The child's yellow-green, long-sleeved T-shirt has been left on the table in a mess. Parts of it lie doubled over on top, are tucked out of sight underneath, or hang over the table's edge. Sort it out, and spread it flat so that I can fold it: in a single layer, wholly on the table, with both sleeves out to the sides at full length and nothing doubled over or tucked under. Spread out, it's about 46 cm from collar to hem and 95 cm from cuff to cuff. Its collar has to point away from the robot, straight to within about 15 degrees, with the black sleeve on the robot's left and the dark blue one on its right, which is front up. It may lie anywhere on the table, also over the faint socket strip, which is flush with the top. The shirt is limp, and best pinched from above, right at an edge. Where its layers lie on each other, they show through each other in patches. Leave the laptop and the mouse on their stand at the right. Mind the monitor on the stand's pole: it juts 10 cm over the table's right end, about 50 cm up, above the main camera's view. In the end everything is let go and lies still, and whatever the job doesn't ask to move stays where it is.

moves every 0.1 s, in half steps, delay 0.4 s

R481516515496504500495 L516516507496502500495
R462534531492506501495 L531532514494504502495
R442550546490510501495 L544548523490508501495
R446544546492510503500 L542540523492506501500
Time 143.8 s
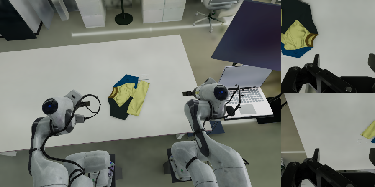C561 R582717369496587549400499493088e578674218 L400720352497589545400501493088e425673205

R442548550490510503500 L548542530492506499500
R442548554490512505500 L550542530492504499500
R436546557490512505500 L558548532492504497500
R446532550492510505500 L550538528494504498500
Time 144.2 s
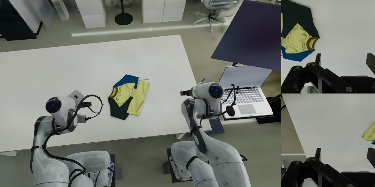C561 R578721371498589546400500495083e577670221 L402724352498591542400499495083e424671207

R442532552492510505491 L550540528494504498491
R440534556492512505491 L552542528494504498491
R431538561490512505491 L558546530492504497491
R442530552492510505500 L550538526494502498500
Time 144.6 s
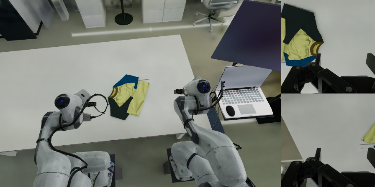C561 R571729377499591542400499500083e576662231 L408730355498593537400498499083e422666212

R440534556490510505495 L550542526492502497495
R439538560490512505495 L552542528492504497495
R431542563490514505495 L558546530492504497495
R442534554492510505500 L550534528494504498500
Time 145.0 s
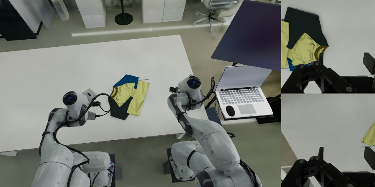C561 R564736383501593537400499505074e575655241 L414737358499594534400498502074e421661218

R442536558492512505495 L552536530492504497495
R441538560492512505495 L554536532492504497495
R437542564490514505500 L559540536490504497495
R450534554492512503500 L550530534492502497500
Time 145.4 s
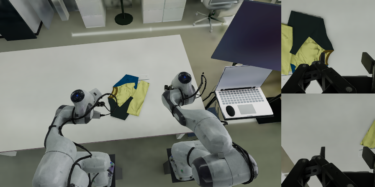C561 R556742389502595532400498510069e572650254 L420744361499596529400497506069e420657225

R450538558492512503500 L551534536492502497500
R449540562492512503500 L553536538492502497500
R445544568492514501500 L561542539490504497500
R456536559494510500500 L552532534492502497500
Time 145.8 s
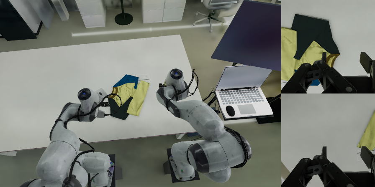C561 R547748395501596527401497514064e570647267 L426750363499597525400497509064e420653233

R453538563492510499491 L554534534492502497491
R451542565492512501491 L555538536490502497491
R445544568490514501491 L561542539490504497491
R456536557492510499500 L554534534492502497500
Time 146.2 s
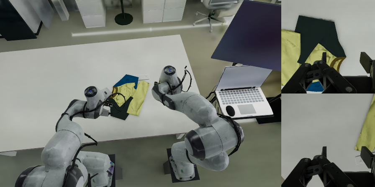C561 R539755400501597522402496520064e568646280 L431757366499598521401497513064e420649243

R452540557490510499495 L555536536492502497495
R450542556490512499500 L555540536492502497495
R441544560488514499500 L561544537490504497495
R452534551490510499500 L552534532492502497500
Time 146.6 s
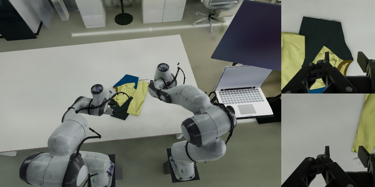C561 R532762407501598518403496524055e567648294 L437763369499599516401497516055e422647253

R446538552490510499500 L556538534492502497500
R444542556490510499500 L557540536492502497500
R437546560488512499500 L561544537490504497500
R450536550490510499500 L552536532492502497500
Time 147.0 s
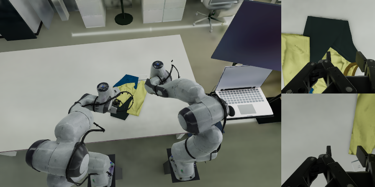C561 R525768414501599513404497529050e566651306 L443769372499599512402497519050e423646264

R448540554490512499491 L554540534492502497491
R450544558490512499491 L556542534492502497491
R443546562490514499491 L559546536490504497491
R439554566492512497500 L563554537492502497500
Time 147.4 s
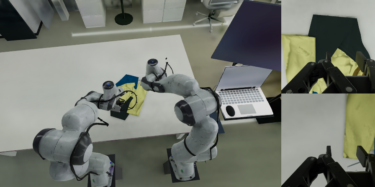C561 R517775420500600508406497534050e564657318 L449775375499600507403498523050e425647274

R437558568494508498500 L563558539494500500500
R443556562494506496500 L557554536
R447556560496504496500 L553556536
R452550559 L548552536
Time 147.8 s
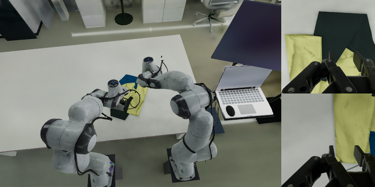C561 R510782426499600502408498539041e561664329 L455782378500600502403499526041e428649284

R458544553 L542546533
R471530542 L532530528
R475524536 L528524526
R480518533 L524518524
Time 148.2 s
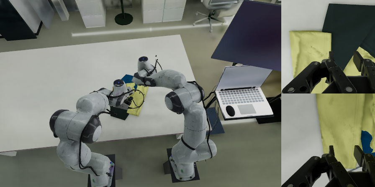C561 R501791433498600499409499540041e557675338 L463791381500600499404501526041e431652295

R482514529 L522516522
R484512527 L521516520
R486512525 L521514518
R488510523 L519514517
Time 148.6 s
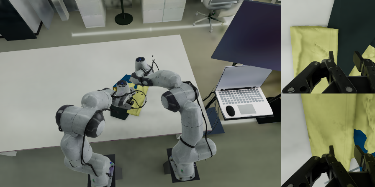C561 R496797437498600499409499541041e553682344 L467797384500600499403501526041e433655302

R490510521 L517512517
R490510521 L517512517
R491508519 L515510517
R495504516 L513506515
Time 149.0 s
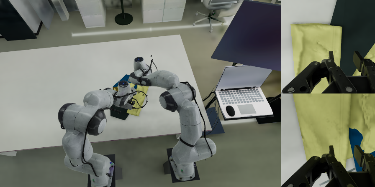C561 R493799440498600499409499541041e551686346 L468799385500600499403501526041e434657304

R497500514 L511502515
R499498512 L509500513
R501496510 L507498513
R501496508 L507498511
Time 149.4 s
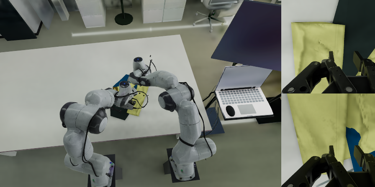C561 R492801441498600499409499541041e550689347 L470801385500600499403501526041e434658306

R503496508 L506498506
R502496506 L502500504
R500498506
hold
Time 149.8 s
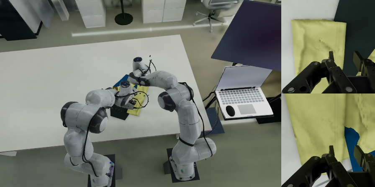C561 R491802442498600499409499541041e550690347 L471801387500600500403500526041e435659307

hold
hold
hold
hold
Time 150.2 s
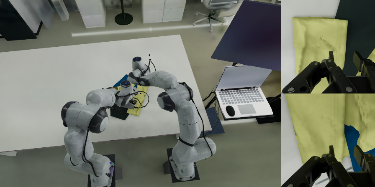C561 R491801443500600500409500542041e549691347 L471801387500600500403500526041e435659307

hold
hold
hold
hold
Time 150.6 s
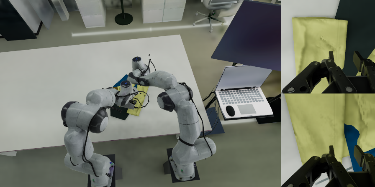C561 R491802443500600500409501542041e549691348 L471801387500600500403500526041e435659307

R500518498 L498518500
R502532498 L496534500
R502540498 L494542500
R502544500 L494546500
R498542504 L496542498
R498534506 L498534500
R496522506 L502520500
R496518506 L502516502
R495516508 L502518500
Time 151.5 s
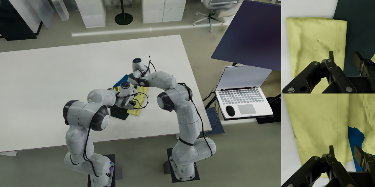C561 R492806442501600498409502542041e549693348 L470806387500600500403500526041e435661310

R495518508 L502522500
R495524508 L502526500
R495528508 L502530500
R496526506 L502530500
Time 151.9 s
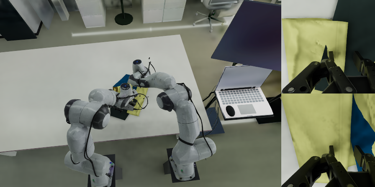C561 R492810442501600498409502542041e548695349 L470809387500600500403500526041e436662312

R496526506 L502530500
R496526506 L502528500
R496526506 L502528500
R496526506 L502528498
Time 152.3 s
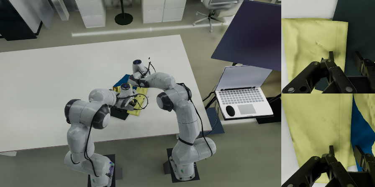C561 R492810442501600498409502542041e548695349 L470810388500600501403499526041e436662312

R496524506 L502528498
R496524506 L502528498
R496524506 L502528498
R496524506 L502528498
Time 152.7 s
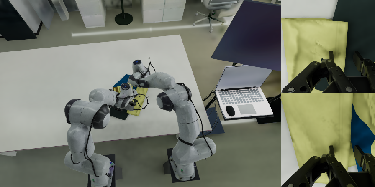C561 R492810442501600498409502542041e548695349 L470810388500600501403499526041e436662312

R496526506 L502528498
R496526506 L502530498
R496526506 L502530498
R496526506 L502530498
R496526506 L502530498
R496526506 L502528498
R496526506 L502528498
R496526506 L502530498
R496538506 L502530498
R496540506 L502530498
R496540506 L502530498
R496540506 L502530498
R496540506504500502460 L502530498498500500460
R496540506504500502460 L502530498498500500460
R496540506504500502460 L502530498498500500460
R494544500502500502474 L497536492496500500475
R501550492500500502489 L497536488494500500490
R503550492498502502491 L499534488494500500490
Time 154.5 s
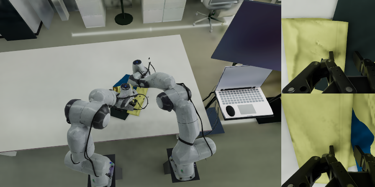C561 R492810442501600499409502542033e548695349 L470809388500600501403499526032e436662312

R503548490498502502491 L499532488496500500490
R503546490498502502491 L499532488
R503546490 L499532488
R503546490 L499532488
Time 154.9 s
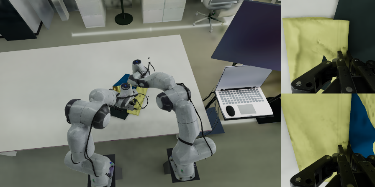C561 R491810444501600500409500541009e548695349 L470809389500600502403499526009e436663312

R503546490 L499532488
R503546490 L499532488
R503544490 L499532488
R503546490 L499532488
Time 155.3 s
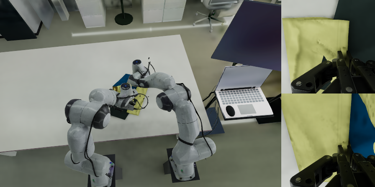C561 R491810444501600500409500541009e548696349 L470809389500600502404499526009e436663312

R503546490 L499534488
R503546490 L499534488
R500500500500500500491 L500500500500500500490
hold
L500498500
R500504498
R500504496
R500504496 L498500496
R500504496 L498500496
R500504496 L498500496
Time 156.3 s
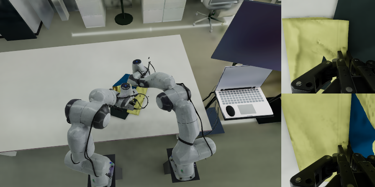C561 R491809444501600501409500541009e548696349 L470809389500600502404499526009e436663312

R500504496 L498500496
R500504496 L498500496
R500504496 L498500496
R500504496 L498500496
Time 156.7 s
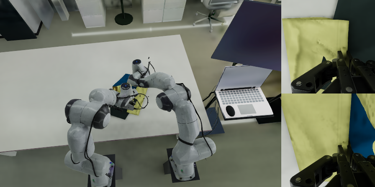C561 R491809444501600501409500541009e547696349 L470809389500600502404499526009e436663312

R500504496 L498500496
R500504496 L498500496
R500504496 L498500496
R500504496 L498500496
R500504496 L498500496
R508472495 L509470493
R519440491500498500491 L519438489
R535412485498496500491 L535410485500502500491
R552386478 L550386478498504500491
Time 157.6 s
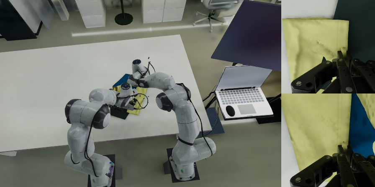C561 R491809444501600501409501541009e547695349 L470809389500600502404499526009e436662312

R571376465 L567378467498508500491
R586378452498496504491 L575382457498512498491
R592398443498498506491 L574404449496514498491
R591416435500500506491 L570426445494516498491
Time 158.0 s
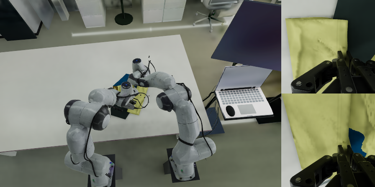C561 R493805445502600501409502541009e548693348 L472804390499600503404498528009e436661310

R581434436500502506491 L558446446494516498491
R577450436502504506491 L552460448494520498491
R577458434502508506491 L548468447492524497491
R575464433504510506491 L544470449492526497491
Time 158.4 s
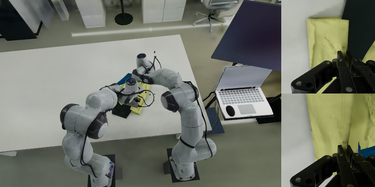C561 R505791442503600500409503542009e554681342 L482789388499600505406497533009e436656301

R575468429504512506491 L542474447494528498491
R578472426504512504491 L540476447494530498491
R574474423504512504491 L536478447494530498491
R568478417504516504491 L530484444494532498491
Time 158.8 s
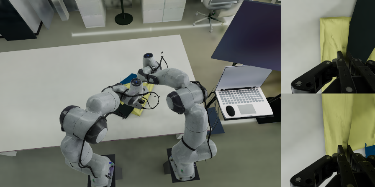C561 R516785435503600499411503546009e560670335 L490784382499600505409497541009e437654297

R565484411504520504491 L524488442496534498491
R559486410504522504491 L518492443496534498491
R555492404504524504491 L512498441496534498491
R552498400504524504491 L509506438496536496491
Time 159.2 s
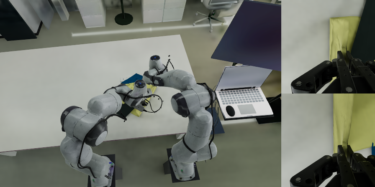C561 R528784427503600499415503552009e564663328 L497783378499600504415497553009e438653295

R546502399504524502491 L505512438496536496491
R540508393504526502491 L499518438496538496491
R534512386502528502491 L495526437496540496491
R526514392502526502491 L490530439496538496491
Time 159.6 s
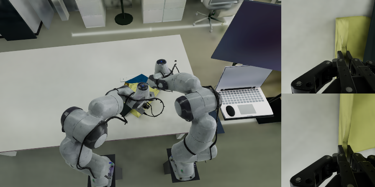C561 R537784418502600499421502561009e566658320 L500783372499600503424497564009e438653293

R519518385502530504491 L482536443496542496491
R511524380502532504491 L472542442496546496491
R502524388502530504491 L470542448494542498491
R490528385500532502491 L459546453494544498491
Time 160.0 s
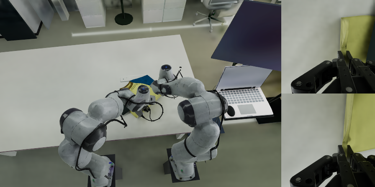C561 R545786407502600500430502571009e568653312 L501783367499600503435497576009e438652291

R483530382500536502491 L449546458494548498491
R477524400500530502491 L451540464496542496491
R469522401502532502491 L444536470496542496491
R465516405504536502491 L442530476498546496491
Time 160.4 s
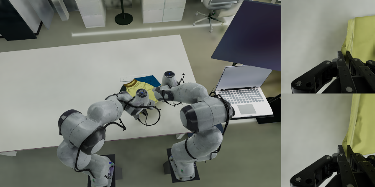C561 R549788395502600500442501582009e569650305 L499786363500600503450497587009e437651288

R470508422506530502491 L453520481498538496491
R468512423506530502491 L453522481498540496491
R466518423506532502491 L455528479498540496491
R469530428506526502491 L460536475500536496491
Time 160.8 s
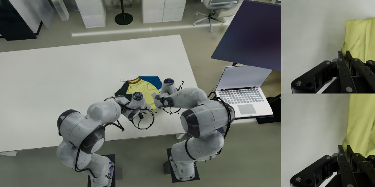C561 R547794382503600497457503590009e568649300 L493792360500600502468498595009e437651289

R473536434504516502491 L466544469498528498491
R482528451504508502491 L478538470498520498491
R487530463 L488540473498516498491
R490532473 L492538479498512498491
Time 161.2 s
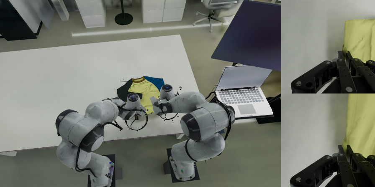C561 R543797372502600498473503596009e567648297 L486796359501600501485499599009e435651290

R492530479 L491534483500512498491
R491530483 L491534485500510500491
R491526489 L493530487500510500491
R493524491 L495526488500508500491
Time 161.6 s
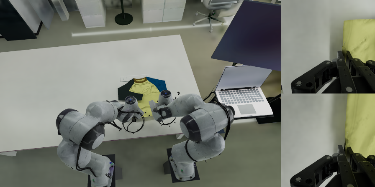C561 R541802365501600499479502598009e567648297 L483801357502600501491499600009e435652292

R492516493 L497520490500506500491
R494516496 L497518488
R496516496 L499518488
R496516496 L499520488
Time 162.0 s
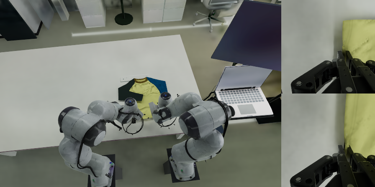C561 R541806363501600498480502598009e566649300 L482805355502600501494500600009e436653295

R498514498 L501516488
R498510498 L501512488
R498506498 L501508488
L501504490
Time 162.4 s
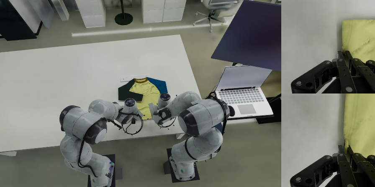C561 R540808363501600498480502598009e566650303 L482808355502600500494500600009e437654297

L501504490
L501502490
L501502490
L501502492
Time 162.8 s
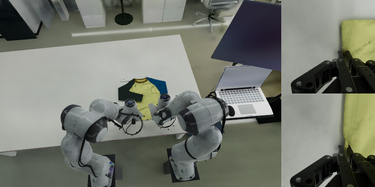C561 R540810362501600498480502598009e566651305 L482809355502600500494500600009e437654298

L500500496
R498498502
R498496504
R498496504
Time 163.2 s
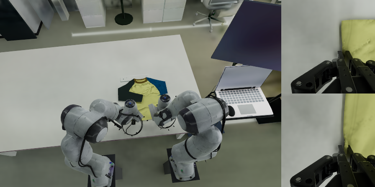C561 R540810362501600499479501598009e566651305 L482810354502600500495500600009e437655298

R498496504
R498496504
R498496504
R498496504
R498496504
R498496504
R498496504
R498496504
R500496504
R500498504
R500498504
R500498504
R500498504
R500498502500500500527 L500498500500502500526
R500498502500500500527 L500498500500500500526
R500498502500500500527 L500498500500500500526
R504500496498502498517 L498498500500496500517
R511504489496502498505 L494498504
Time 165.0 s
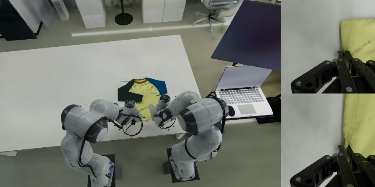C561 R540810362501600499478501598009e566651305 L482810354502600501496500600009e437655298

R513506485 L492498505500494500500
R513506485 L494498506500494500500
R511504489 L494498506500494500500
R509504491 L494498504
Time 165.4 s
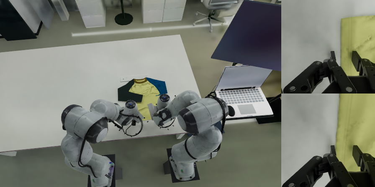C561 R538809364500600501477499597036e565651305 L483810353502600500499500600035e438655298

R507502492 L496498502
R504502494
R500500498
R500474506502496500500 L504472506500496500500
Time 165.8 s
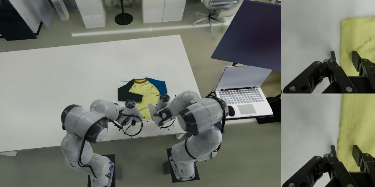C561 R539809363501600500478501598036e566651305 L482810353502600500498500600035e437655298

R499448514502492500500 L505448512500494500500
R502436524502478500500 L510438525500482500500
R501430534502464500500 L515434537500472500500
R501438544502454502500 L520446550498464500500
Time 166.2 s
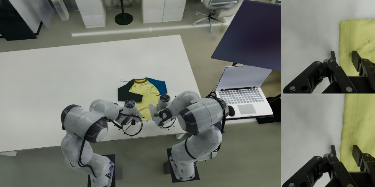C561 R540810362501600499478501598036e566650304 L482810354502600501496499600035e437654297

R498450550500450502500 L526460556496460500500
R498462554500448502500 L528474560496458498500
R500470558498448502500 L529484562496458498500
R500478558498448504500 L529492564494458498500
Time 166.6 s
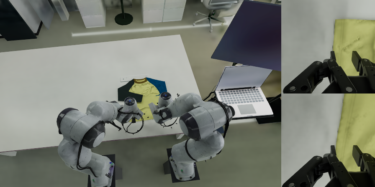C561 R541803365502600499468501595036e566649298 L482802357502600502486498599035e435652293

R500482560498448504500 L529500566494458500500
R498492560498448504500 L533510569494458500500
R496500560498448504500 L537520569494458500500
R493508562496448502500 L537526569494458500500
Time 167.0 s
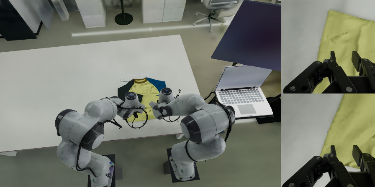C561 R542797371502600500444501583036e567648295 L484795365501600503465497594035e435651291

R493514562496448502500 L537530571494460500500
R495518564496448502500 L535532573494460502500
R497518566496446502500 L533532573494460502500
R499518566496446502500 L533530573494460502500
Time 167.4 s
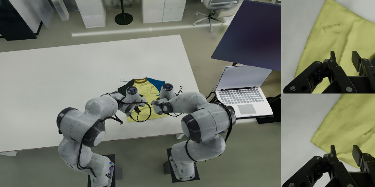C561 R544794377502600502424500565036e568648296 L486792373501600503445498583035e436653294

R501518568496446502500 L533530575496460502500
R501518568496446500500 L533530575496460502500
R499518568496446500500 L533530573496460502500
R499518566496446500500 L533532573494460502500
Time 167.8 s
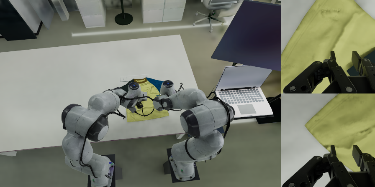C561 R544795384501600501410500543036e568649301 L489793381502600502428500569035e438656300

R499518566496444500500 L533532573494460502500
R498518552498460500500 L528532556494472502500
R496518550498464500500 L526534552496474502500
R495518546498466500500 L527534546496474502500
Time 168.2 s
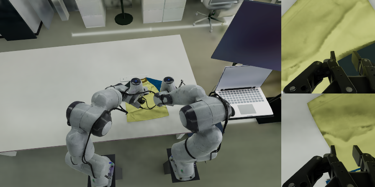C561 R545795391500600501402500518036e568651307 L491793389502600502415500552035e440659306

R495516546498464500500 L525532544494474502500
R493514538498474502500 L523530536494482502500
R493514536496476502500 L522530534494486500500
R492514533496478502500 L520530532496486500500
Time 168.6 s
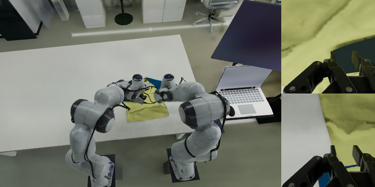C561 R547796396500600501400500497036e569653311 L493793397501600502407500537035e443663310

R492514533498478502500 L520530530496486500500
R492516533498478500500 L520530530496486502500
R492516533498478500500 L520532530496486502500
R492516531498480500500 L520532530496486502500
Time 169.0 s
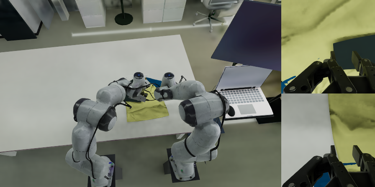C561 R547796400500600501401500485036e569654313 L495794400501600501404500528035e444665313

R490516527498486502500 L518532523496490502500
R490516523498490502500 L515532519494494502500
R491514519496494502500 L513530513
R491514517498494502500 L513530511
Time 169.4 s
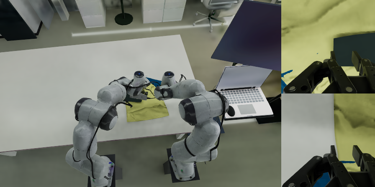C561 R547796402500600501403500476036e570655315 L496794403501600502402500520035e445666314

R491514517 L513530511
R489514517 L513530511
R491514515 L511528511
R493510512 L509522509
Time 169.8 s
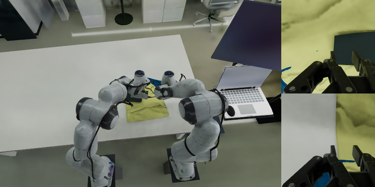C561 R548796403500600500404500473036e570655316 L496794404500600501401500517035e446668315

R497506508 L506514506
hold
L496494500
R502494496 L494490498
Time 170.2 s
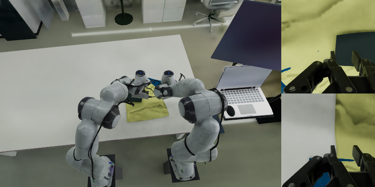C561 R546797405499600500404499471036e570656318 L497797405500600500401500516035e447670317

R502494494 L494490496
R502496494 L496492494
R502496494 L496492494
R502494496 L496492494
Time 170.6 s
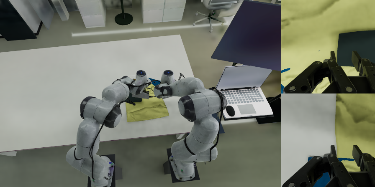C561 R546798406499600500404499470036e570657320 L498799406500600499401500516035e449672318

R502496496 L496494494
R502496494 L496496494
R502496494 L497500492
R502496494 L497502492
R502496494 L496504494
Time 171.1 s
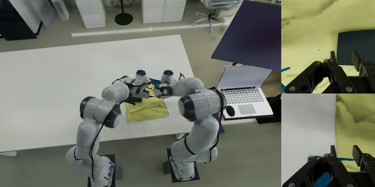C561 R546798406499600500404499470036e570657320 L498798407500600499401500516035e448672318

R502498494 L496502496
R500498494
R500500496
hold
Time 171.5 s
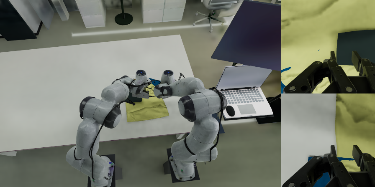C561 R546798406499600500404499470036e570657319 L498797406499600499401500517035e448671318

hold
hold
hold
hold
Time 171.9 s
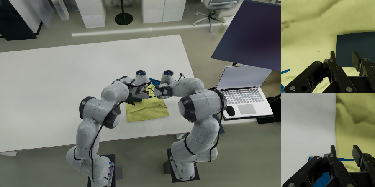C561 R546798405499600500405499470036e570657319 L497798405499600499401500517035e448671318

hold
hold
hold
R500526502500498498500 L502524498502502498500
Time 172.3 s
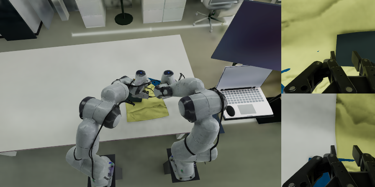C561 R546798405499600500405499470036e570657319 L497797406500600499401500517035e448671318

R500546502500494498500 L502542498
R500556502 L500548498
R498564504 L502552500502504498500
R498566506500496500500 L504552504
R497560508 L504548506
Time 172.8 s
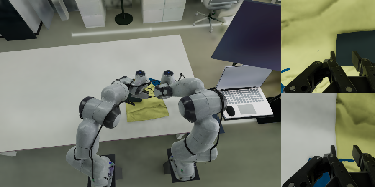C561 R547798405500600500405500469036e570657319 L497798406500600500401500517035e448671318

R497548510 L503538508
R495540512 L503534508
R495536514 L505530508
R495534514 L505530508
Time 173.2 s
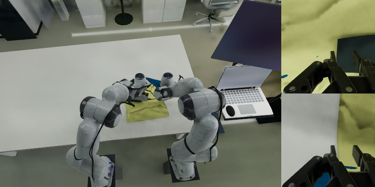C561 R547804404500600499406500467036e570659322 L497804405501600501402501518035e448672319

R495534514 L505528508
R495534514 L505530510
R495536514 L505530510
R495532516 L505526510
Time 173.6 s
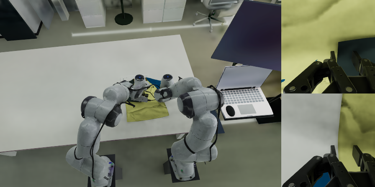C561 R547808403500600499406500466036e570661325 L497807404501600501402501519035e449673320

R495528516 L505522510
R495524516 L505520510
R495524516 L505520510
R495524516 L505520510
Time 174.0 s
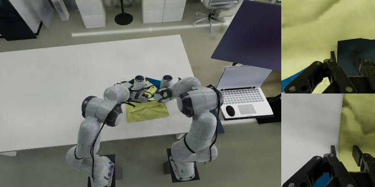C561 R547810403500600499406500465036e570661326 L497809404502600501402501519035e449674321

R495524514 L505518510
R495522514 L505516508
R495522512 L504514506
R495520510 L504514506
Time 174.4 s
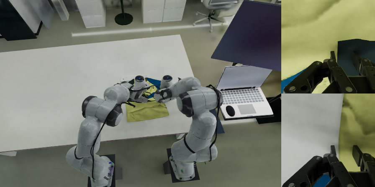C561 R547811403500600499406500465036e570662327 L497810404502600501402501519035e449675321

R495520510 L504514506
R495522510 L504516506
R495522510 L504516506
R495520510 L504516506
R495520510 L504516506
R495520510 L504516506
R495520510 L504516506
R495520510 L504516506
R495520510 L504516506
R495528510 L504532506
R495530510 L504534506
R495530510 L504536506
R495530508 L504536506
R495528508500502502464 L504536506500502502464
R495528508500502502464 L504536506500502502464
R495528508500502502465 L504536506500502502464
R502532502498502500479 L500542496498502504480
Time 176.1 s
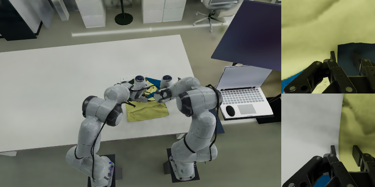C561 R547811404501600500406501465036e570662327 L497810405502600501402502518035e450675321

R496536494496502502490 L494542498498500504491
R496532494496502500490 L494538498498500504491
R496530494496502500490 L494538498498500504491
R496530494 L494538498
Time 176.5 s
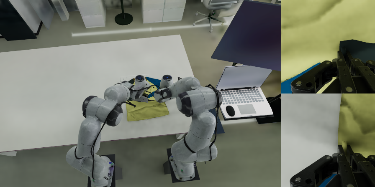C561 R547810406501600502406501465009e569662327 L498810406503600502402502519009e450675322

R496530494 L494536498
R496530494 L494536498
R496530494 L494536498
R496530494 L494536498
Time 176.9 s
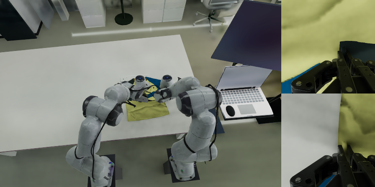C561 R547811406501600502406501466009e569662328 L498810406503600502402502519009e450676322

R496532494 L494536498
R496532494 L494536498
R496534494 L494536498
R500500500500500500490 L500500500500500500491
hold
R500498500 L500498500
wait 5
R500498498 L494470498502500500491
R500496498 L488440497506498500491
R500496498 L488440497506498500491
R500494496496498500490 L482416495508498503491
R500492494 L475398490510496503491
R501492492 L475408486508496503491
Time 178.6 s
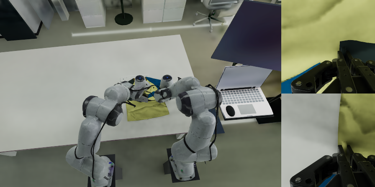C561 R547811406501600502406501466009e569662328 L498810406503600503402502519009e449675321

R499490492494498502490 L463400483510496505491
R499486490492498501490 L453396481510494505491
R499486488492498501490 L453410482510494507491
R499480488492498501490 L443406482510492507491
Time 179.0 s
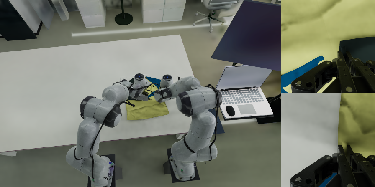C561 R547810407500600502406501467009e569662328 L498802408504600506402503519009e448672319

R497476486492496501490 L437402481512492507491
R497474486492496501490 L441410484512492507491
R495466484492496501490 L433406481512492505491
R495460484492496501490 L429404481514490505491
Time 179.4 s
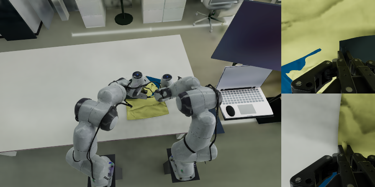C561 R547810407501600502406501467009e569662328 L496791408505599510401503517009e445665312

R495458482494496502490 L429410481514490505491
R495450482492498501490 L423410480514488505491
R497446480492498501490 L417410480512486503491
R497446480492498501490 L423418482512486503491
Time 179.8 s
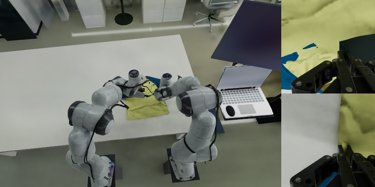C561 R547808408501600501406502467009e569662327 L490781407505599514401503514009e441659306

R497432482490498501490 L407418481512484505491
R499420480490498501490 L397416478514482505491
R503406480488500501490 L387424476512478505491
R507398480488502501490 L384432473510476505491
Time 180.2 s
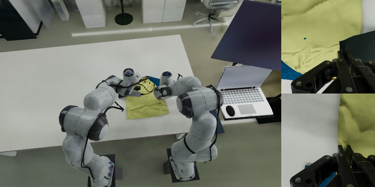C561 R547804408502600500405502468009e569660325 L481771407504598519400502510009e436654298

R509410481490500501490 L400448473508478505491
R513406481490502501490 L404470473504476504491
R519402481488504503490 L406490471502472504491
R517410483490504503490 L416500474500474504491
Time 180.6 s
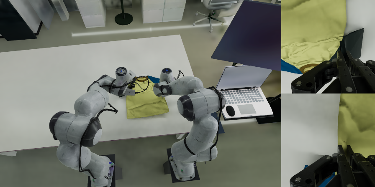C561 R547795408503600497405502470010e569657320 L469762406502597524400502502009e431650290

R525402486490504503490 L414524472496472504491
R533398486492504503490 L412546469492470503491
R531412486492504503490 L424552468492474503491
R537416487494502504490 L430578465488476503491
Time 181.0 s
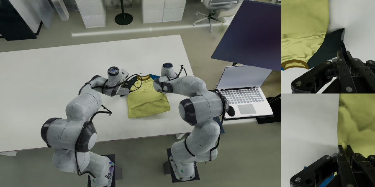C561 R549784408504600494404502473010e569654314 L457757406500596527400502493009e427648284

R539420487494502506490 L437604461484478503491
R531434486494500506490 L455602463484482503491
R525442488493498508490 L470614466482484501491
R515450487495498508490 L486612471484486499491
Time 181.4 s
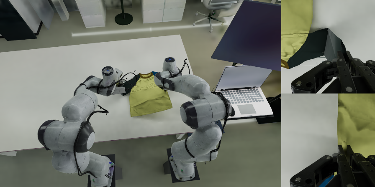C561 R552773408505600492403503477009e570652309 L446757406498596527402503482009e425648283

R507456486495496508490 L495598480486486497491
R503464488495498508491 L496560494492488497491
R503466488497498508491 L494536500496488498491
R503466490497498508491 L492518501498488498491
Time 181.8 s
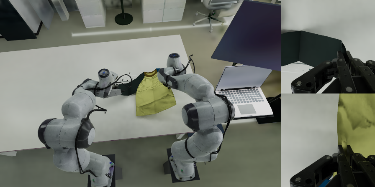C561 R558765408506599490402504479009e571651306 L438768403495598520403500475009e425649287

R503466490497498508491 L492512503498488498491
R501466490497498508491 L492512503498488498491
R501468490497498508491 L494512504498488498491
R499470490497498508491 L494514506498488498491
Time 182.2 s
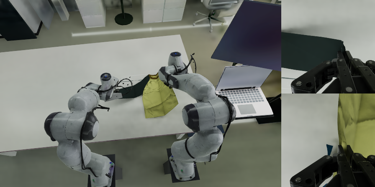C561 R560763408506599490402504479009e571650305 L437780400495599514404499473009e427651294

R499470490497496508491 L494514506498488498491
R499470490497496508491 L493514508498490498491
R499470490497496508491 L495508508498490498491
R497472488497498508491 L497502510500492498491
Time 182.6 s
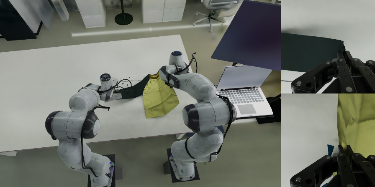C561 R561761408506599490402504479009e572650304 L436783400495599513404499472009e427652296

R495474488497498508491 L499496510500492498491
R495476488497498508491 L501492510500494498491
R493478487497498508491 L501490510500494498491
R493478487497498508491 L499490510502494498491
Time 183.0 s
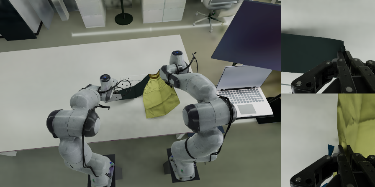C561 R562761408506599490402504479009e572650304 L435786399495599511405499470009e427653298

R495478490497498508491 L499492508
R496484494 L498496504
R498492496
hold
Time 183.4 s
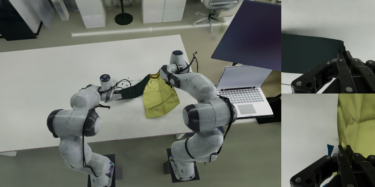C561 R562760408505599489402503479009e572650304 L435786400496599512405500469009e427653298

R496506498
R496508500
R498508500
R500508500
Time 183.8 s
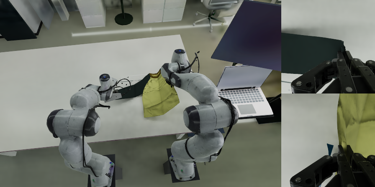C561 R562757407502599489402500479009e572649302 L435786401496599512405500468009e427653298

R500508500
R500508500
R500506500
R500506500
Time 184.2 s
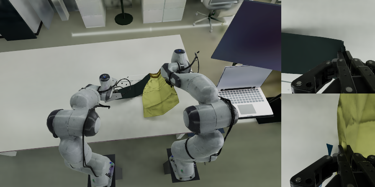C561 R562757407502599489402500478009e572649302 L435786401496599512406500467009e427653298

hold
hold
hold
hold
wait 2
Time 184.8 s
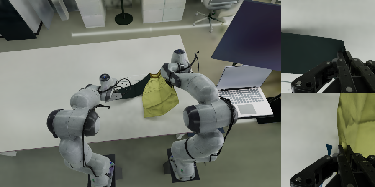C561 R562758406502599488402499478009e572650302 L435786401496599512406500467009e427653298

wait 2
R480506501 L470504496
R458514499502498498491 L442508494498500500491
R444520498 L422510492
R430526495502498498491 L407514489
R425528490 L401518485496502498491
R428528491 L407520483
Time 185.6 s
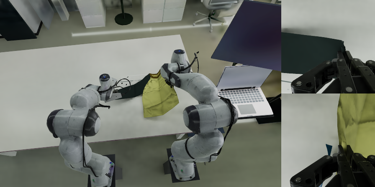C561 R561758407502599488403499478009e572650303 L434786401496599512406500466009e427653298

R425524488 L407520483
R425522490 L409520483
R426520491 L413518484
R422520492500502498491 L411518485
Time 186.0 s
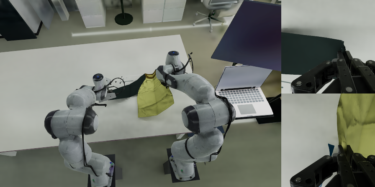C561 R551760406502599489403499475009e570650304 L421787400495599510407499464009e425653299

R420518492 L407518485500504498491
R422516494 L413516488
R420516498 L408516491
R418516500502504498491 L406516493
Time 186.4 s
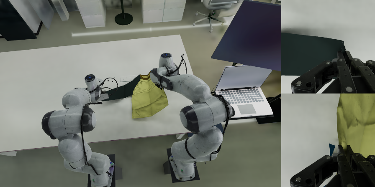C561 R540763405502599489403499474009e568651305 L407788399495600508407499464009e422654300

R419516504 L408516497504504498491
R419518504 L406516501
R417518506500502498491 L402516501502504498491
R423518506 L406516503
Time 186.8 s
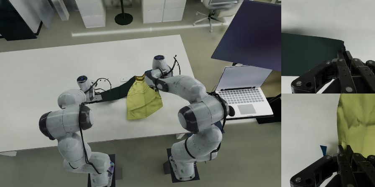C561 R529765402502599489404499473009e566651307 L394790396496600507407499464009e418654301

R421522508 L404518503
R421524506 L402518501
R425524507502502496491 L408518501
R425528507504500494491 L404518499500504498491
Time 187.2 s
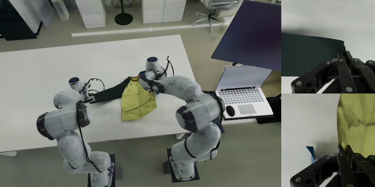C561 R517767401501599490404498473009e564652309 L380791394496600507407499463009e415655302

R425530507504500494491 L404518499
R429530507504500494491 L408518499
R429534507504500494491 L406520499498504498491
R429536507504500494491 L404522499
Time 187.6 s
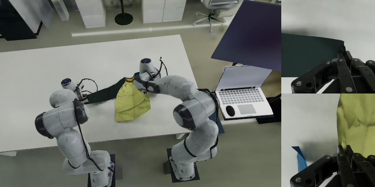C561 R505770400500599489404497472009e561655313 L367793393496600507407499463009e411657305

R431538507504500494491 L408522501
R431542505504500494491 L404524501498504498491
R429546507504498494491 L402526499
R433548507504498494491 L408526499
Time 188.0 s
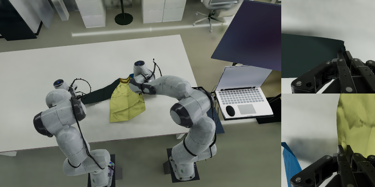C561 R495774399500600490404497471009e558657317 L353794392497600506407499463009e407660308

R431554507504498496491 L406528499498504496491
R429560505506498496491 L404530499
R437556505506498496491 L414528502
R435564505506498496491 L412532503498502496491
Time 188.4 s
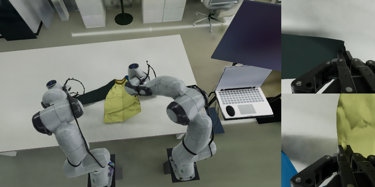C561 R486779399500600491405497469009e554661321 L340797391497600505407499463009e401664312

R435570505508498497491 L412536503
R449558506506500494491 L433530505
R453564507506498494491 L437530505500504496491
R457564507508498495491 L445530506500504494491
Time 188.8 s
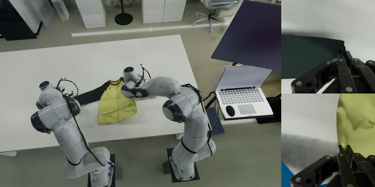C561 R477786398499600492405497468009e550665326 L326799389497600503407498463009e396669315

R465552509508498497491 L459524507500504494491
R467552506508498497491 L464526505500504494491
R469550506508498497491 L469526506500504494491
R472546504508498497490 L475526506502504494491
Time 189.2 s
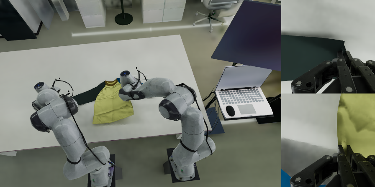C561 R470794397499600494406497467009e546670330 L316803389497600501407498462009e390674318

R474544504508498497490 L479526507502504494491
R478540504506498496490 L484526505502504494491
R480534505506498494490 L490524505502504494491
R482530505506498494490 L492520505502504494491
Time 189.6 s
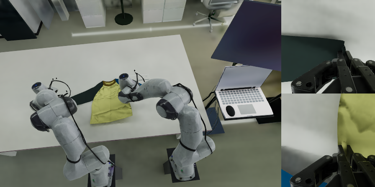C561 R466801398499600495406497467009e543674332 L310805388498600500407498462009e387678320

R482528505508498495490 L494518506502504494491
R482528505508498497490 L496518506502504494491
R484528503508498497490 L496520504502504494491
R484524503506498496490 L498518504502504494491
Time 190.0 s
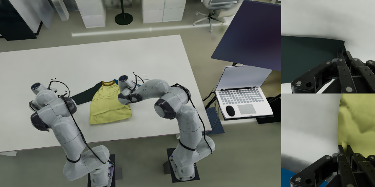C561 R465805398498600496406497467009e541676333 L308807388498600499407497462009e385680321

R486518503506498496490 L500516504502504494491
R486514503506498496490 L502514504504504494491
R486510505506498496490 L502512504504504494491
R488510505506498496490 L502510502504504494491
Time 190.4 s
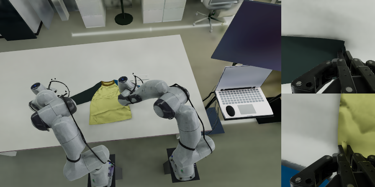C561 R464808398498600497406497467009e540678334 L307808388498600498407497462009e385682322

R488510505506498496490 L502510504504504494491
R488510503506498496490 L502510502502504496491
R488506501 L504508502
R490504501 L506506502
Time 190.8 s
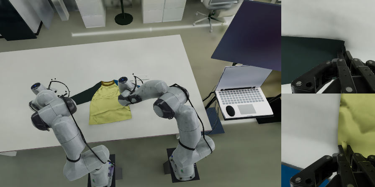C561 R464809398498600497406498467009e540678334 L306809388498600498407498462009e384682322

R492504499 L508502505
R494504500 L510502503
R494504500 L510500503
R492504499 L510500501
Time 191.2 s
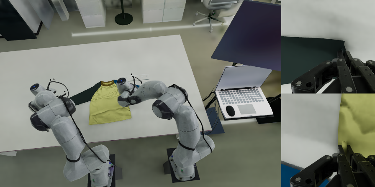C561 R463810398501600500406501466009e538679334 L306810388500600500407499463009e383683322

R492504499 L508502499
R492504499 L508502499
R492502499500500502522 L508502499500500498523
R492502499500500502522 L508502499500500498523
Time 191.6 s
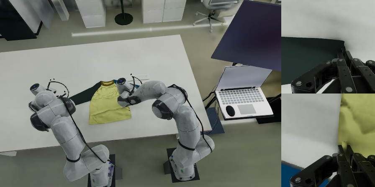C561 R463810398501600500406501466010e538679334 L306810389500600500407500464009e383683322

R492502499500500502522 L508502499500500498523
R496502500498500502514 L504502494498500500514
R506500504 L499500490
R512498505 L493500487
R512498505 L493500487
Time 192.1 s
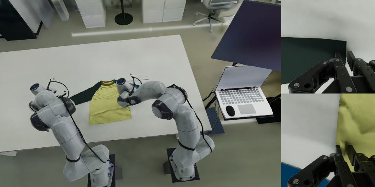C561 R462810398501600500406501465024e538679334 L307810390500600500407500464024e383683322

R510498503 L493500487
R508500499 L493498487
R504500496 L495500490
R502500494 L497500492
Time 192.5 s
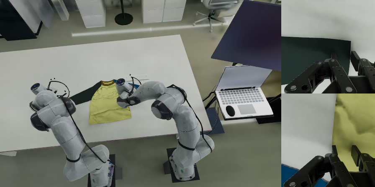C561 R461810398500600501406500465031e537680334 L308810390501600500407501464032e383683322

R500498494 L500500496
R506462494 L500462496
R510424497 L502424496
R528390500500500500510 L503392490500500502510
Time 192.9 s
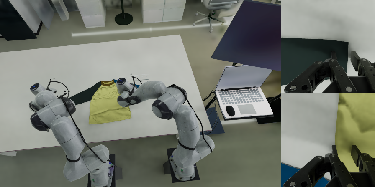C561 R462810399500600500406500466031e538680334 L307810389501600500407501464032e383683322

R548366502502500500510 L507368486500500500510
R580366498502502500523 L512368479500500500523
R607378492502502500514 L514378471500500500514
R622406483500504498516 L516406469500500502517
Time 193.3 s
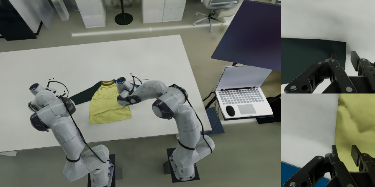C561 R462807399500600499406500465032e539678334 L306807389501600500407500464032e383682321

R624430479500508498505 L516428471500500502505
R614448476500510498500 L518446473
R610460476502512500500 L516456475
R608464476502512500500 L514458477
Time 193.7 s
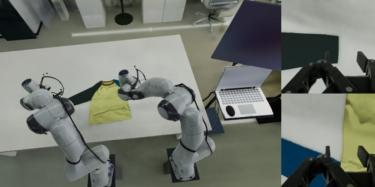C561 R470790402499600499406499466054e546669328 L305790387501600500407501464054e386674316

R610466478502512500500 L514458477
R584472482504510500500 L511462483
R585470484506510500508 L513462483498502502507
R587470484506510502508 L511460483498502502507
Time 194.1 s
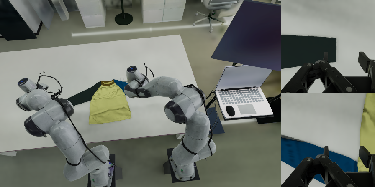C561 R486783402500600498405500470058e553662322 L306784383501600501407501464058e389669312

R593470487506510502507 L511460481498502502507
R581472488506510502500 L511462485
R573474489506508502500 L511464485
R561476486506508502500 L511466487
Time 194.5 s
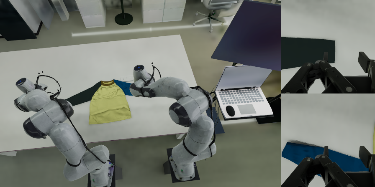C561 R498780401501600497403500474062e558657317 L306781381501600500407501464062e390667309

R555478488506508502500 L511468487
R551478488506508502500 L511470489
R545480489506506502500 L511472491
R539480489506506502500 L509474491
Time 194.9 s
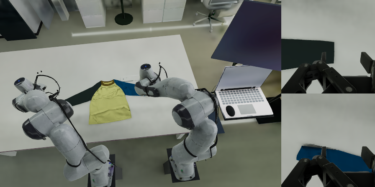C561 R508778401501600497403500477066e561655313 L306778379501600500407501464065e391665308

R535482489506504502500 L509476493
R533482488506504502500 L509476493
R533482490506504502500 L509476493
R533482490506506502500 L509474493
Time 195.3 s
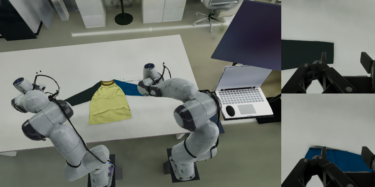C561 R514776401501600497402500480066e562653311 L307776378501600500407501464065e391664307

R527484490506504502500 L508476495
R521484490506504502500 L508478495
R515486489506502502500 L508480497
R513486489506502502500 L508480497
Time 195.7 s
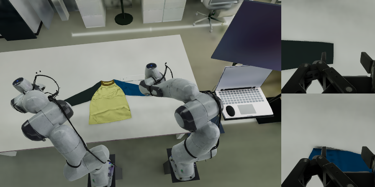C561 R517776401501600497402500481066e563653309 L307775377501600500407501463065e391664306

R513486489506502502500 L508480497
R513486489506504502500 L508482497
R511488491506502502500 L506486496
R509490493 L504492498
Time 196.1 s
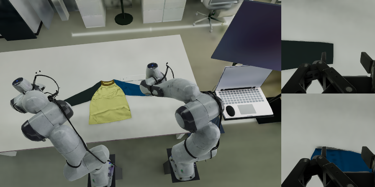C561 R519775401501600497402500481066e564652308 L307775377501600500407500464065e392663306

R502494494
hold
R494502502 L498506502
R494504504 L498504502
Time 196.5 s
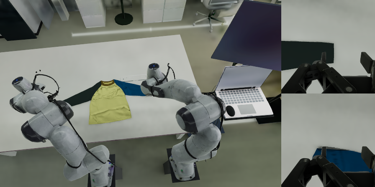C561 R520774400500600499402500482066e564651306 L308772377500600500406500465065e393662304

R496506506 L496504504
R498506506 L496504504
R498506506 L496502504
R498506506 L496502504
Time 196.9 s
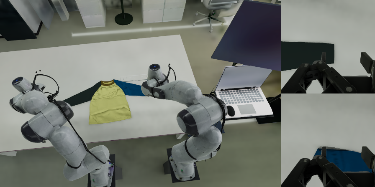C561 R521773399500600500402500482066e564651304 L308772376500600499406500465065e393662304

R496506506 L496502504
R496504506 L496502504
R496504506 L496502504
R496502506 L496502504
R498500506 L496502504
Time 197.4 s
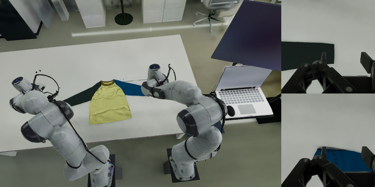C561 R521773399500600500402500482066e564651304 L308772376500600499406500465065e393662304

R498498506 L496502504
R498496504 L496502504
L496502504
L496500504
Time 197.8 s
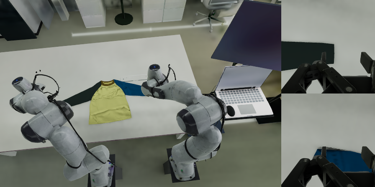C561 R520774399500600500402500482066e564651305 L308772376500600499407500464065e393662304

L496500504
R502500496 L496498504
R502500496
R502500496
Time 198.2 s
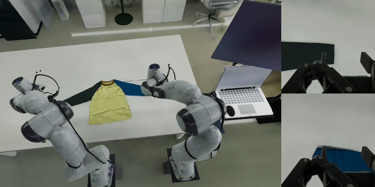C561 R520774400499600500402499482066e564651305 L308773376500600499407500464065e393662304

R502500496
hold
hold
hold
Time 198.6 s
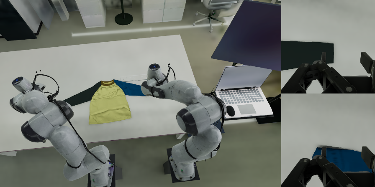C561 R520774400499600500402499482066e564651305 L308772377500600499407500464065e393662304

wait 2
R507520521500502500486
R513540541500504500486
R514550551500504500486
R519564570502504498481
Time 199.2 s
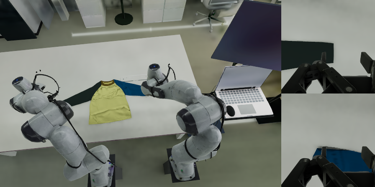C561 R520774400500600499402500482066e564651305 L308772377500600499407499464065e393662304

R520572580504504498482
R518566576504502498482
R518566578504504498476
R520566580504504498481
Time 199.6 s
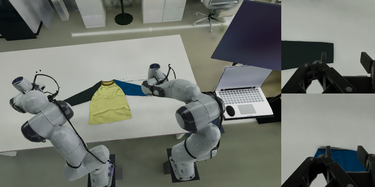C561 R521777403499600498401499484051e564653309 L308772377500600499407499464065e393662304

R519558574504502498482
R521564572504502498481
R521570572504502498485
R516556557504502498486
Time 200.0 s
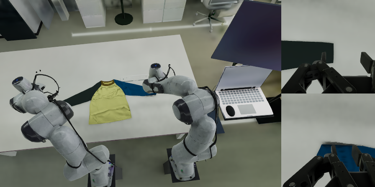C561 R524787411499600498401499486026e563658320 L308772377500600499407499464065e393662304

R513558545
R511560535
R510554521506498498500
R511550511506498498500
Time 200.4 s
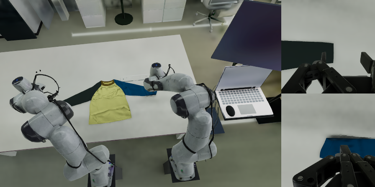C561 R526796419499600497401499488000e562664328 L308772377500600499407499464065e393662304

R510536497506498498500
R511524487
R510516479
R512512473
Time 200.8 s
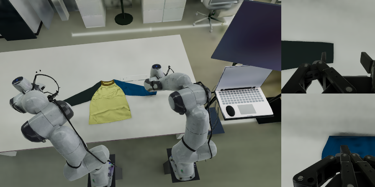C561 R527804422499600497401499488000e562669334 L308772377500600499407499464065e393662304

R512508475
R512506475
R512504475
R510502477
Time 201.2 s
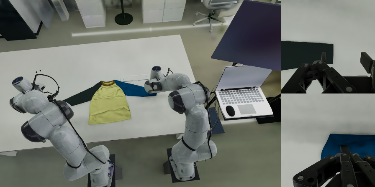C561 R527808422499600498401499488000e561671336 L308772377500600499407499464065e393662304

R510504477
R510506477
R510506477
R510504477
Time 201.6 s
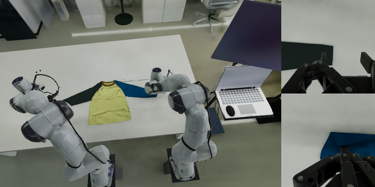C561 R527810420499600498401499488000e561671336 L308772377500600499407500464065e393662304

R510504477
R510504477
R510504477
R510504477
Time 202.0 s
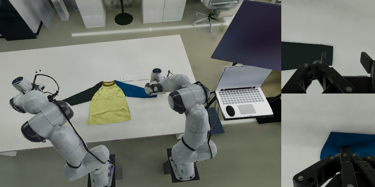C561 R527810419499600498401498488000e561670336 L308772377500600499407500464065e393662304

R510504477
R510504477
R509504483
R509506487
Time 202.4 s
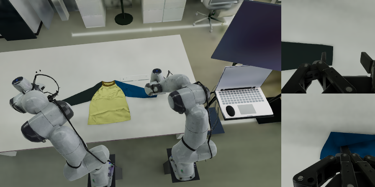C561 R527811419499600500401499487000e561670335 L308772377500600499407500464065e393662304

R507504488
R507504490
R507474486
R507442482
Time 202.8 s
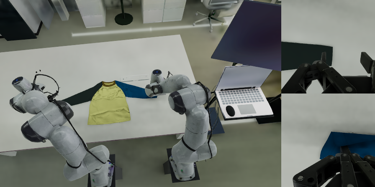C561 R528810418499600500401499487000e561669334 L308772377500600499407500464065e393662304

R510414471498500498514
R513392463500502500512
R514380451500502500528
R512380441500502502516
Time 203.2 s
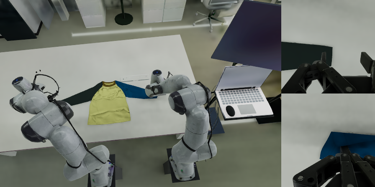C561 R528810416500600500401500487000e562668333 L308772377500600499407500464065e393662304

R513384431498502504531
R513388429500502504520
R515390429500500506531
R517392429500498506520
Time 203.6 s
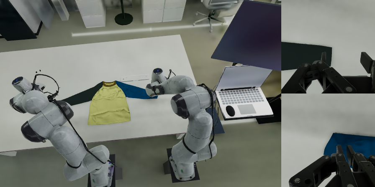C561 R531799412502600500401502487018e563661325 L308772377500600499407500464065e393662304

R512418449500498506516
R504444470500496506500
R497468488500496506500
R492482499498496506500
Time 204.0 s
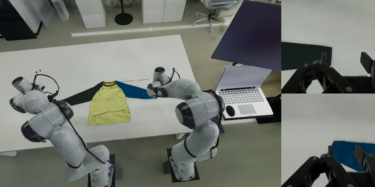C561 R533785402502600500401502489050e565653311 L308772377500600499407500464065e393662304

R492486505498496506500
R489486507498496506500
R491486509500496506500
R493486510
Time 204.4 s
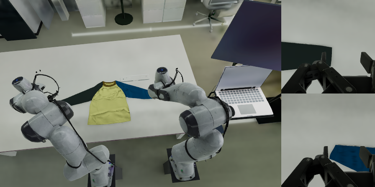C561 R535778397503600501401503489060e567649301 L308772377500600499407500464065e393662304

R495486510
R498490506
R498494502
hold
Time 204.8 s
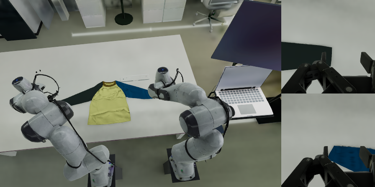C561 R535778397501600500401500488060e567649301 L308772377500600499407500464065e393662304

hold
hold
hold
R498512504500518500500
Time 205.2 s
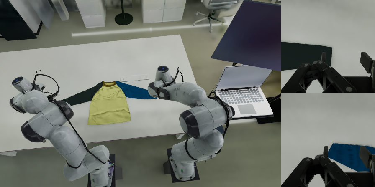C561 R534776398500600500401500487060e567649301 L308772377500600499407500464065e393662304

R495522510500534500500
R493532516500548498494
R490542521500554498494
R488548529500558498491
R485552535502558498500
R485554539502558498494
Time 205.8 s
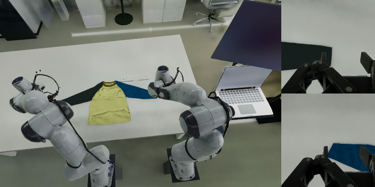C561 R534776398500600500400500495060e567649301 L308772377500600499407500464065e393662304

R485554541502558498500
R487554541502558496494
R489552541502558496500
R489552541502556494494
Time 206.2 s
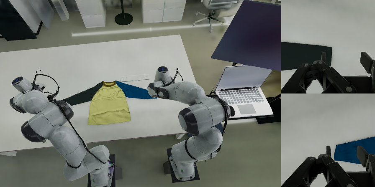C561 R533780398499600499403499523051e566651304 L308772377500600499407500464065e393662304

R491552541502556494500
R491552541502556494494
R491554541504556494500
R491554541504556494495
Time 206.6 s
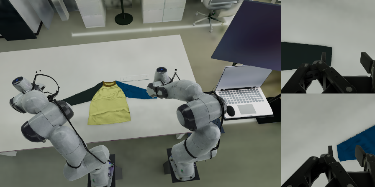C561 R531785401498600498413499550045e565653310 L308772377500600499407500464065e393662304

R491554541502556494500
R491552539502554494494
R491548537502548494500
R494544534504542494500
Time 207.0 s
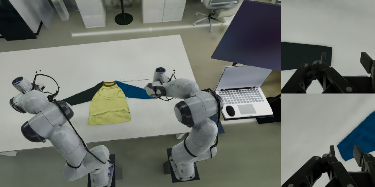C561 R530790405498600498430500572038e564655315 L308772377500600499407500464065e393662304

R494536528504528494500
R494534526504526494500
R494534526504526494500
R496536526504530494500
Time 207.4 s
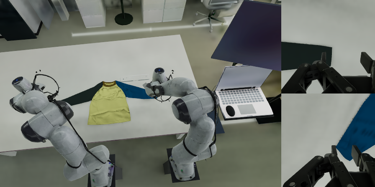C561 R529794407498600498451501587032e562658319 L308772377500600499407500464065e393662304

R496538526502530494500
R496534524502522496500
R496530522504514496500
R497526518504508496500
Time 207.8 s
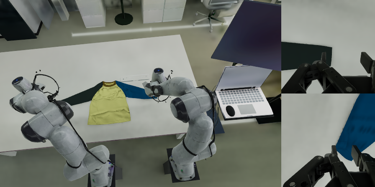C561 R528796409498600498462501593032e561659321 L308772377500600499407500464065e393662304

R497522516504506496500
R497520514502506496500
R497520514504506496500
R497520514
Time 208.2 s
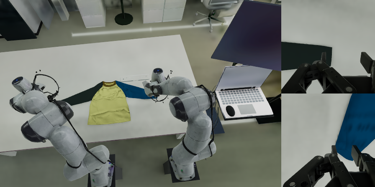C561 R528798410499600498471501596032e560660323 L308772377500600499407500464065e393662304

R499516510
R502510506
R504502504
R504496502
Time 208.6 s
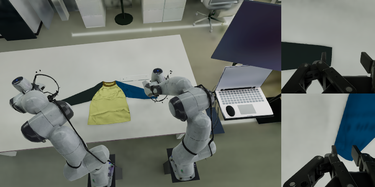C561 R528799411499600499473501596032e559661324 L308772377500600499407500464065e393662304

R504494500
R502494498
R502496496
R500496494
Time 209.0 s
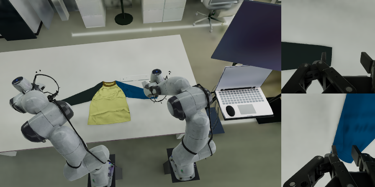C561 R528801412500600500474500596032e558662325 L308772377500600499407500464065e393662304

R500496494
R500496494
R500496494
R500496494
R500496494
R500496494
R500496494
R500496494
R502498494
R503500492
R502500494
R500500496
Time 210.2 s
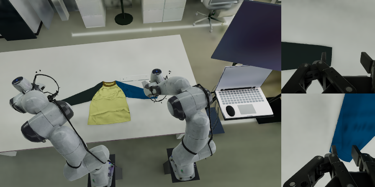C561 R528801413500600501473500596032e558662325 L308772377500600499407500464065e393662304

hold
hold
hold
hold
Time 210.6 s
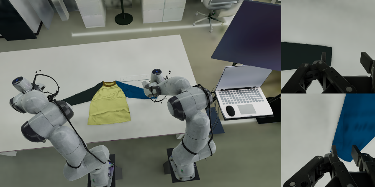C561 R528801412500600500473500596032e558662325 L308772377500600499407500464065e393662304

R502518498498498500495
R504532498498496500495
R504536498498496500495
R502542502
R499544508
R497544512
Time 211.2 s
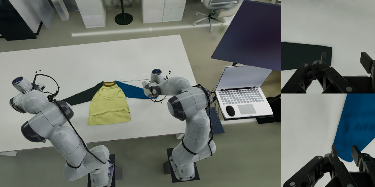C561 R528801412500600500473500596030e558662325 L308772377500600499407500464065e393662304

R497544514502494502500
R497542514502494502500
R497540516502494502500
R497536516504494502500
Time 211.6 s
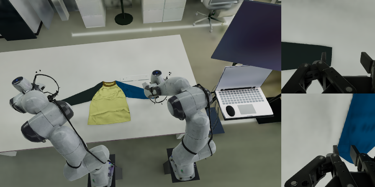C561 R529804410501600498473502596027e558663326 L308772377500600499407500464065e393662304

R497536518504494502500
R497530518504494502500
R497526516504494502500
R497522518502494502500
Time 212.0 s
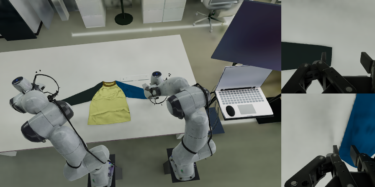C561 R529807409501600497473503596027e558664328 L308772377500600499407500464065e393662304

R497520518502494502500
R497520516502494502500
R497520516502494502500
R497518516
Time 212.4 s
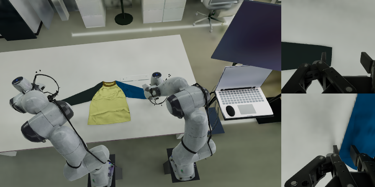C561 R529809409501600498473502596027e557665329 L308772377500600499407500464065e393662304

R497514514
R497510512
R497510508
R498510504
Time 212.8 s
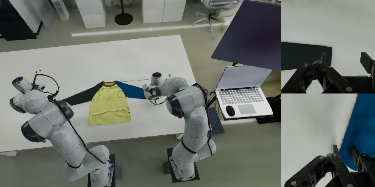C561 R529810410500600498472502596027e557665329 L308772377500600499407500464065e393662304

R498508502
R498508500
R498508500
R498510500
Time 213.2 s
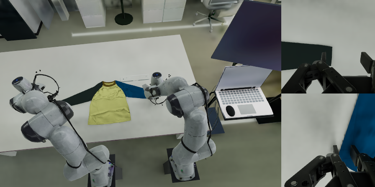C561 R529810411500600499470501596027e557666330 L308772377500600499407500464065e393662304

R498510500
R498510500
R498510498
R498510498
R498510498
R498510498
R498510498
R498528498
R498530498
R498530498
R498530496
R498528496498502500472
R498528496498502500472
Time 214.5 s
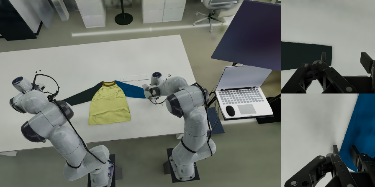C561 R529811412500600499470501595027e557667330 L308772377500600499407500464065e393662304

R498528496498502500473
R501530486496502498487
R503530482496502498490
R503530482496502498491
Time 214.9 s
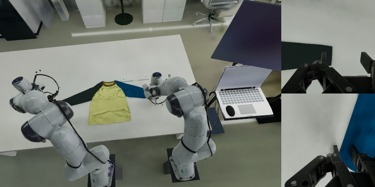C561 R528811412500600500470500595019e557667330 L308772377500600499407500464065e393662304

R503530482494502498491
R503530482
R503530482
R503530482
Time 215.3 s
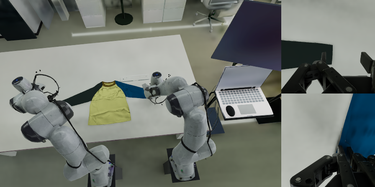C561 R528811414499600501470499595009e557667331 L308772377500600499407500464065e393662304

R503530482
R503530480
R503530480
R503530480
R503530480
R500500500500500500491
hold
R500498500
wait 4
R500500496
R500500496
R500500496
R500500496
R500500496
R500500496
R500500496
R500500496
R500500496
R500500496
R500500496
R500500496
R500500496
R502488494501506486491
R505476490504512472491
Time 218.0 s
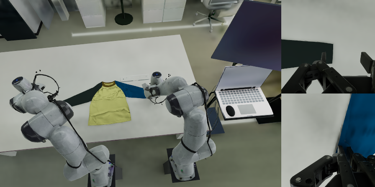C561 R528810414499600502470498595009e557667331 L308772377500600499407500464065e393662304

R505466484505524464491
R506460478505534462491
R506462474504542470491
R508464477505546480491
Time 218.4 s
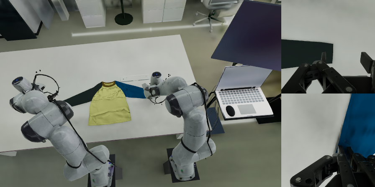C561 R528810414501600502471499596009e555667330 L308772377500600499407500464065e393662304

R512476479505548492491
R516486479506546500491
R517488485506536502491
R513494481505532510491
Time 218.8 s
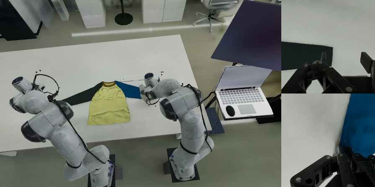C561 R527808409517599500485503599009e549666326 L308772377500600499407500464065e393662304

R509496481505528514491
R507496482505526516491
R507498482505520516491
R503500480505516516491
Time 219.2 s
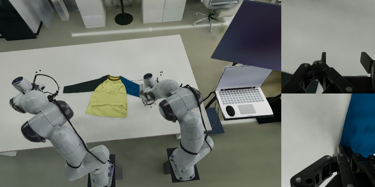C561 R528808407518598497502502600009e548666325 L308772377500600499407500464065e393662304

R501500482505512514491
R501502482505510516491
R501504480505508518491
R501504480503506514491
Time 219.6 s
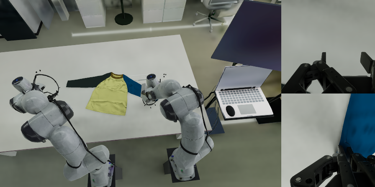C561 R529810405511599497511502599009e549665325 L308772377500600499407500464065e393662304

R501502480501506510491
R499502480500504506491
R499502480500504504491
R499504480
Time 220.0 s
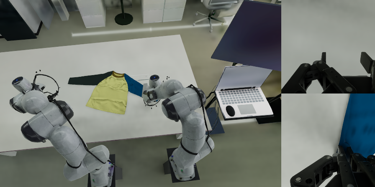C561 R529810405505600499514500599009e551664325 L308772377500600499407500464065e393662304

R499504480
R499502480
R499502480
R501496486
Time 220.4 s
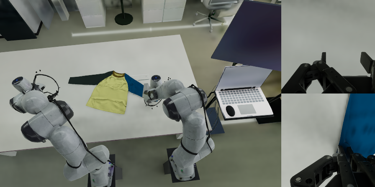C561 R529810405503600500515500599009e552664325 L308772377500600499407500464065e393662304

R501488492
R500484498500496504491
R500482502500488504491
R499480508498482504491
R499478514498478504491
R497476518498476504491
R496474522500476504491
R494474526500476500491
R492474527502476498491
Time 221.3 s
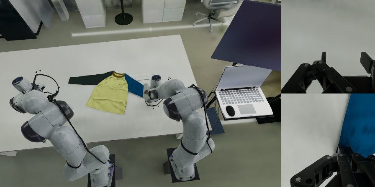C561 R529810405502600500508500600009e553664325 L308772377500600499407500464065e393662304

R492474529503474492491
R494474530503474486491
R496476530503474482491
R496478532505474480491
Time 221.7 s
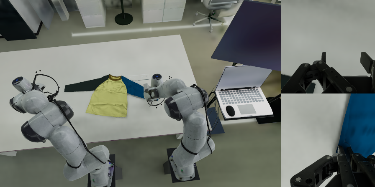C561 R530809407501600499496501600009e554664325 L308772377500600499407500464065e393662304

R497480534506474478491
R499482534506474478491
R502486530505482484491
R502488528505490488491
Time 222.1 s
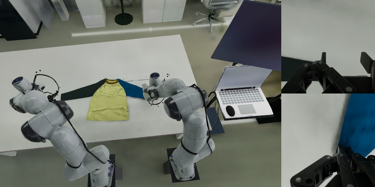C561 R529807408506600500483501599009e554664325 L308772377500600499407500464065e393662304

R504490524505496492491
R504490522504498494491
R505488520504498494491
R505488520504498494491
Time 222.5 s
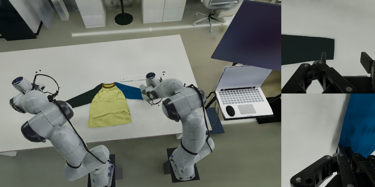C561 R528806410513599502472501596009e551664325 L308772377500600499407500464065e393662304

R503490518
R501494512
R500498506
hold
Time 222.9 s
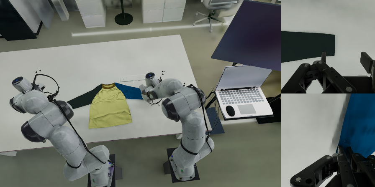C561 R528805411515599503470501595009e551664325 L308772377500600499407500464065e393662304

hold
hold
hold
hold
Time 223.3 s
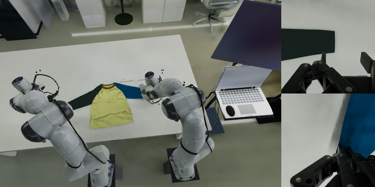C561 R529804413517599505470500595009e551665325 L308772377500600499407500464065e393662304

hold
R498502496500506496491
R498506494503510492491
R499510492503514488491
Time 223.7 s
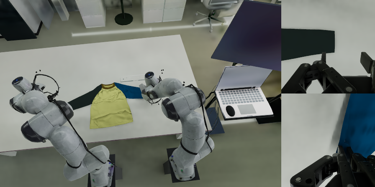C561 R529805413517598505471501596009e551665325 L308772377500600499407500464065e393662304

R501512492503516486491
R503512490503520488491
R505510490501524490491
R507510490501526492491
R509508491501526492491
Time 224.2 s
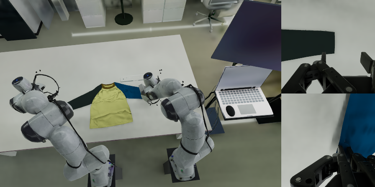C561 R529805412521598505475500597009e550665325 L308772377500600499407500464065e393662304

R508508495500520494491
R506508496500512496491
R506508498500506498491
R506508500
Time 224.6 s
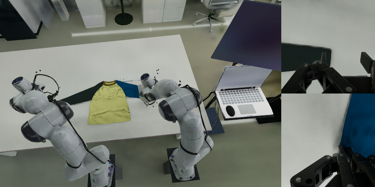C561 R528806410526597503486501599009e547666325 L308772377500600499407500464065e393662304

R506508500
R506508500
R506506500
R504506498
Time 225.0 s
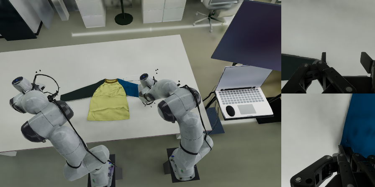C561 R529806409527596502492500600009e546666325 L308772377500600499407500464065e393662304

R502506498
R500504498
hold
hold
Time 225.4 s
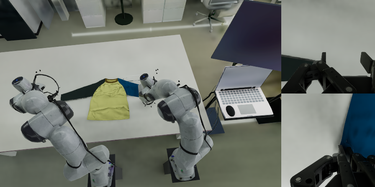C561 R529806410528596502492500600009e546666325 L308772377500600499407500464065e393662304

hold
hold
hold
hold
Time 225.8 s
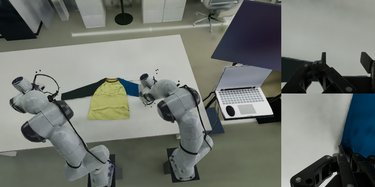C561 R530807410528596502493500600009e545667325 L308772377500600499407500464065e393662304

hold
hold
hold
hold
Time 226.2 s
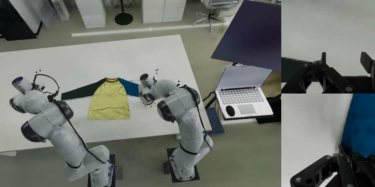C561 R530807410528596502493500600009e545667325 L308772377500600499407500464065e393662304

hold
hold
hold
hold
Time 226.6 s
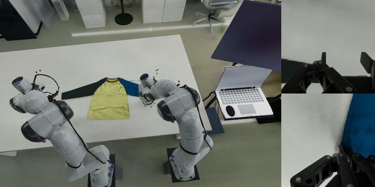C561 R530807410528596501493500600009e545667325 L308772377500600499407500464065e393662304

hold
hold
hold
hold
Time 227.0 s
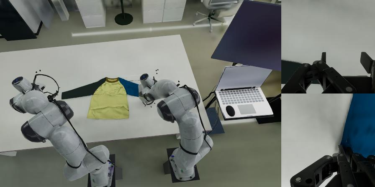C561 R530807410528596501493500600009e545667325 L308772377500600499407500464065e393662304

hold
hold
hold
hold
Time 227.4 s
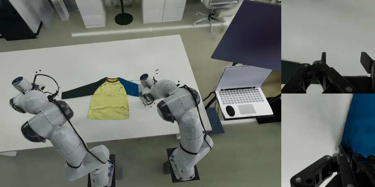C561 R529807409528596501493500600009e545667325 L308772377500600499407500464065e393662304

hold
hold
hold
hold
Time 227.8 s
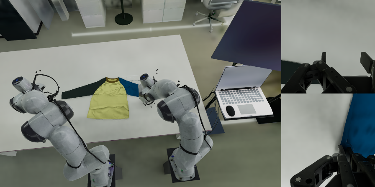C561 R529807409528596501493500600009e545667325 L308772377500600499407500464065e393662304

hold
hold
hold
hold
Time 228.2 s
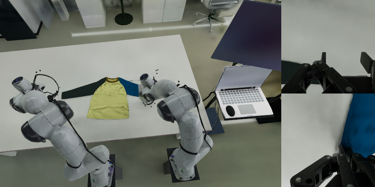C561 R529807410528596502493500600009e545667325 L308772377500600499407500464065e393662304

hold
hold
hold
hold
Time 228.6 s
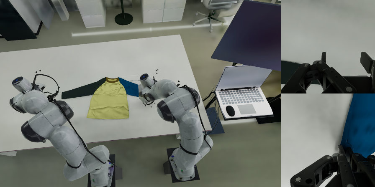C561 R529807410528596502493500600009e545667325 L308772377500600499407500464065e393662304

hold
hold
hold
hold
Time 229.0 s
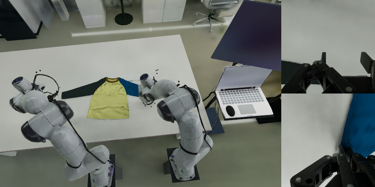C561 R529807410528596502493500600009e545667325 L308772377500600499407500464065e393662304

hold
R498500502497494512491
R498500506496488524491
R499500508495482534491
R506500506495480538491
R508498501495480536491
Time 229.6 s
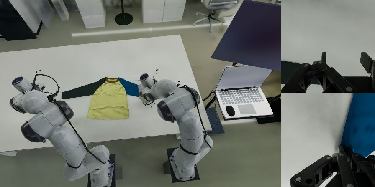C561 R529807410527596502493501600009e546667325 L308772377500600499407500464065e393662304

R504498496496480532491
R500502494497482520491
R497506492499486510491
R495512492500488504491
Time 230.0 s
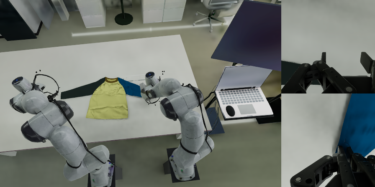C561 R528808412511599501484501599009e550666327 L308772377500600499407500464065e393662304

R491516489500490502491
R493516489500492502517
R497514492500496502517
R498514494500496500517
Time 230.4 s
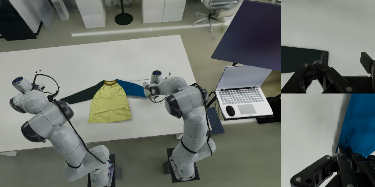C561 R529808414501600500476501597009e556666329 L308772377500600499407500464065e393662304

R500512494498498500508
R500512494
R500512494
R500512494
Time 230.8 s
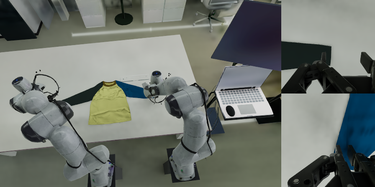C561 R528808413500600500473500596021e556666329 L308772377500600499407500464065e393662304

R500510496
R502506500
hold
hold
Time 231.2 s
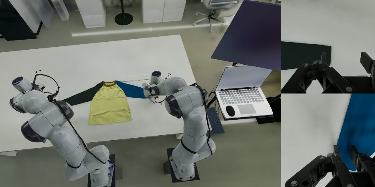C561 R528809413500600500473500596026e556666329 L308772377500600499407500464065e393662304

hold
hold
hold
hold
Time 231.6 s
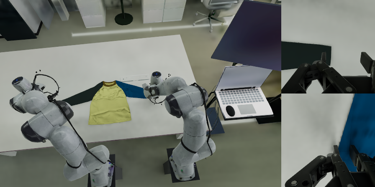C561 R528810412500600499473501596026e556667330 L308772377500600499407500464065e393662304

R500486502
R500472504
R502462506502510500500
R503454508500520500500
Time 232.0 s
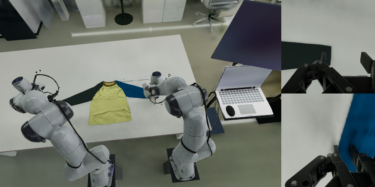C561 R528810412500600499472501596026e556666330 L308772377500600499407500464065e393662304

R505454508500532500500
R507456509498540500500
R506466504496532500500
R504476500496522498500
R500482496496514498500
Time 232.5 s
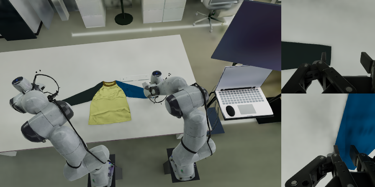C561 R528807414500600501476499597026e556666329 L308772377500600499407500464065e393662304

R498486494496512498500
R499486492496510498500
R498486494496508498500
R496486494498506498500
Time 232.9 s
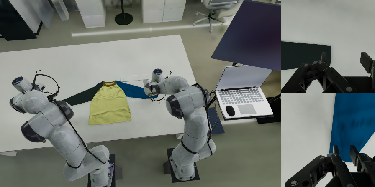C561 R529804416499600501487499599026e557665328 L308772377500600499407500464065e393662304

R496488496
R498494498
hold
R504502498
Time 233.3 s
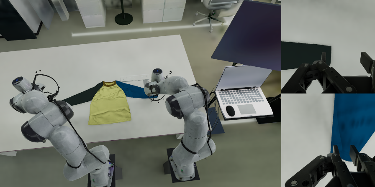C561 R529804415500600500490500599026e556664327 L308772377500600499407500464065e393662304

R504504498
R502504498
R502504498
R500504498
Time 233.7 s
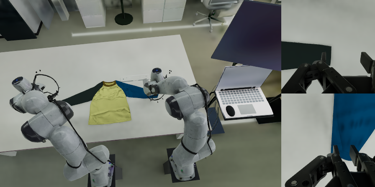C561 R529802415500600500491500600026e556664326 L308772377500600499407500464065e393662304

R500504498
R500504498
R500504498
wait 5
R502514502502502502500
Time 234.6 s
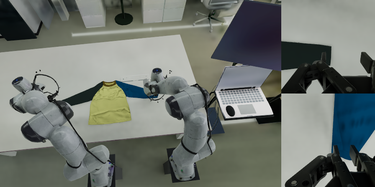C561 R529802415501600499492501600026e556664327 L308772377500600499407500464065e393662304

R502526504502506502500
R502528504502506502500
R502532506
R502532506
R499528508
R499526508
R499524508
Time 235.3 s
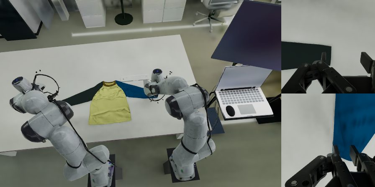C561 R530804414500600499493501600026e556664327 L308772377500600499407500464065e393662304

R497520508
R497520510
R497520510
R497516510
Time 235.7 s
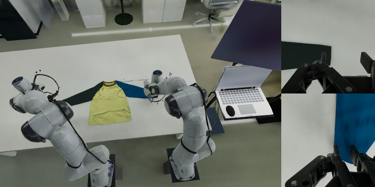C561 R530808414500600499493501600026e555666329 L308772377500600499407500464065e393662304

R495512510
R495508510
R495508510
R495508510
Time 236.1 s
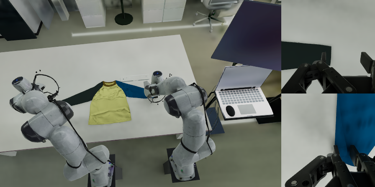C561 R530810414500600499493501600026e555667330 L308772377500600499407500464065e393662304

R495508510
R497508510
R497508508
R497508508
R498508506
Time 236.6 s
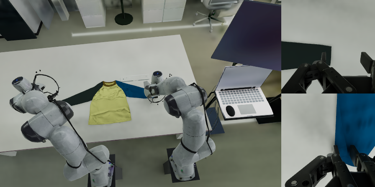C561 R530810414500600500494500600026e555667330 L308772377500600499407500464065e393662304

R498508506
R498506504
R498506504
R498506502
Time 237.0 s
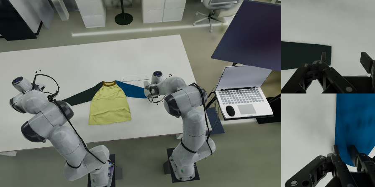C561 R530810415500600500494500600026e555667330 L308772377500600499407500464065e393662304

R498500504
R500494504
R498490506
R498488506
R497490508
R499492508
R500498506
R500502504
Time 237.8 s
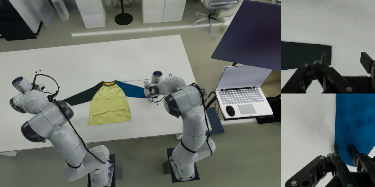C561 R530810415499600500494499600026e555668331 L308772377500600499407500464065e393662304

R500506502
R500508500
R500508500
R500508500
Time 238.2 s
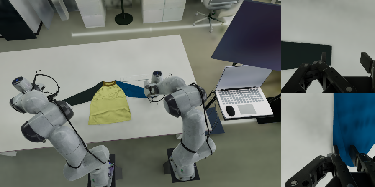C561 R529810416499600501494499600026e555668331 L308772377500600499407500464065e393662304

R500506500
R500506500
R500506500
R500506500
R500506500
R500506500
R500506500
R500508500
R500508500
R500508500
R500508500
R500508500
R500508500
R500508500
R500508500
R500516500498502500474
R500518500498502500474
R500518500498502500475
R502520496498500498487
R502518496498500498487
R502518496498500498487
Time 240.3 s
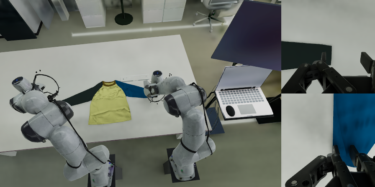C561 R529810417499600501495499600019e555668331 L308772377500600499407500464065e393662304

R502518496
R502518496
R502518496
R502516496
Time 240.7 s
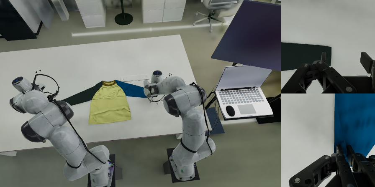C561 R529811417499600501495499600012e555668331 L308772377500600499407500464065e393662304

R502516496
R502518496
R502518496
R502518496
R500500500500500500490
hold
R500498500
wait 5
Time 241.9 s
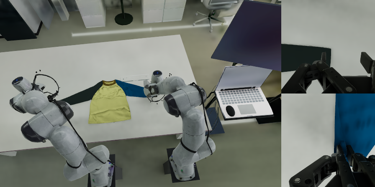C561 R529811417499600501495499600012e555668331 L308772377500600499407500464065e393662304

hold
hold
hold
hold
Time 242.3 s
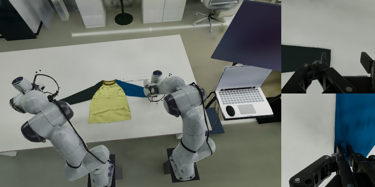C561 R529811417499600501495499600012e555668331 L308772377500600499407500464065e393662304

hold
hold
hold
hold
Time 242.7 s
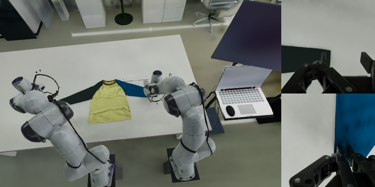C561 R529811417499600501495499600012e555668331 L308772377500600499407500464065e393662304

hold
hold
hold
hold
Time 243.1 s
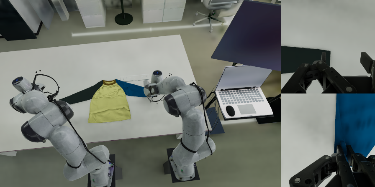C561 R529811417499600501495499600012e555668331 L308772377500600499407500464065e393662304

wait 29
R500492496
R502484494498500498490
R503476490
R503470488496502498490
R501464486
R501460484
R501460484
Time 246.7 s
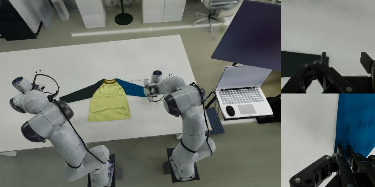C561 R529810417499600501495499600011e555668331 L308772377500600499407500464065e393662304

R501462482
R501464480
R501468484
R501472490
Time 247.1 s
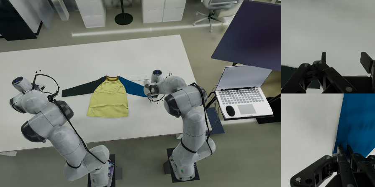C561 R529809415500600498495502600009e555667330 L308772377500600499407500464065e393662304

R502474494
R502476496
R502476498
R502476498
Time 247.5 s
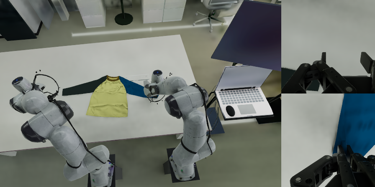C561 R529807413499600498495502600009e555666328 L308772377500600499407500464065e393662304

R502478498
R502484498
R502490498
hold
R502504502
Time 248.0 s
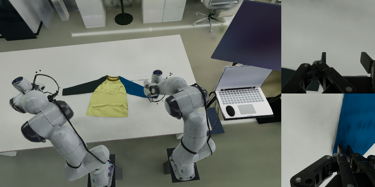C561 R529806413499600498496502600009e556665327 L308772377500600499407500464065e393662304

R502506502
R502506504
R502504504
R502504504
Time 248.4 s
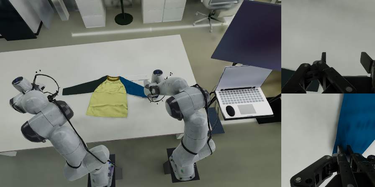C561 R529804412499600499496501600009e556663325 L308772377500600499407500464065e393662304

R502504504
R500504504
R500504504
R500504504
R500504504
R500504504
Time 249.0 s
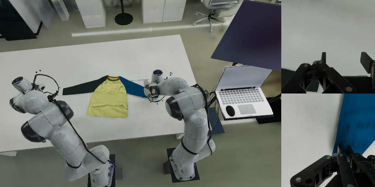C561 R530804412500600499496501600009e556663325 L308772377500600499407500464065e393662304

R500504504
R500502506
R498502506
R498500506
R498500506
R498500506502498500491 L530502506502508496500
R498502506502496500491 L559506514504516494500
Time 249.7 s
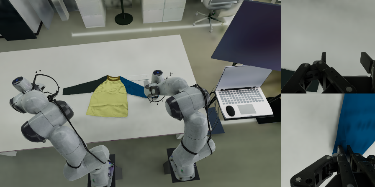C561 R530804412500600499496501600009e556663326 L308772377500600499407500464065e393662304

R498502506 L587506520507524492500
R498502504500494500491 L577504518506522494500
R498502504500494500491 L581502518506524494489
R498504502500492500491 L583502518509526493489
R498504502500492500491 L591502521509528493489
R498502500500492502491 L573502517509522493500
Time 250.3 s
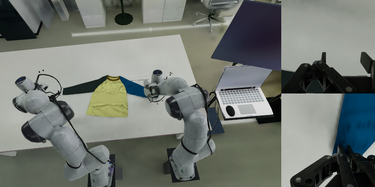C561 R530804412500600499495501600009e556664326 L315773378502600500405502470065e394661303

R498502500500490502491 L577502520509522493492
R498502500500490502491 L583504520511524493492
R498502500500490502491 L592504525511528491492
R498502500500492502491 L577504520511522493500
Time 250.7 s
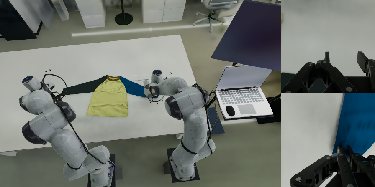C561 R530805413501600500494501600009e555664326 L326774381505600500402505482054e398658301

R498502502500492502491 L579502522511522491492
R498504502500494502491 L581502522511524491492
R498504502500494502491 L590502525511528489493
L573500521509522493500
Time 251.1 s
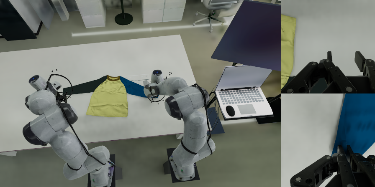C561 R530805413501600500491501600009e555664327 L338775383507600502401507493046e401656299

L577500522511522493492
R498502500500496500491 L580500524511522491492
L590502525511526489492
R498502500 L573502521509520491500
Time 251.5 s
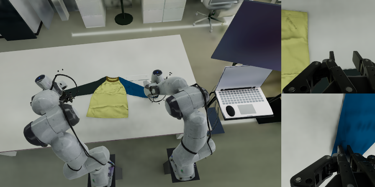C561 R530805413500600500487500599009e556664327 L349776386511599503401511505039e404655298

R500502502500496500491 L574502524511522493492
R500502502500494500491 L578502524511524491492
R500502502500494500491 L590502527511526491493
L573500521509520491500
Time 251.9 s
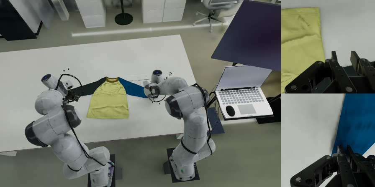C561 R530806413500600500485500599009e556665327 L361777389515599503402514517031e406654297

R502502502 L576498524511522491493
R502502502500496500491 L580498524511524491493
R502502502500494500491 L590500527511526491493
L573500521509520491500
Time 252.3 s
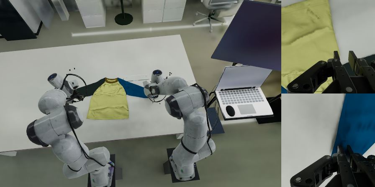C561 R529806414500600500483500599009e556665328 L372778391518598503405516528023e408654297

R500502502 L576500524509520491492
R500502502500496500491 L578500524511522491492
R500504502500494500491 L588502527511526489492
L572502523509520491500
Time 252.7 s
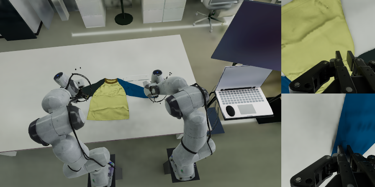C561 R530806414500600500481500598009e556665328 L384778394521598503410518539016e410653297

L574504526509520491492
R502502502500496500491 L578506528509522491492
R500502502500494500491 L590508531511526489492
L572510527509520491500
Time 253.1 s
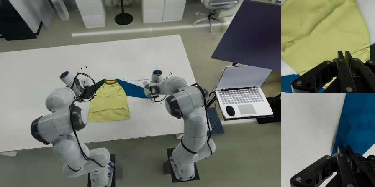C561 R529806414500600500479500598009e556665328 L396779396525597502416520550008e412653297

R500502500 L574514530511520489500
R502504500 L578518532513522489500
L588522535515526487499
L570522531513520489499
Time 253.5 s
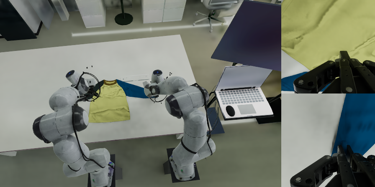C561 R529807414500600500477500597009e556665329 L407779398528596502423521560000e414653298

R502502500 L574524532513520489499
R502502500 L578526534513520489499
R500504500 L590528535515524487499
L574524532513518489499
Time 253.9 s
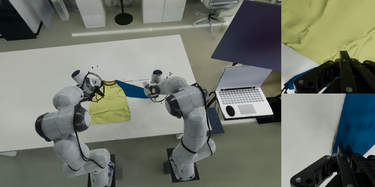C561 R529807414500600500476500597009e556666329 L418780401531595503431521569000e416654299

L576524534513520489499
R500502500 L580524534513520489499
R500502500 L589524539515524487499
L573522538513518489499
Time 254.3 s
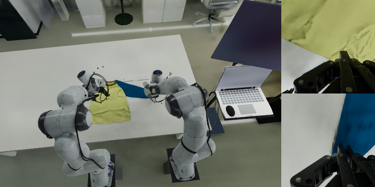C561 R530807414500600500476500597009e556666329 L430782403535594504439519577000e417655301

R500502500 L577522540513518487499
R500504500 L583522544515520487499
R500504500 L593522549515524485499
L577520546513518487499
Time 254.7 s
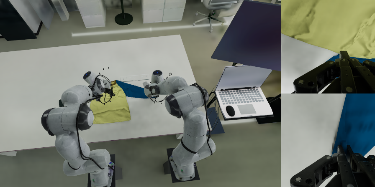C561 R530808414500600500476500597009e556666329 L441784404538592505449517584000e418656304

L581522548513518487499
R500502500 L587522549513520485499
R500504500 L596522551515524485499
L581520548513518487499
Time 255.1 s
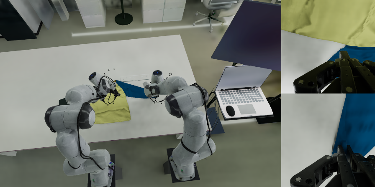C561 R530808414500600500476500597009e556666329 L452787406541591505459513590000e420657307

L585522548513518485499
L587524549513520485499
R500504500 L597526549515524483499
L577522548511516485499
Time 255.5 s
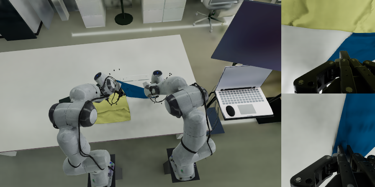C561 R530809414500600500476500597009e556666330 L463789408544589505470509595000e421660311

L581528548511516485499
L583532548511516485499
R500502500 L581532546511514487499
L583542544507508488499
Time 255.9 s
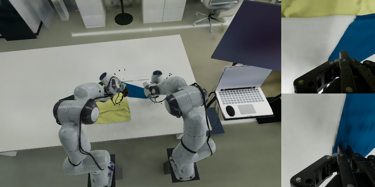C561 R530809414500600500476500597009e556667330 L474791410548588505481505598000e422663316

R500504500 L577548544505504490499
L565544541503500490499
L553546538503498492499
L541544537503498492499
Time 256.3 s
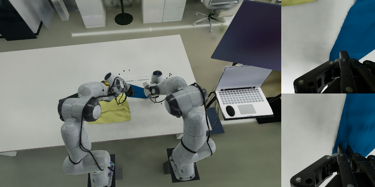C561 R530809414500600500476500597009e556667330 L484795412551586504490501600000e423668321

L534540535503498492499
L526530532503498492499
L522526530502498494499
L520524530502498494499
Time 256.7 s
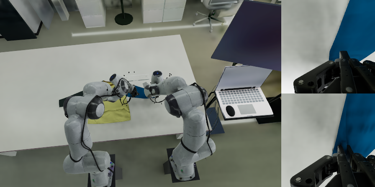C561 R530810414500600500476500597009e556667330 L492800414552585504492501600000e426673326

L518526527502498494499
L516524527502498494499
L514526527502498494499
L512528527502498494499
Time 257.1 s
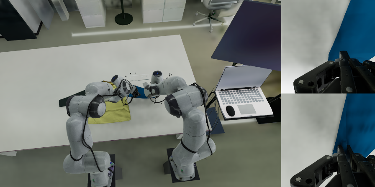C561 R530810414500600500476500597009e556667330 L494804415552585504492501600000e427676328

L512526525502500494499
L512522525502500494499
L512516525502500494499
L512512527502498494499
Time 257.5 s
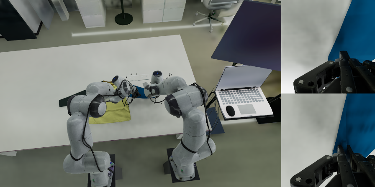C561 R530810414500600500476500597009e556667330 L495806415552585504491501600000e427677329

L512510525502498494499
L512510523
L509508515
L505504508
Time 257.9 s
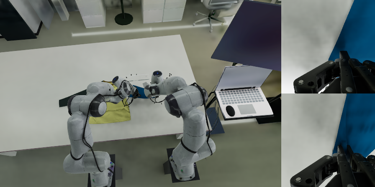C561 R530810414500600500476500597009e556667330 L495808415552585504492501600000e427679330

hold
hold
L498500496
L498500496
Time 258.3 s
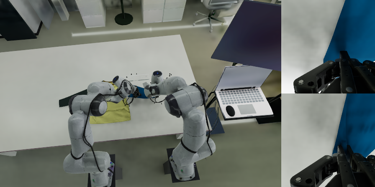C561 R530810414500600500476500597009e556667330 L496809418554584505491500600000e427681332

L498500496
L496500496
L496500496
L496500496
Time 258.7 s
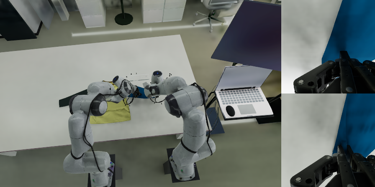C561 R530810414500600500476500597009e556667330 L497809419555584505491500600000e427681332

L498500496
L496500496
L496500496
L496500496
L498500496
L498500496
L498500496
L498500496
L498500496
L498500496
L498500496
L498504496
L498504496
L498504496
L498504496
L498504496
L498504498
L498504498
L498504498
L498540498
L500544498
L500546498
L500544498
L500544498
L500544498
L500544498
L500544498
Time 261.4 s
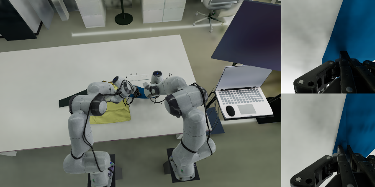C561 R530810414500600500476500597009e555667330 L497810418555584506491499600000e427681333

L500544498
L500544498
L500544498
L500544498
L500542498
L500542498
L500544498
L500542498
L500544498
L500544498
R502494500503502490491 L500544498
R502486498503504482491 L500544498
R502480494506510476491 L500544498
R503472492506514474491 L500544498
R505470488506516474491 L500544498
R505466486506518476491 L500544498
R505468484503520482491 L500544498
R505472482503522488491 L500544498
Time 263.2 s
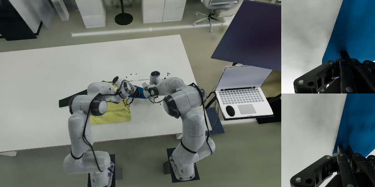C561 R530810414506600501478501597009e553667329 L497810418555584506491499600000e426682333

R505476486503518492491 L500544498
R505478486505518492491 L500544498
R505480482505520492491 L500544498
R505480482504520494491 L500544498
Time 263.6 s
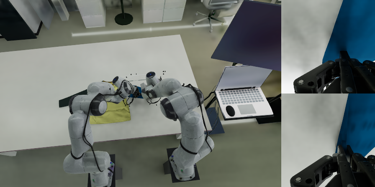C561 R530807412515599501485502599009e550666327 L497810418555584506491499600000e426682333

R505480486504514494491 L500546498
R505482490504510496491 L500546498
R505482492506508496491 L500544498
R506482494506508496491 L500544498
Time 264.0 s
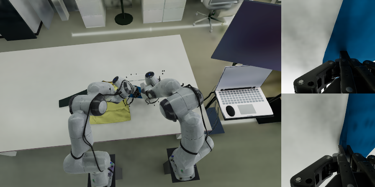C561 R530806410517599499492502600009e549666326 L497810418555584506491499600000e426682333

R506482494506506496491 L500544498
R506484494504506498491 L500544498
R506486498 L500544498
R508492501 L498544498
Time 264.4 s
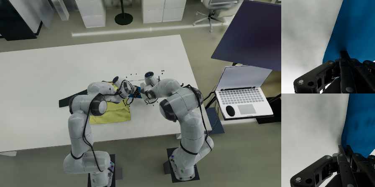C561 R530806409518598498495503600009e548665325 L497810418555584506491499600000e426682333

R508496503 L498544496
R508500503 L498544496
R508498503 L498544496
R506500502 L498544496
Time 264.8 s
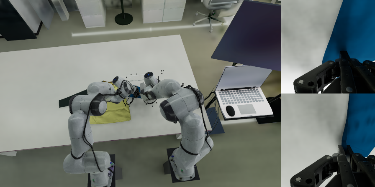C561 R530804408519598499498501600009e549664323 L497810419555583506491499600000e426682333

R506500502 L496546496
R504500502 L496546496
R504500502 L496546496
R504500502 L494548496
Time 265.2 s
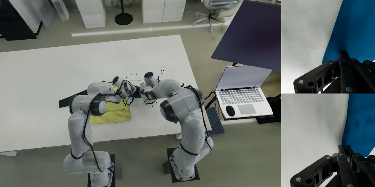C561 R530804408519598500499501600009e549664323 L497810419555583506491499600000e426682333

R504500500 L494548496
R504502494500504502491 L494548496
R505504486500510504491 L494550496
R505506480499516508491 L494550496
R504510476499518510491 L494550496
R504514474499518516491 L494550496
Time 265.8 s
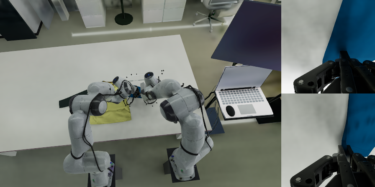C561 R530804408519598500499500600009e549664323 L497810419555583507491498600000e426682333

R502516474499518518491 L494550496
R502518476499516518491 L494552496
R500518478497512518491 L492552495
R497520480497508518491 L490552495
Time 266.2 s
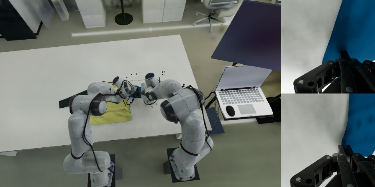C561 R530805407517599500504499600009e549663323 L497810419555583507491498600000e426682333

R497522482497504518491 L490552497
R497524484497502518491 L490552497
R497524484495500518491 L490552497
R497520484495498514491 L490550497
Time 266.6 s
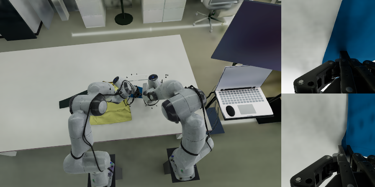C561 R531807405510599501512498599009e551663323 L498810419555583507491498600000e427682333

R495516484493498510491 L490550497
R495514484493496508491 L490550497
R495514484494496506491 L490550497
R495514484494496506491 L490550497
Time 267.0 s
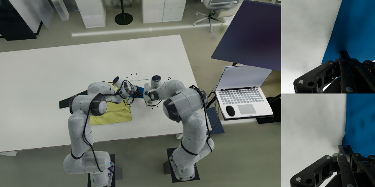C561 R531809405504600502515497599009e553663323 L498810419555583507491498600000e427682333

R495514484494496506491 L490550497
R495512484494496504491 L490550497
R495512486496496504491 L490550497
R495512486 L490548497
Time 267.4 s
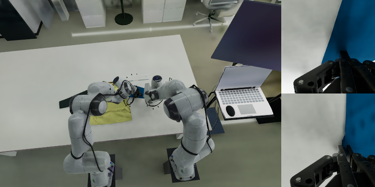C561 R531809405502600502515498599009e553663324 L498810418555583506491498600000e427682333

R495512486 L490548497
R495510486 L490548497
R495510486 L490548497
R495510488 L490546497
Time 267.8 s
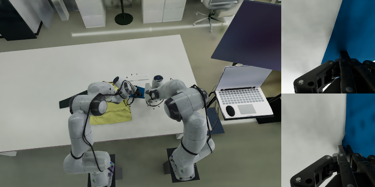C561 R531810405500600501515499599009e554663324 L498810418555583506491498600000e427682333

R495510488 L490546499
R495512488 L490546499
R497514490 L490546499
R497518490 L490546499
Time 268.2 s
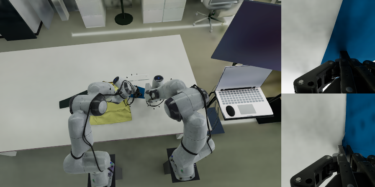C561 R531810405500600501514499599009e554663324 L498810418555583506491498600000e427682333

R497520492 L490546499
R497520492496498498517 L490544499
R497520492496498498517 L490544499
R497518492496498498517 L490544499
R494516498498498498508 L490542499
R494512506 L488542499
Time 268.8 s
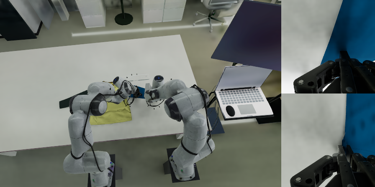C561 R531810405499600501514499599009e554663324 L498810418555583506491498600000e427682333

R492510505 L488540499
R491510507 L488538499
R491508507 L488538499
R491508507 L488536499
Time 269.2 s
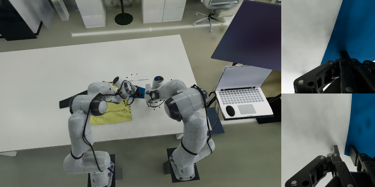C561 R532811403500600500514500599026e554663324 L498810418555583506491498600000e426682333

R491506507 L488536499
R491506507 L488534499
R491506507 L488534499
R491506507 L488532499
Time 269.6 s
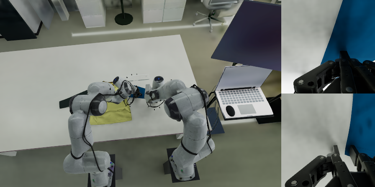C561 R532811403500600499514500599026e554663325 L498810418555583506491498600000e426682333

R491506507 L488532499
R491506507 L488532497
R491506507 L490532499
R491506507 L488534499
R491506507 L488534499
R491506507 L488536499
R493484508 L490536499
R493464508 L490536499
R498440502500500500505 L490538499
R504418498500500500505 L490536499
R513398493502500500514 L490536499
R523384488502500500509 L490534497
R523404486504500498508 L490534497
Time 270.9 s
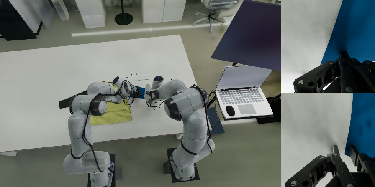C561 R532811403500600499514501599026e554663324 L498810418555583506491499600000e426682333

R519428483 L488532497
R513456483 L488532497
R511472485 L488530497
R509478491 L490530497
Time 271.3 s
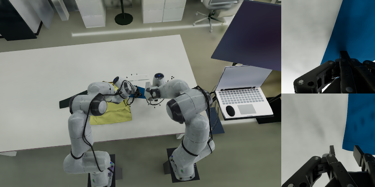C561 R532802403500600498514502599039e556659320 L498810418555583506491499600000e426682333

R508476495 L488530497
R506474496 L490532497
R504478496 L488532497
R502484494 L490532497
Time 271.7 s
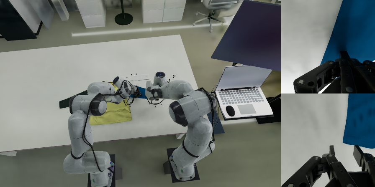C561 R533798402500600498513502599039e558657316 L498810418555583506491499600000e426682333

R500494494 L488534497
R500500498 L490534497
R500504502 L490534497
R500506504 L490536497
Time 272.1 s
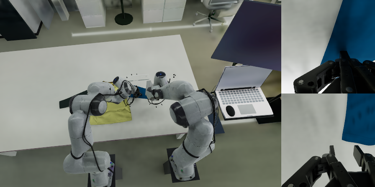C561 R534795402500600500513500599039e559656314 L498810418555583506491499600000e426682333

R500506504 L490536497
R500506504 L490538497
R500506504 L490538497
R500506504 L490538497
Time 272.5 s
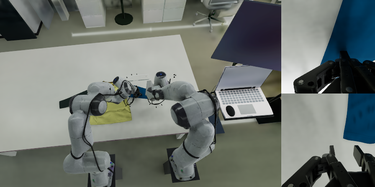C561 R534794400500600500514500599039e560655313 L498810418555583506491499600000e426682333

R500506504 L490540497
R500506504 L490540497
R500504504 L490540497
R500504506 L490542497
R500502506 L490542497
R497500508 L490544497
R497498508 L490544497
R497498508 L490544497
R498500506 L490544497
L490546497
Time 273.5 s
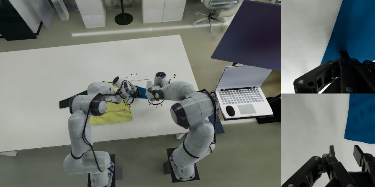C561 R534795400501600499514500599039e560655313 L498810418555583506491499600000e426682333

L490546497
L490546497
L490546497
L490548497
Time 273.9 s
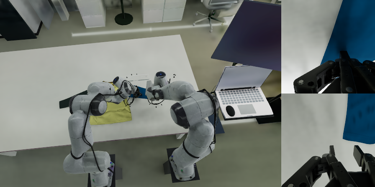C561 R534795401501600500514500599039e559655313 L498810418555583506491499600000e426682333

L490548499
R506486496500500500506 L486518497
R513474493500500500506 L482488497
R515472491500500500506 L482484497
R521460484500498500505 L469460488
R526450478498498502505 L455436481
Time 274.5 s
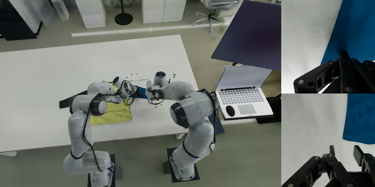C561 R534795401501600500514500599039e559655314 L498810418555583506491499600000e426682333

R524454476 L459434481
R528452470500492502500 L452422474496494504514
R533452464502484500500 L448416466498488506506
R535458460502480500500 L451420464495486508506
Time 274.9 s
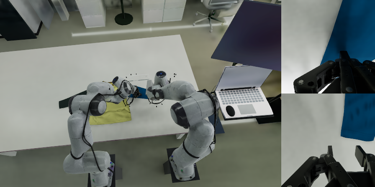C561 R535793402501600500514500599047e560655313 L496809418555583506490499600000e426680332

R537458455502478500500 L443420458495482508500
R538458453502478502500 L437420455495480508506
R538456453502478502500 L429422453495480508506
R531464456502482502500 L449436464496484506506
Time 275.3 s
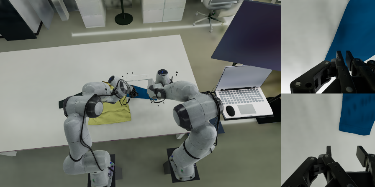C561 R538788402501600501512499599050e562653309 L488803415553584507489499599010e423674326

R531464456502482500505 L449436464496484504506
R531464456502480500505 L449434464496482504506
R533462454502478500505 L441428460494480504506
R529468460502482502500 L456436469496484504500
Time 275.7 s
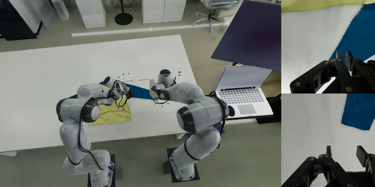C561 R542784399502600503504497600050e565651304 L479796408549587509482500598013e422665318

R531466458502482502500 L452430466496484504507
R533464456502482502500 L448428466496482504507
R535462454502478500500 L439424461496480504507
R529468458502482502500 L454432473498484504500
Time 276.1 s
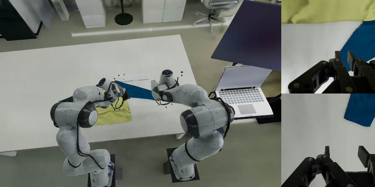C561 R545781397502600504497496600055e568649300 L470792403546588511476501597019e422659309

R529466458504482502500 L450430470498482504506
R529466456504480502500 L450428466498482504506
R533464454504478500500 L443424462496480504506
R527468458502482502500 L456432473498484502500
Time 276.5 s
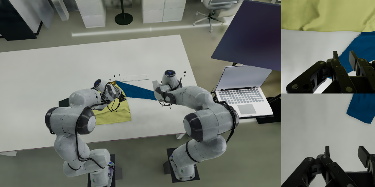C561 R548777395502600505491495599055e571648295 L461787397543590512470501595026e422654300

R527468458502482502506 L452428470498484504507
R529466458502480502506 L450426468498482504506
R533464456504478500505 L441424464498480506506
R527470460504482500500 L454432473498484504500
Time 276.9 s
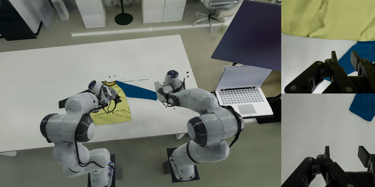C561 R552774393502600507484493598055e574647290 L452782391539591514464502593032e423650291

R527470458504482502500 L450430468498486506506
R527468456504480502500 L446428466497484508506
R531466454504478500500 L437424461497482508506
R527470460502482500500 L450432472497486508500
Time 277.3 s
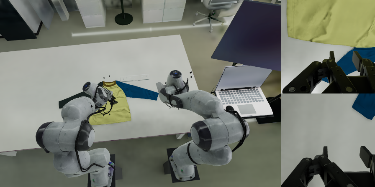C561 R555770391502600509477492597061e576646285 L444777386537592515457502590038e425648281

R525470458502482502500 L448430468497486508507
R527468458504480502500 L444428466497484508507
R531468456504478502500 L435424461497482508506
R525474460504482502500 L450432470499486508500
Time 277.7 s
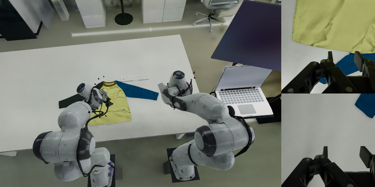C561 R558767389502599510471491595061e579646279 L435772381534593517451502587044e427647272

R525472458504482502506 L446430468499486508506
R525470458504480500506 L444428466497484508506
R527468456504478500505 L435424459497482510506
R521474459504482502500 L448432470499484508500
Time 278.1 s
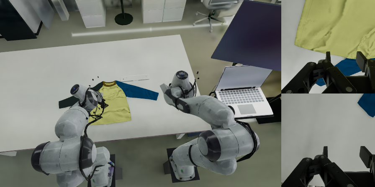C561 R562763387502599512464490593061e582647274 L426766375530594517446502584051e429646264

R523472460504482502500 L446430468499484508506
R525472458504480502500 L443428464499484508506
R527470458504478500500 L437426461497482510506
R521476461504482502500 L446432470499484508500
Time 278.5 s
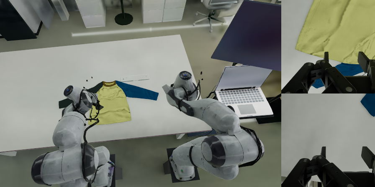C561 R565759385502599513458489590066e584647268 L418761370527595518441501581057e432647256

R519478461504482502500 L454434473499486508507
R515482463504484502500 L462440475499486508507
R515484465504484502500 L464444477497488508507
R512486467504486502500 L465446481499488508500
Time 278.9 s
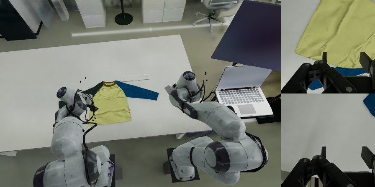C561 R568756383501599514453488587066e586649263 L409756365523596518437501577063e435649250

R510486469504486502500 L469448484500490506500
R508488469504488500500 L475450486500490506500
R508490471502488500500 L479452488500490506500
R506492470502488502500 L479452488500490506500
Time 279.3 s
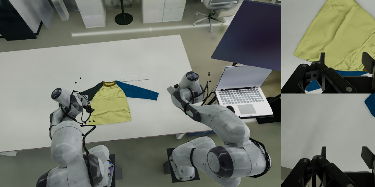C561 R570753381500599515449487585066e588650259 L404753361521596519434500575070e438650246

R506492470502488502500 L479452488500490506500
R508492473502490502500 L479452488500492506500
R506494472502490502500 L482454493500492504500
R504496474502492502500 L488458495500494504500
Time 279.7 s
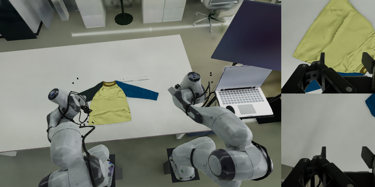C561 R572752380500599516447487583066e589651257 L401751359519596519432499573070e439651244

R502496474502492502500 L492460497500494504500
R502498474502492502500 L492460499500494504500
R502498474502492502500 L492460499500494504500
R502496478502494502500 L492460499500494504500
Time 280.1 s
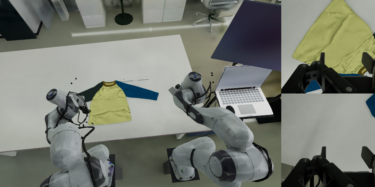C561 R572751380500599516445486583066e589651255 L399750358518596519431499572070e440651243

R501494484 L496462502500496504500
R501494492 L500468504
R500498498 L504482506
L504494506
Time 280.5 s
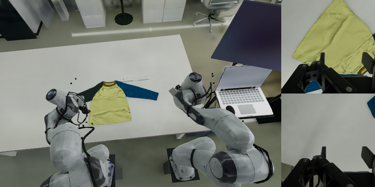C561 R573751378499599516444486581066e590652254 L398749357518597519430499571070e440652243

R500504504 L504504506
R500504506 L502508504
R500502506 L502508504
R500502506 L500508504
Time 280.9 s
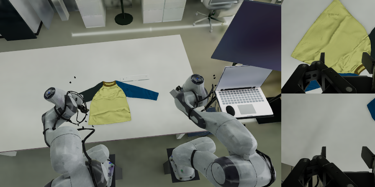C561 R573750376498598517443485580066e591653250 L397744357515597519429497570070e441653240

R500502506 L500508504
R500502506 L498508504
R500502506 L498506504
R500502506 L498504504
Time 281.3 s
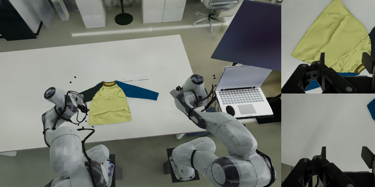C561 R573750376498598517443485580066e591653250 L398744357516597519429497570070e441653240

R500502506 L498500504
R500500506 L498498506
R499498508 L498496506
R499496508 L498496504
R500496506
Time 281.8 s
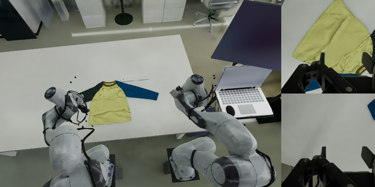C561 R573751375498599517443485580066e591653250 L398745357516597518429499570070e440652241

R498498504
hold
hold
hold
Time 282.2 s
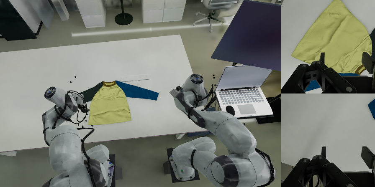C561 R573751376499599516443486581066e591653251 L398745358516597519429498570070e440652241

hold
hold
hold
hold
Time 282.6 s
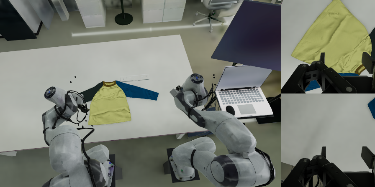C561 R573751376499599517443486581066e590653252 L398745358516597519429498570070e440652241

hold
hold
hold
hold
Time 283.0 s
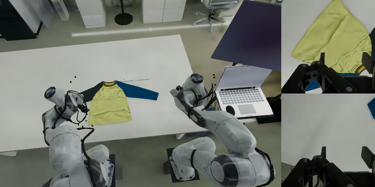C561 R573751377499599517443486581066e590653252 L398745358516597519429498570070e440652241

hold
hold
hold
hold
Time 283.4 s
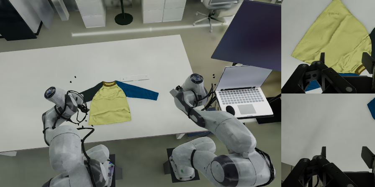C561 R573751377499599517442486581066e590653252 L398745358516597519429498570070e440652241

done
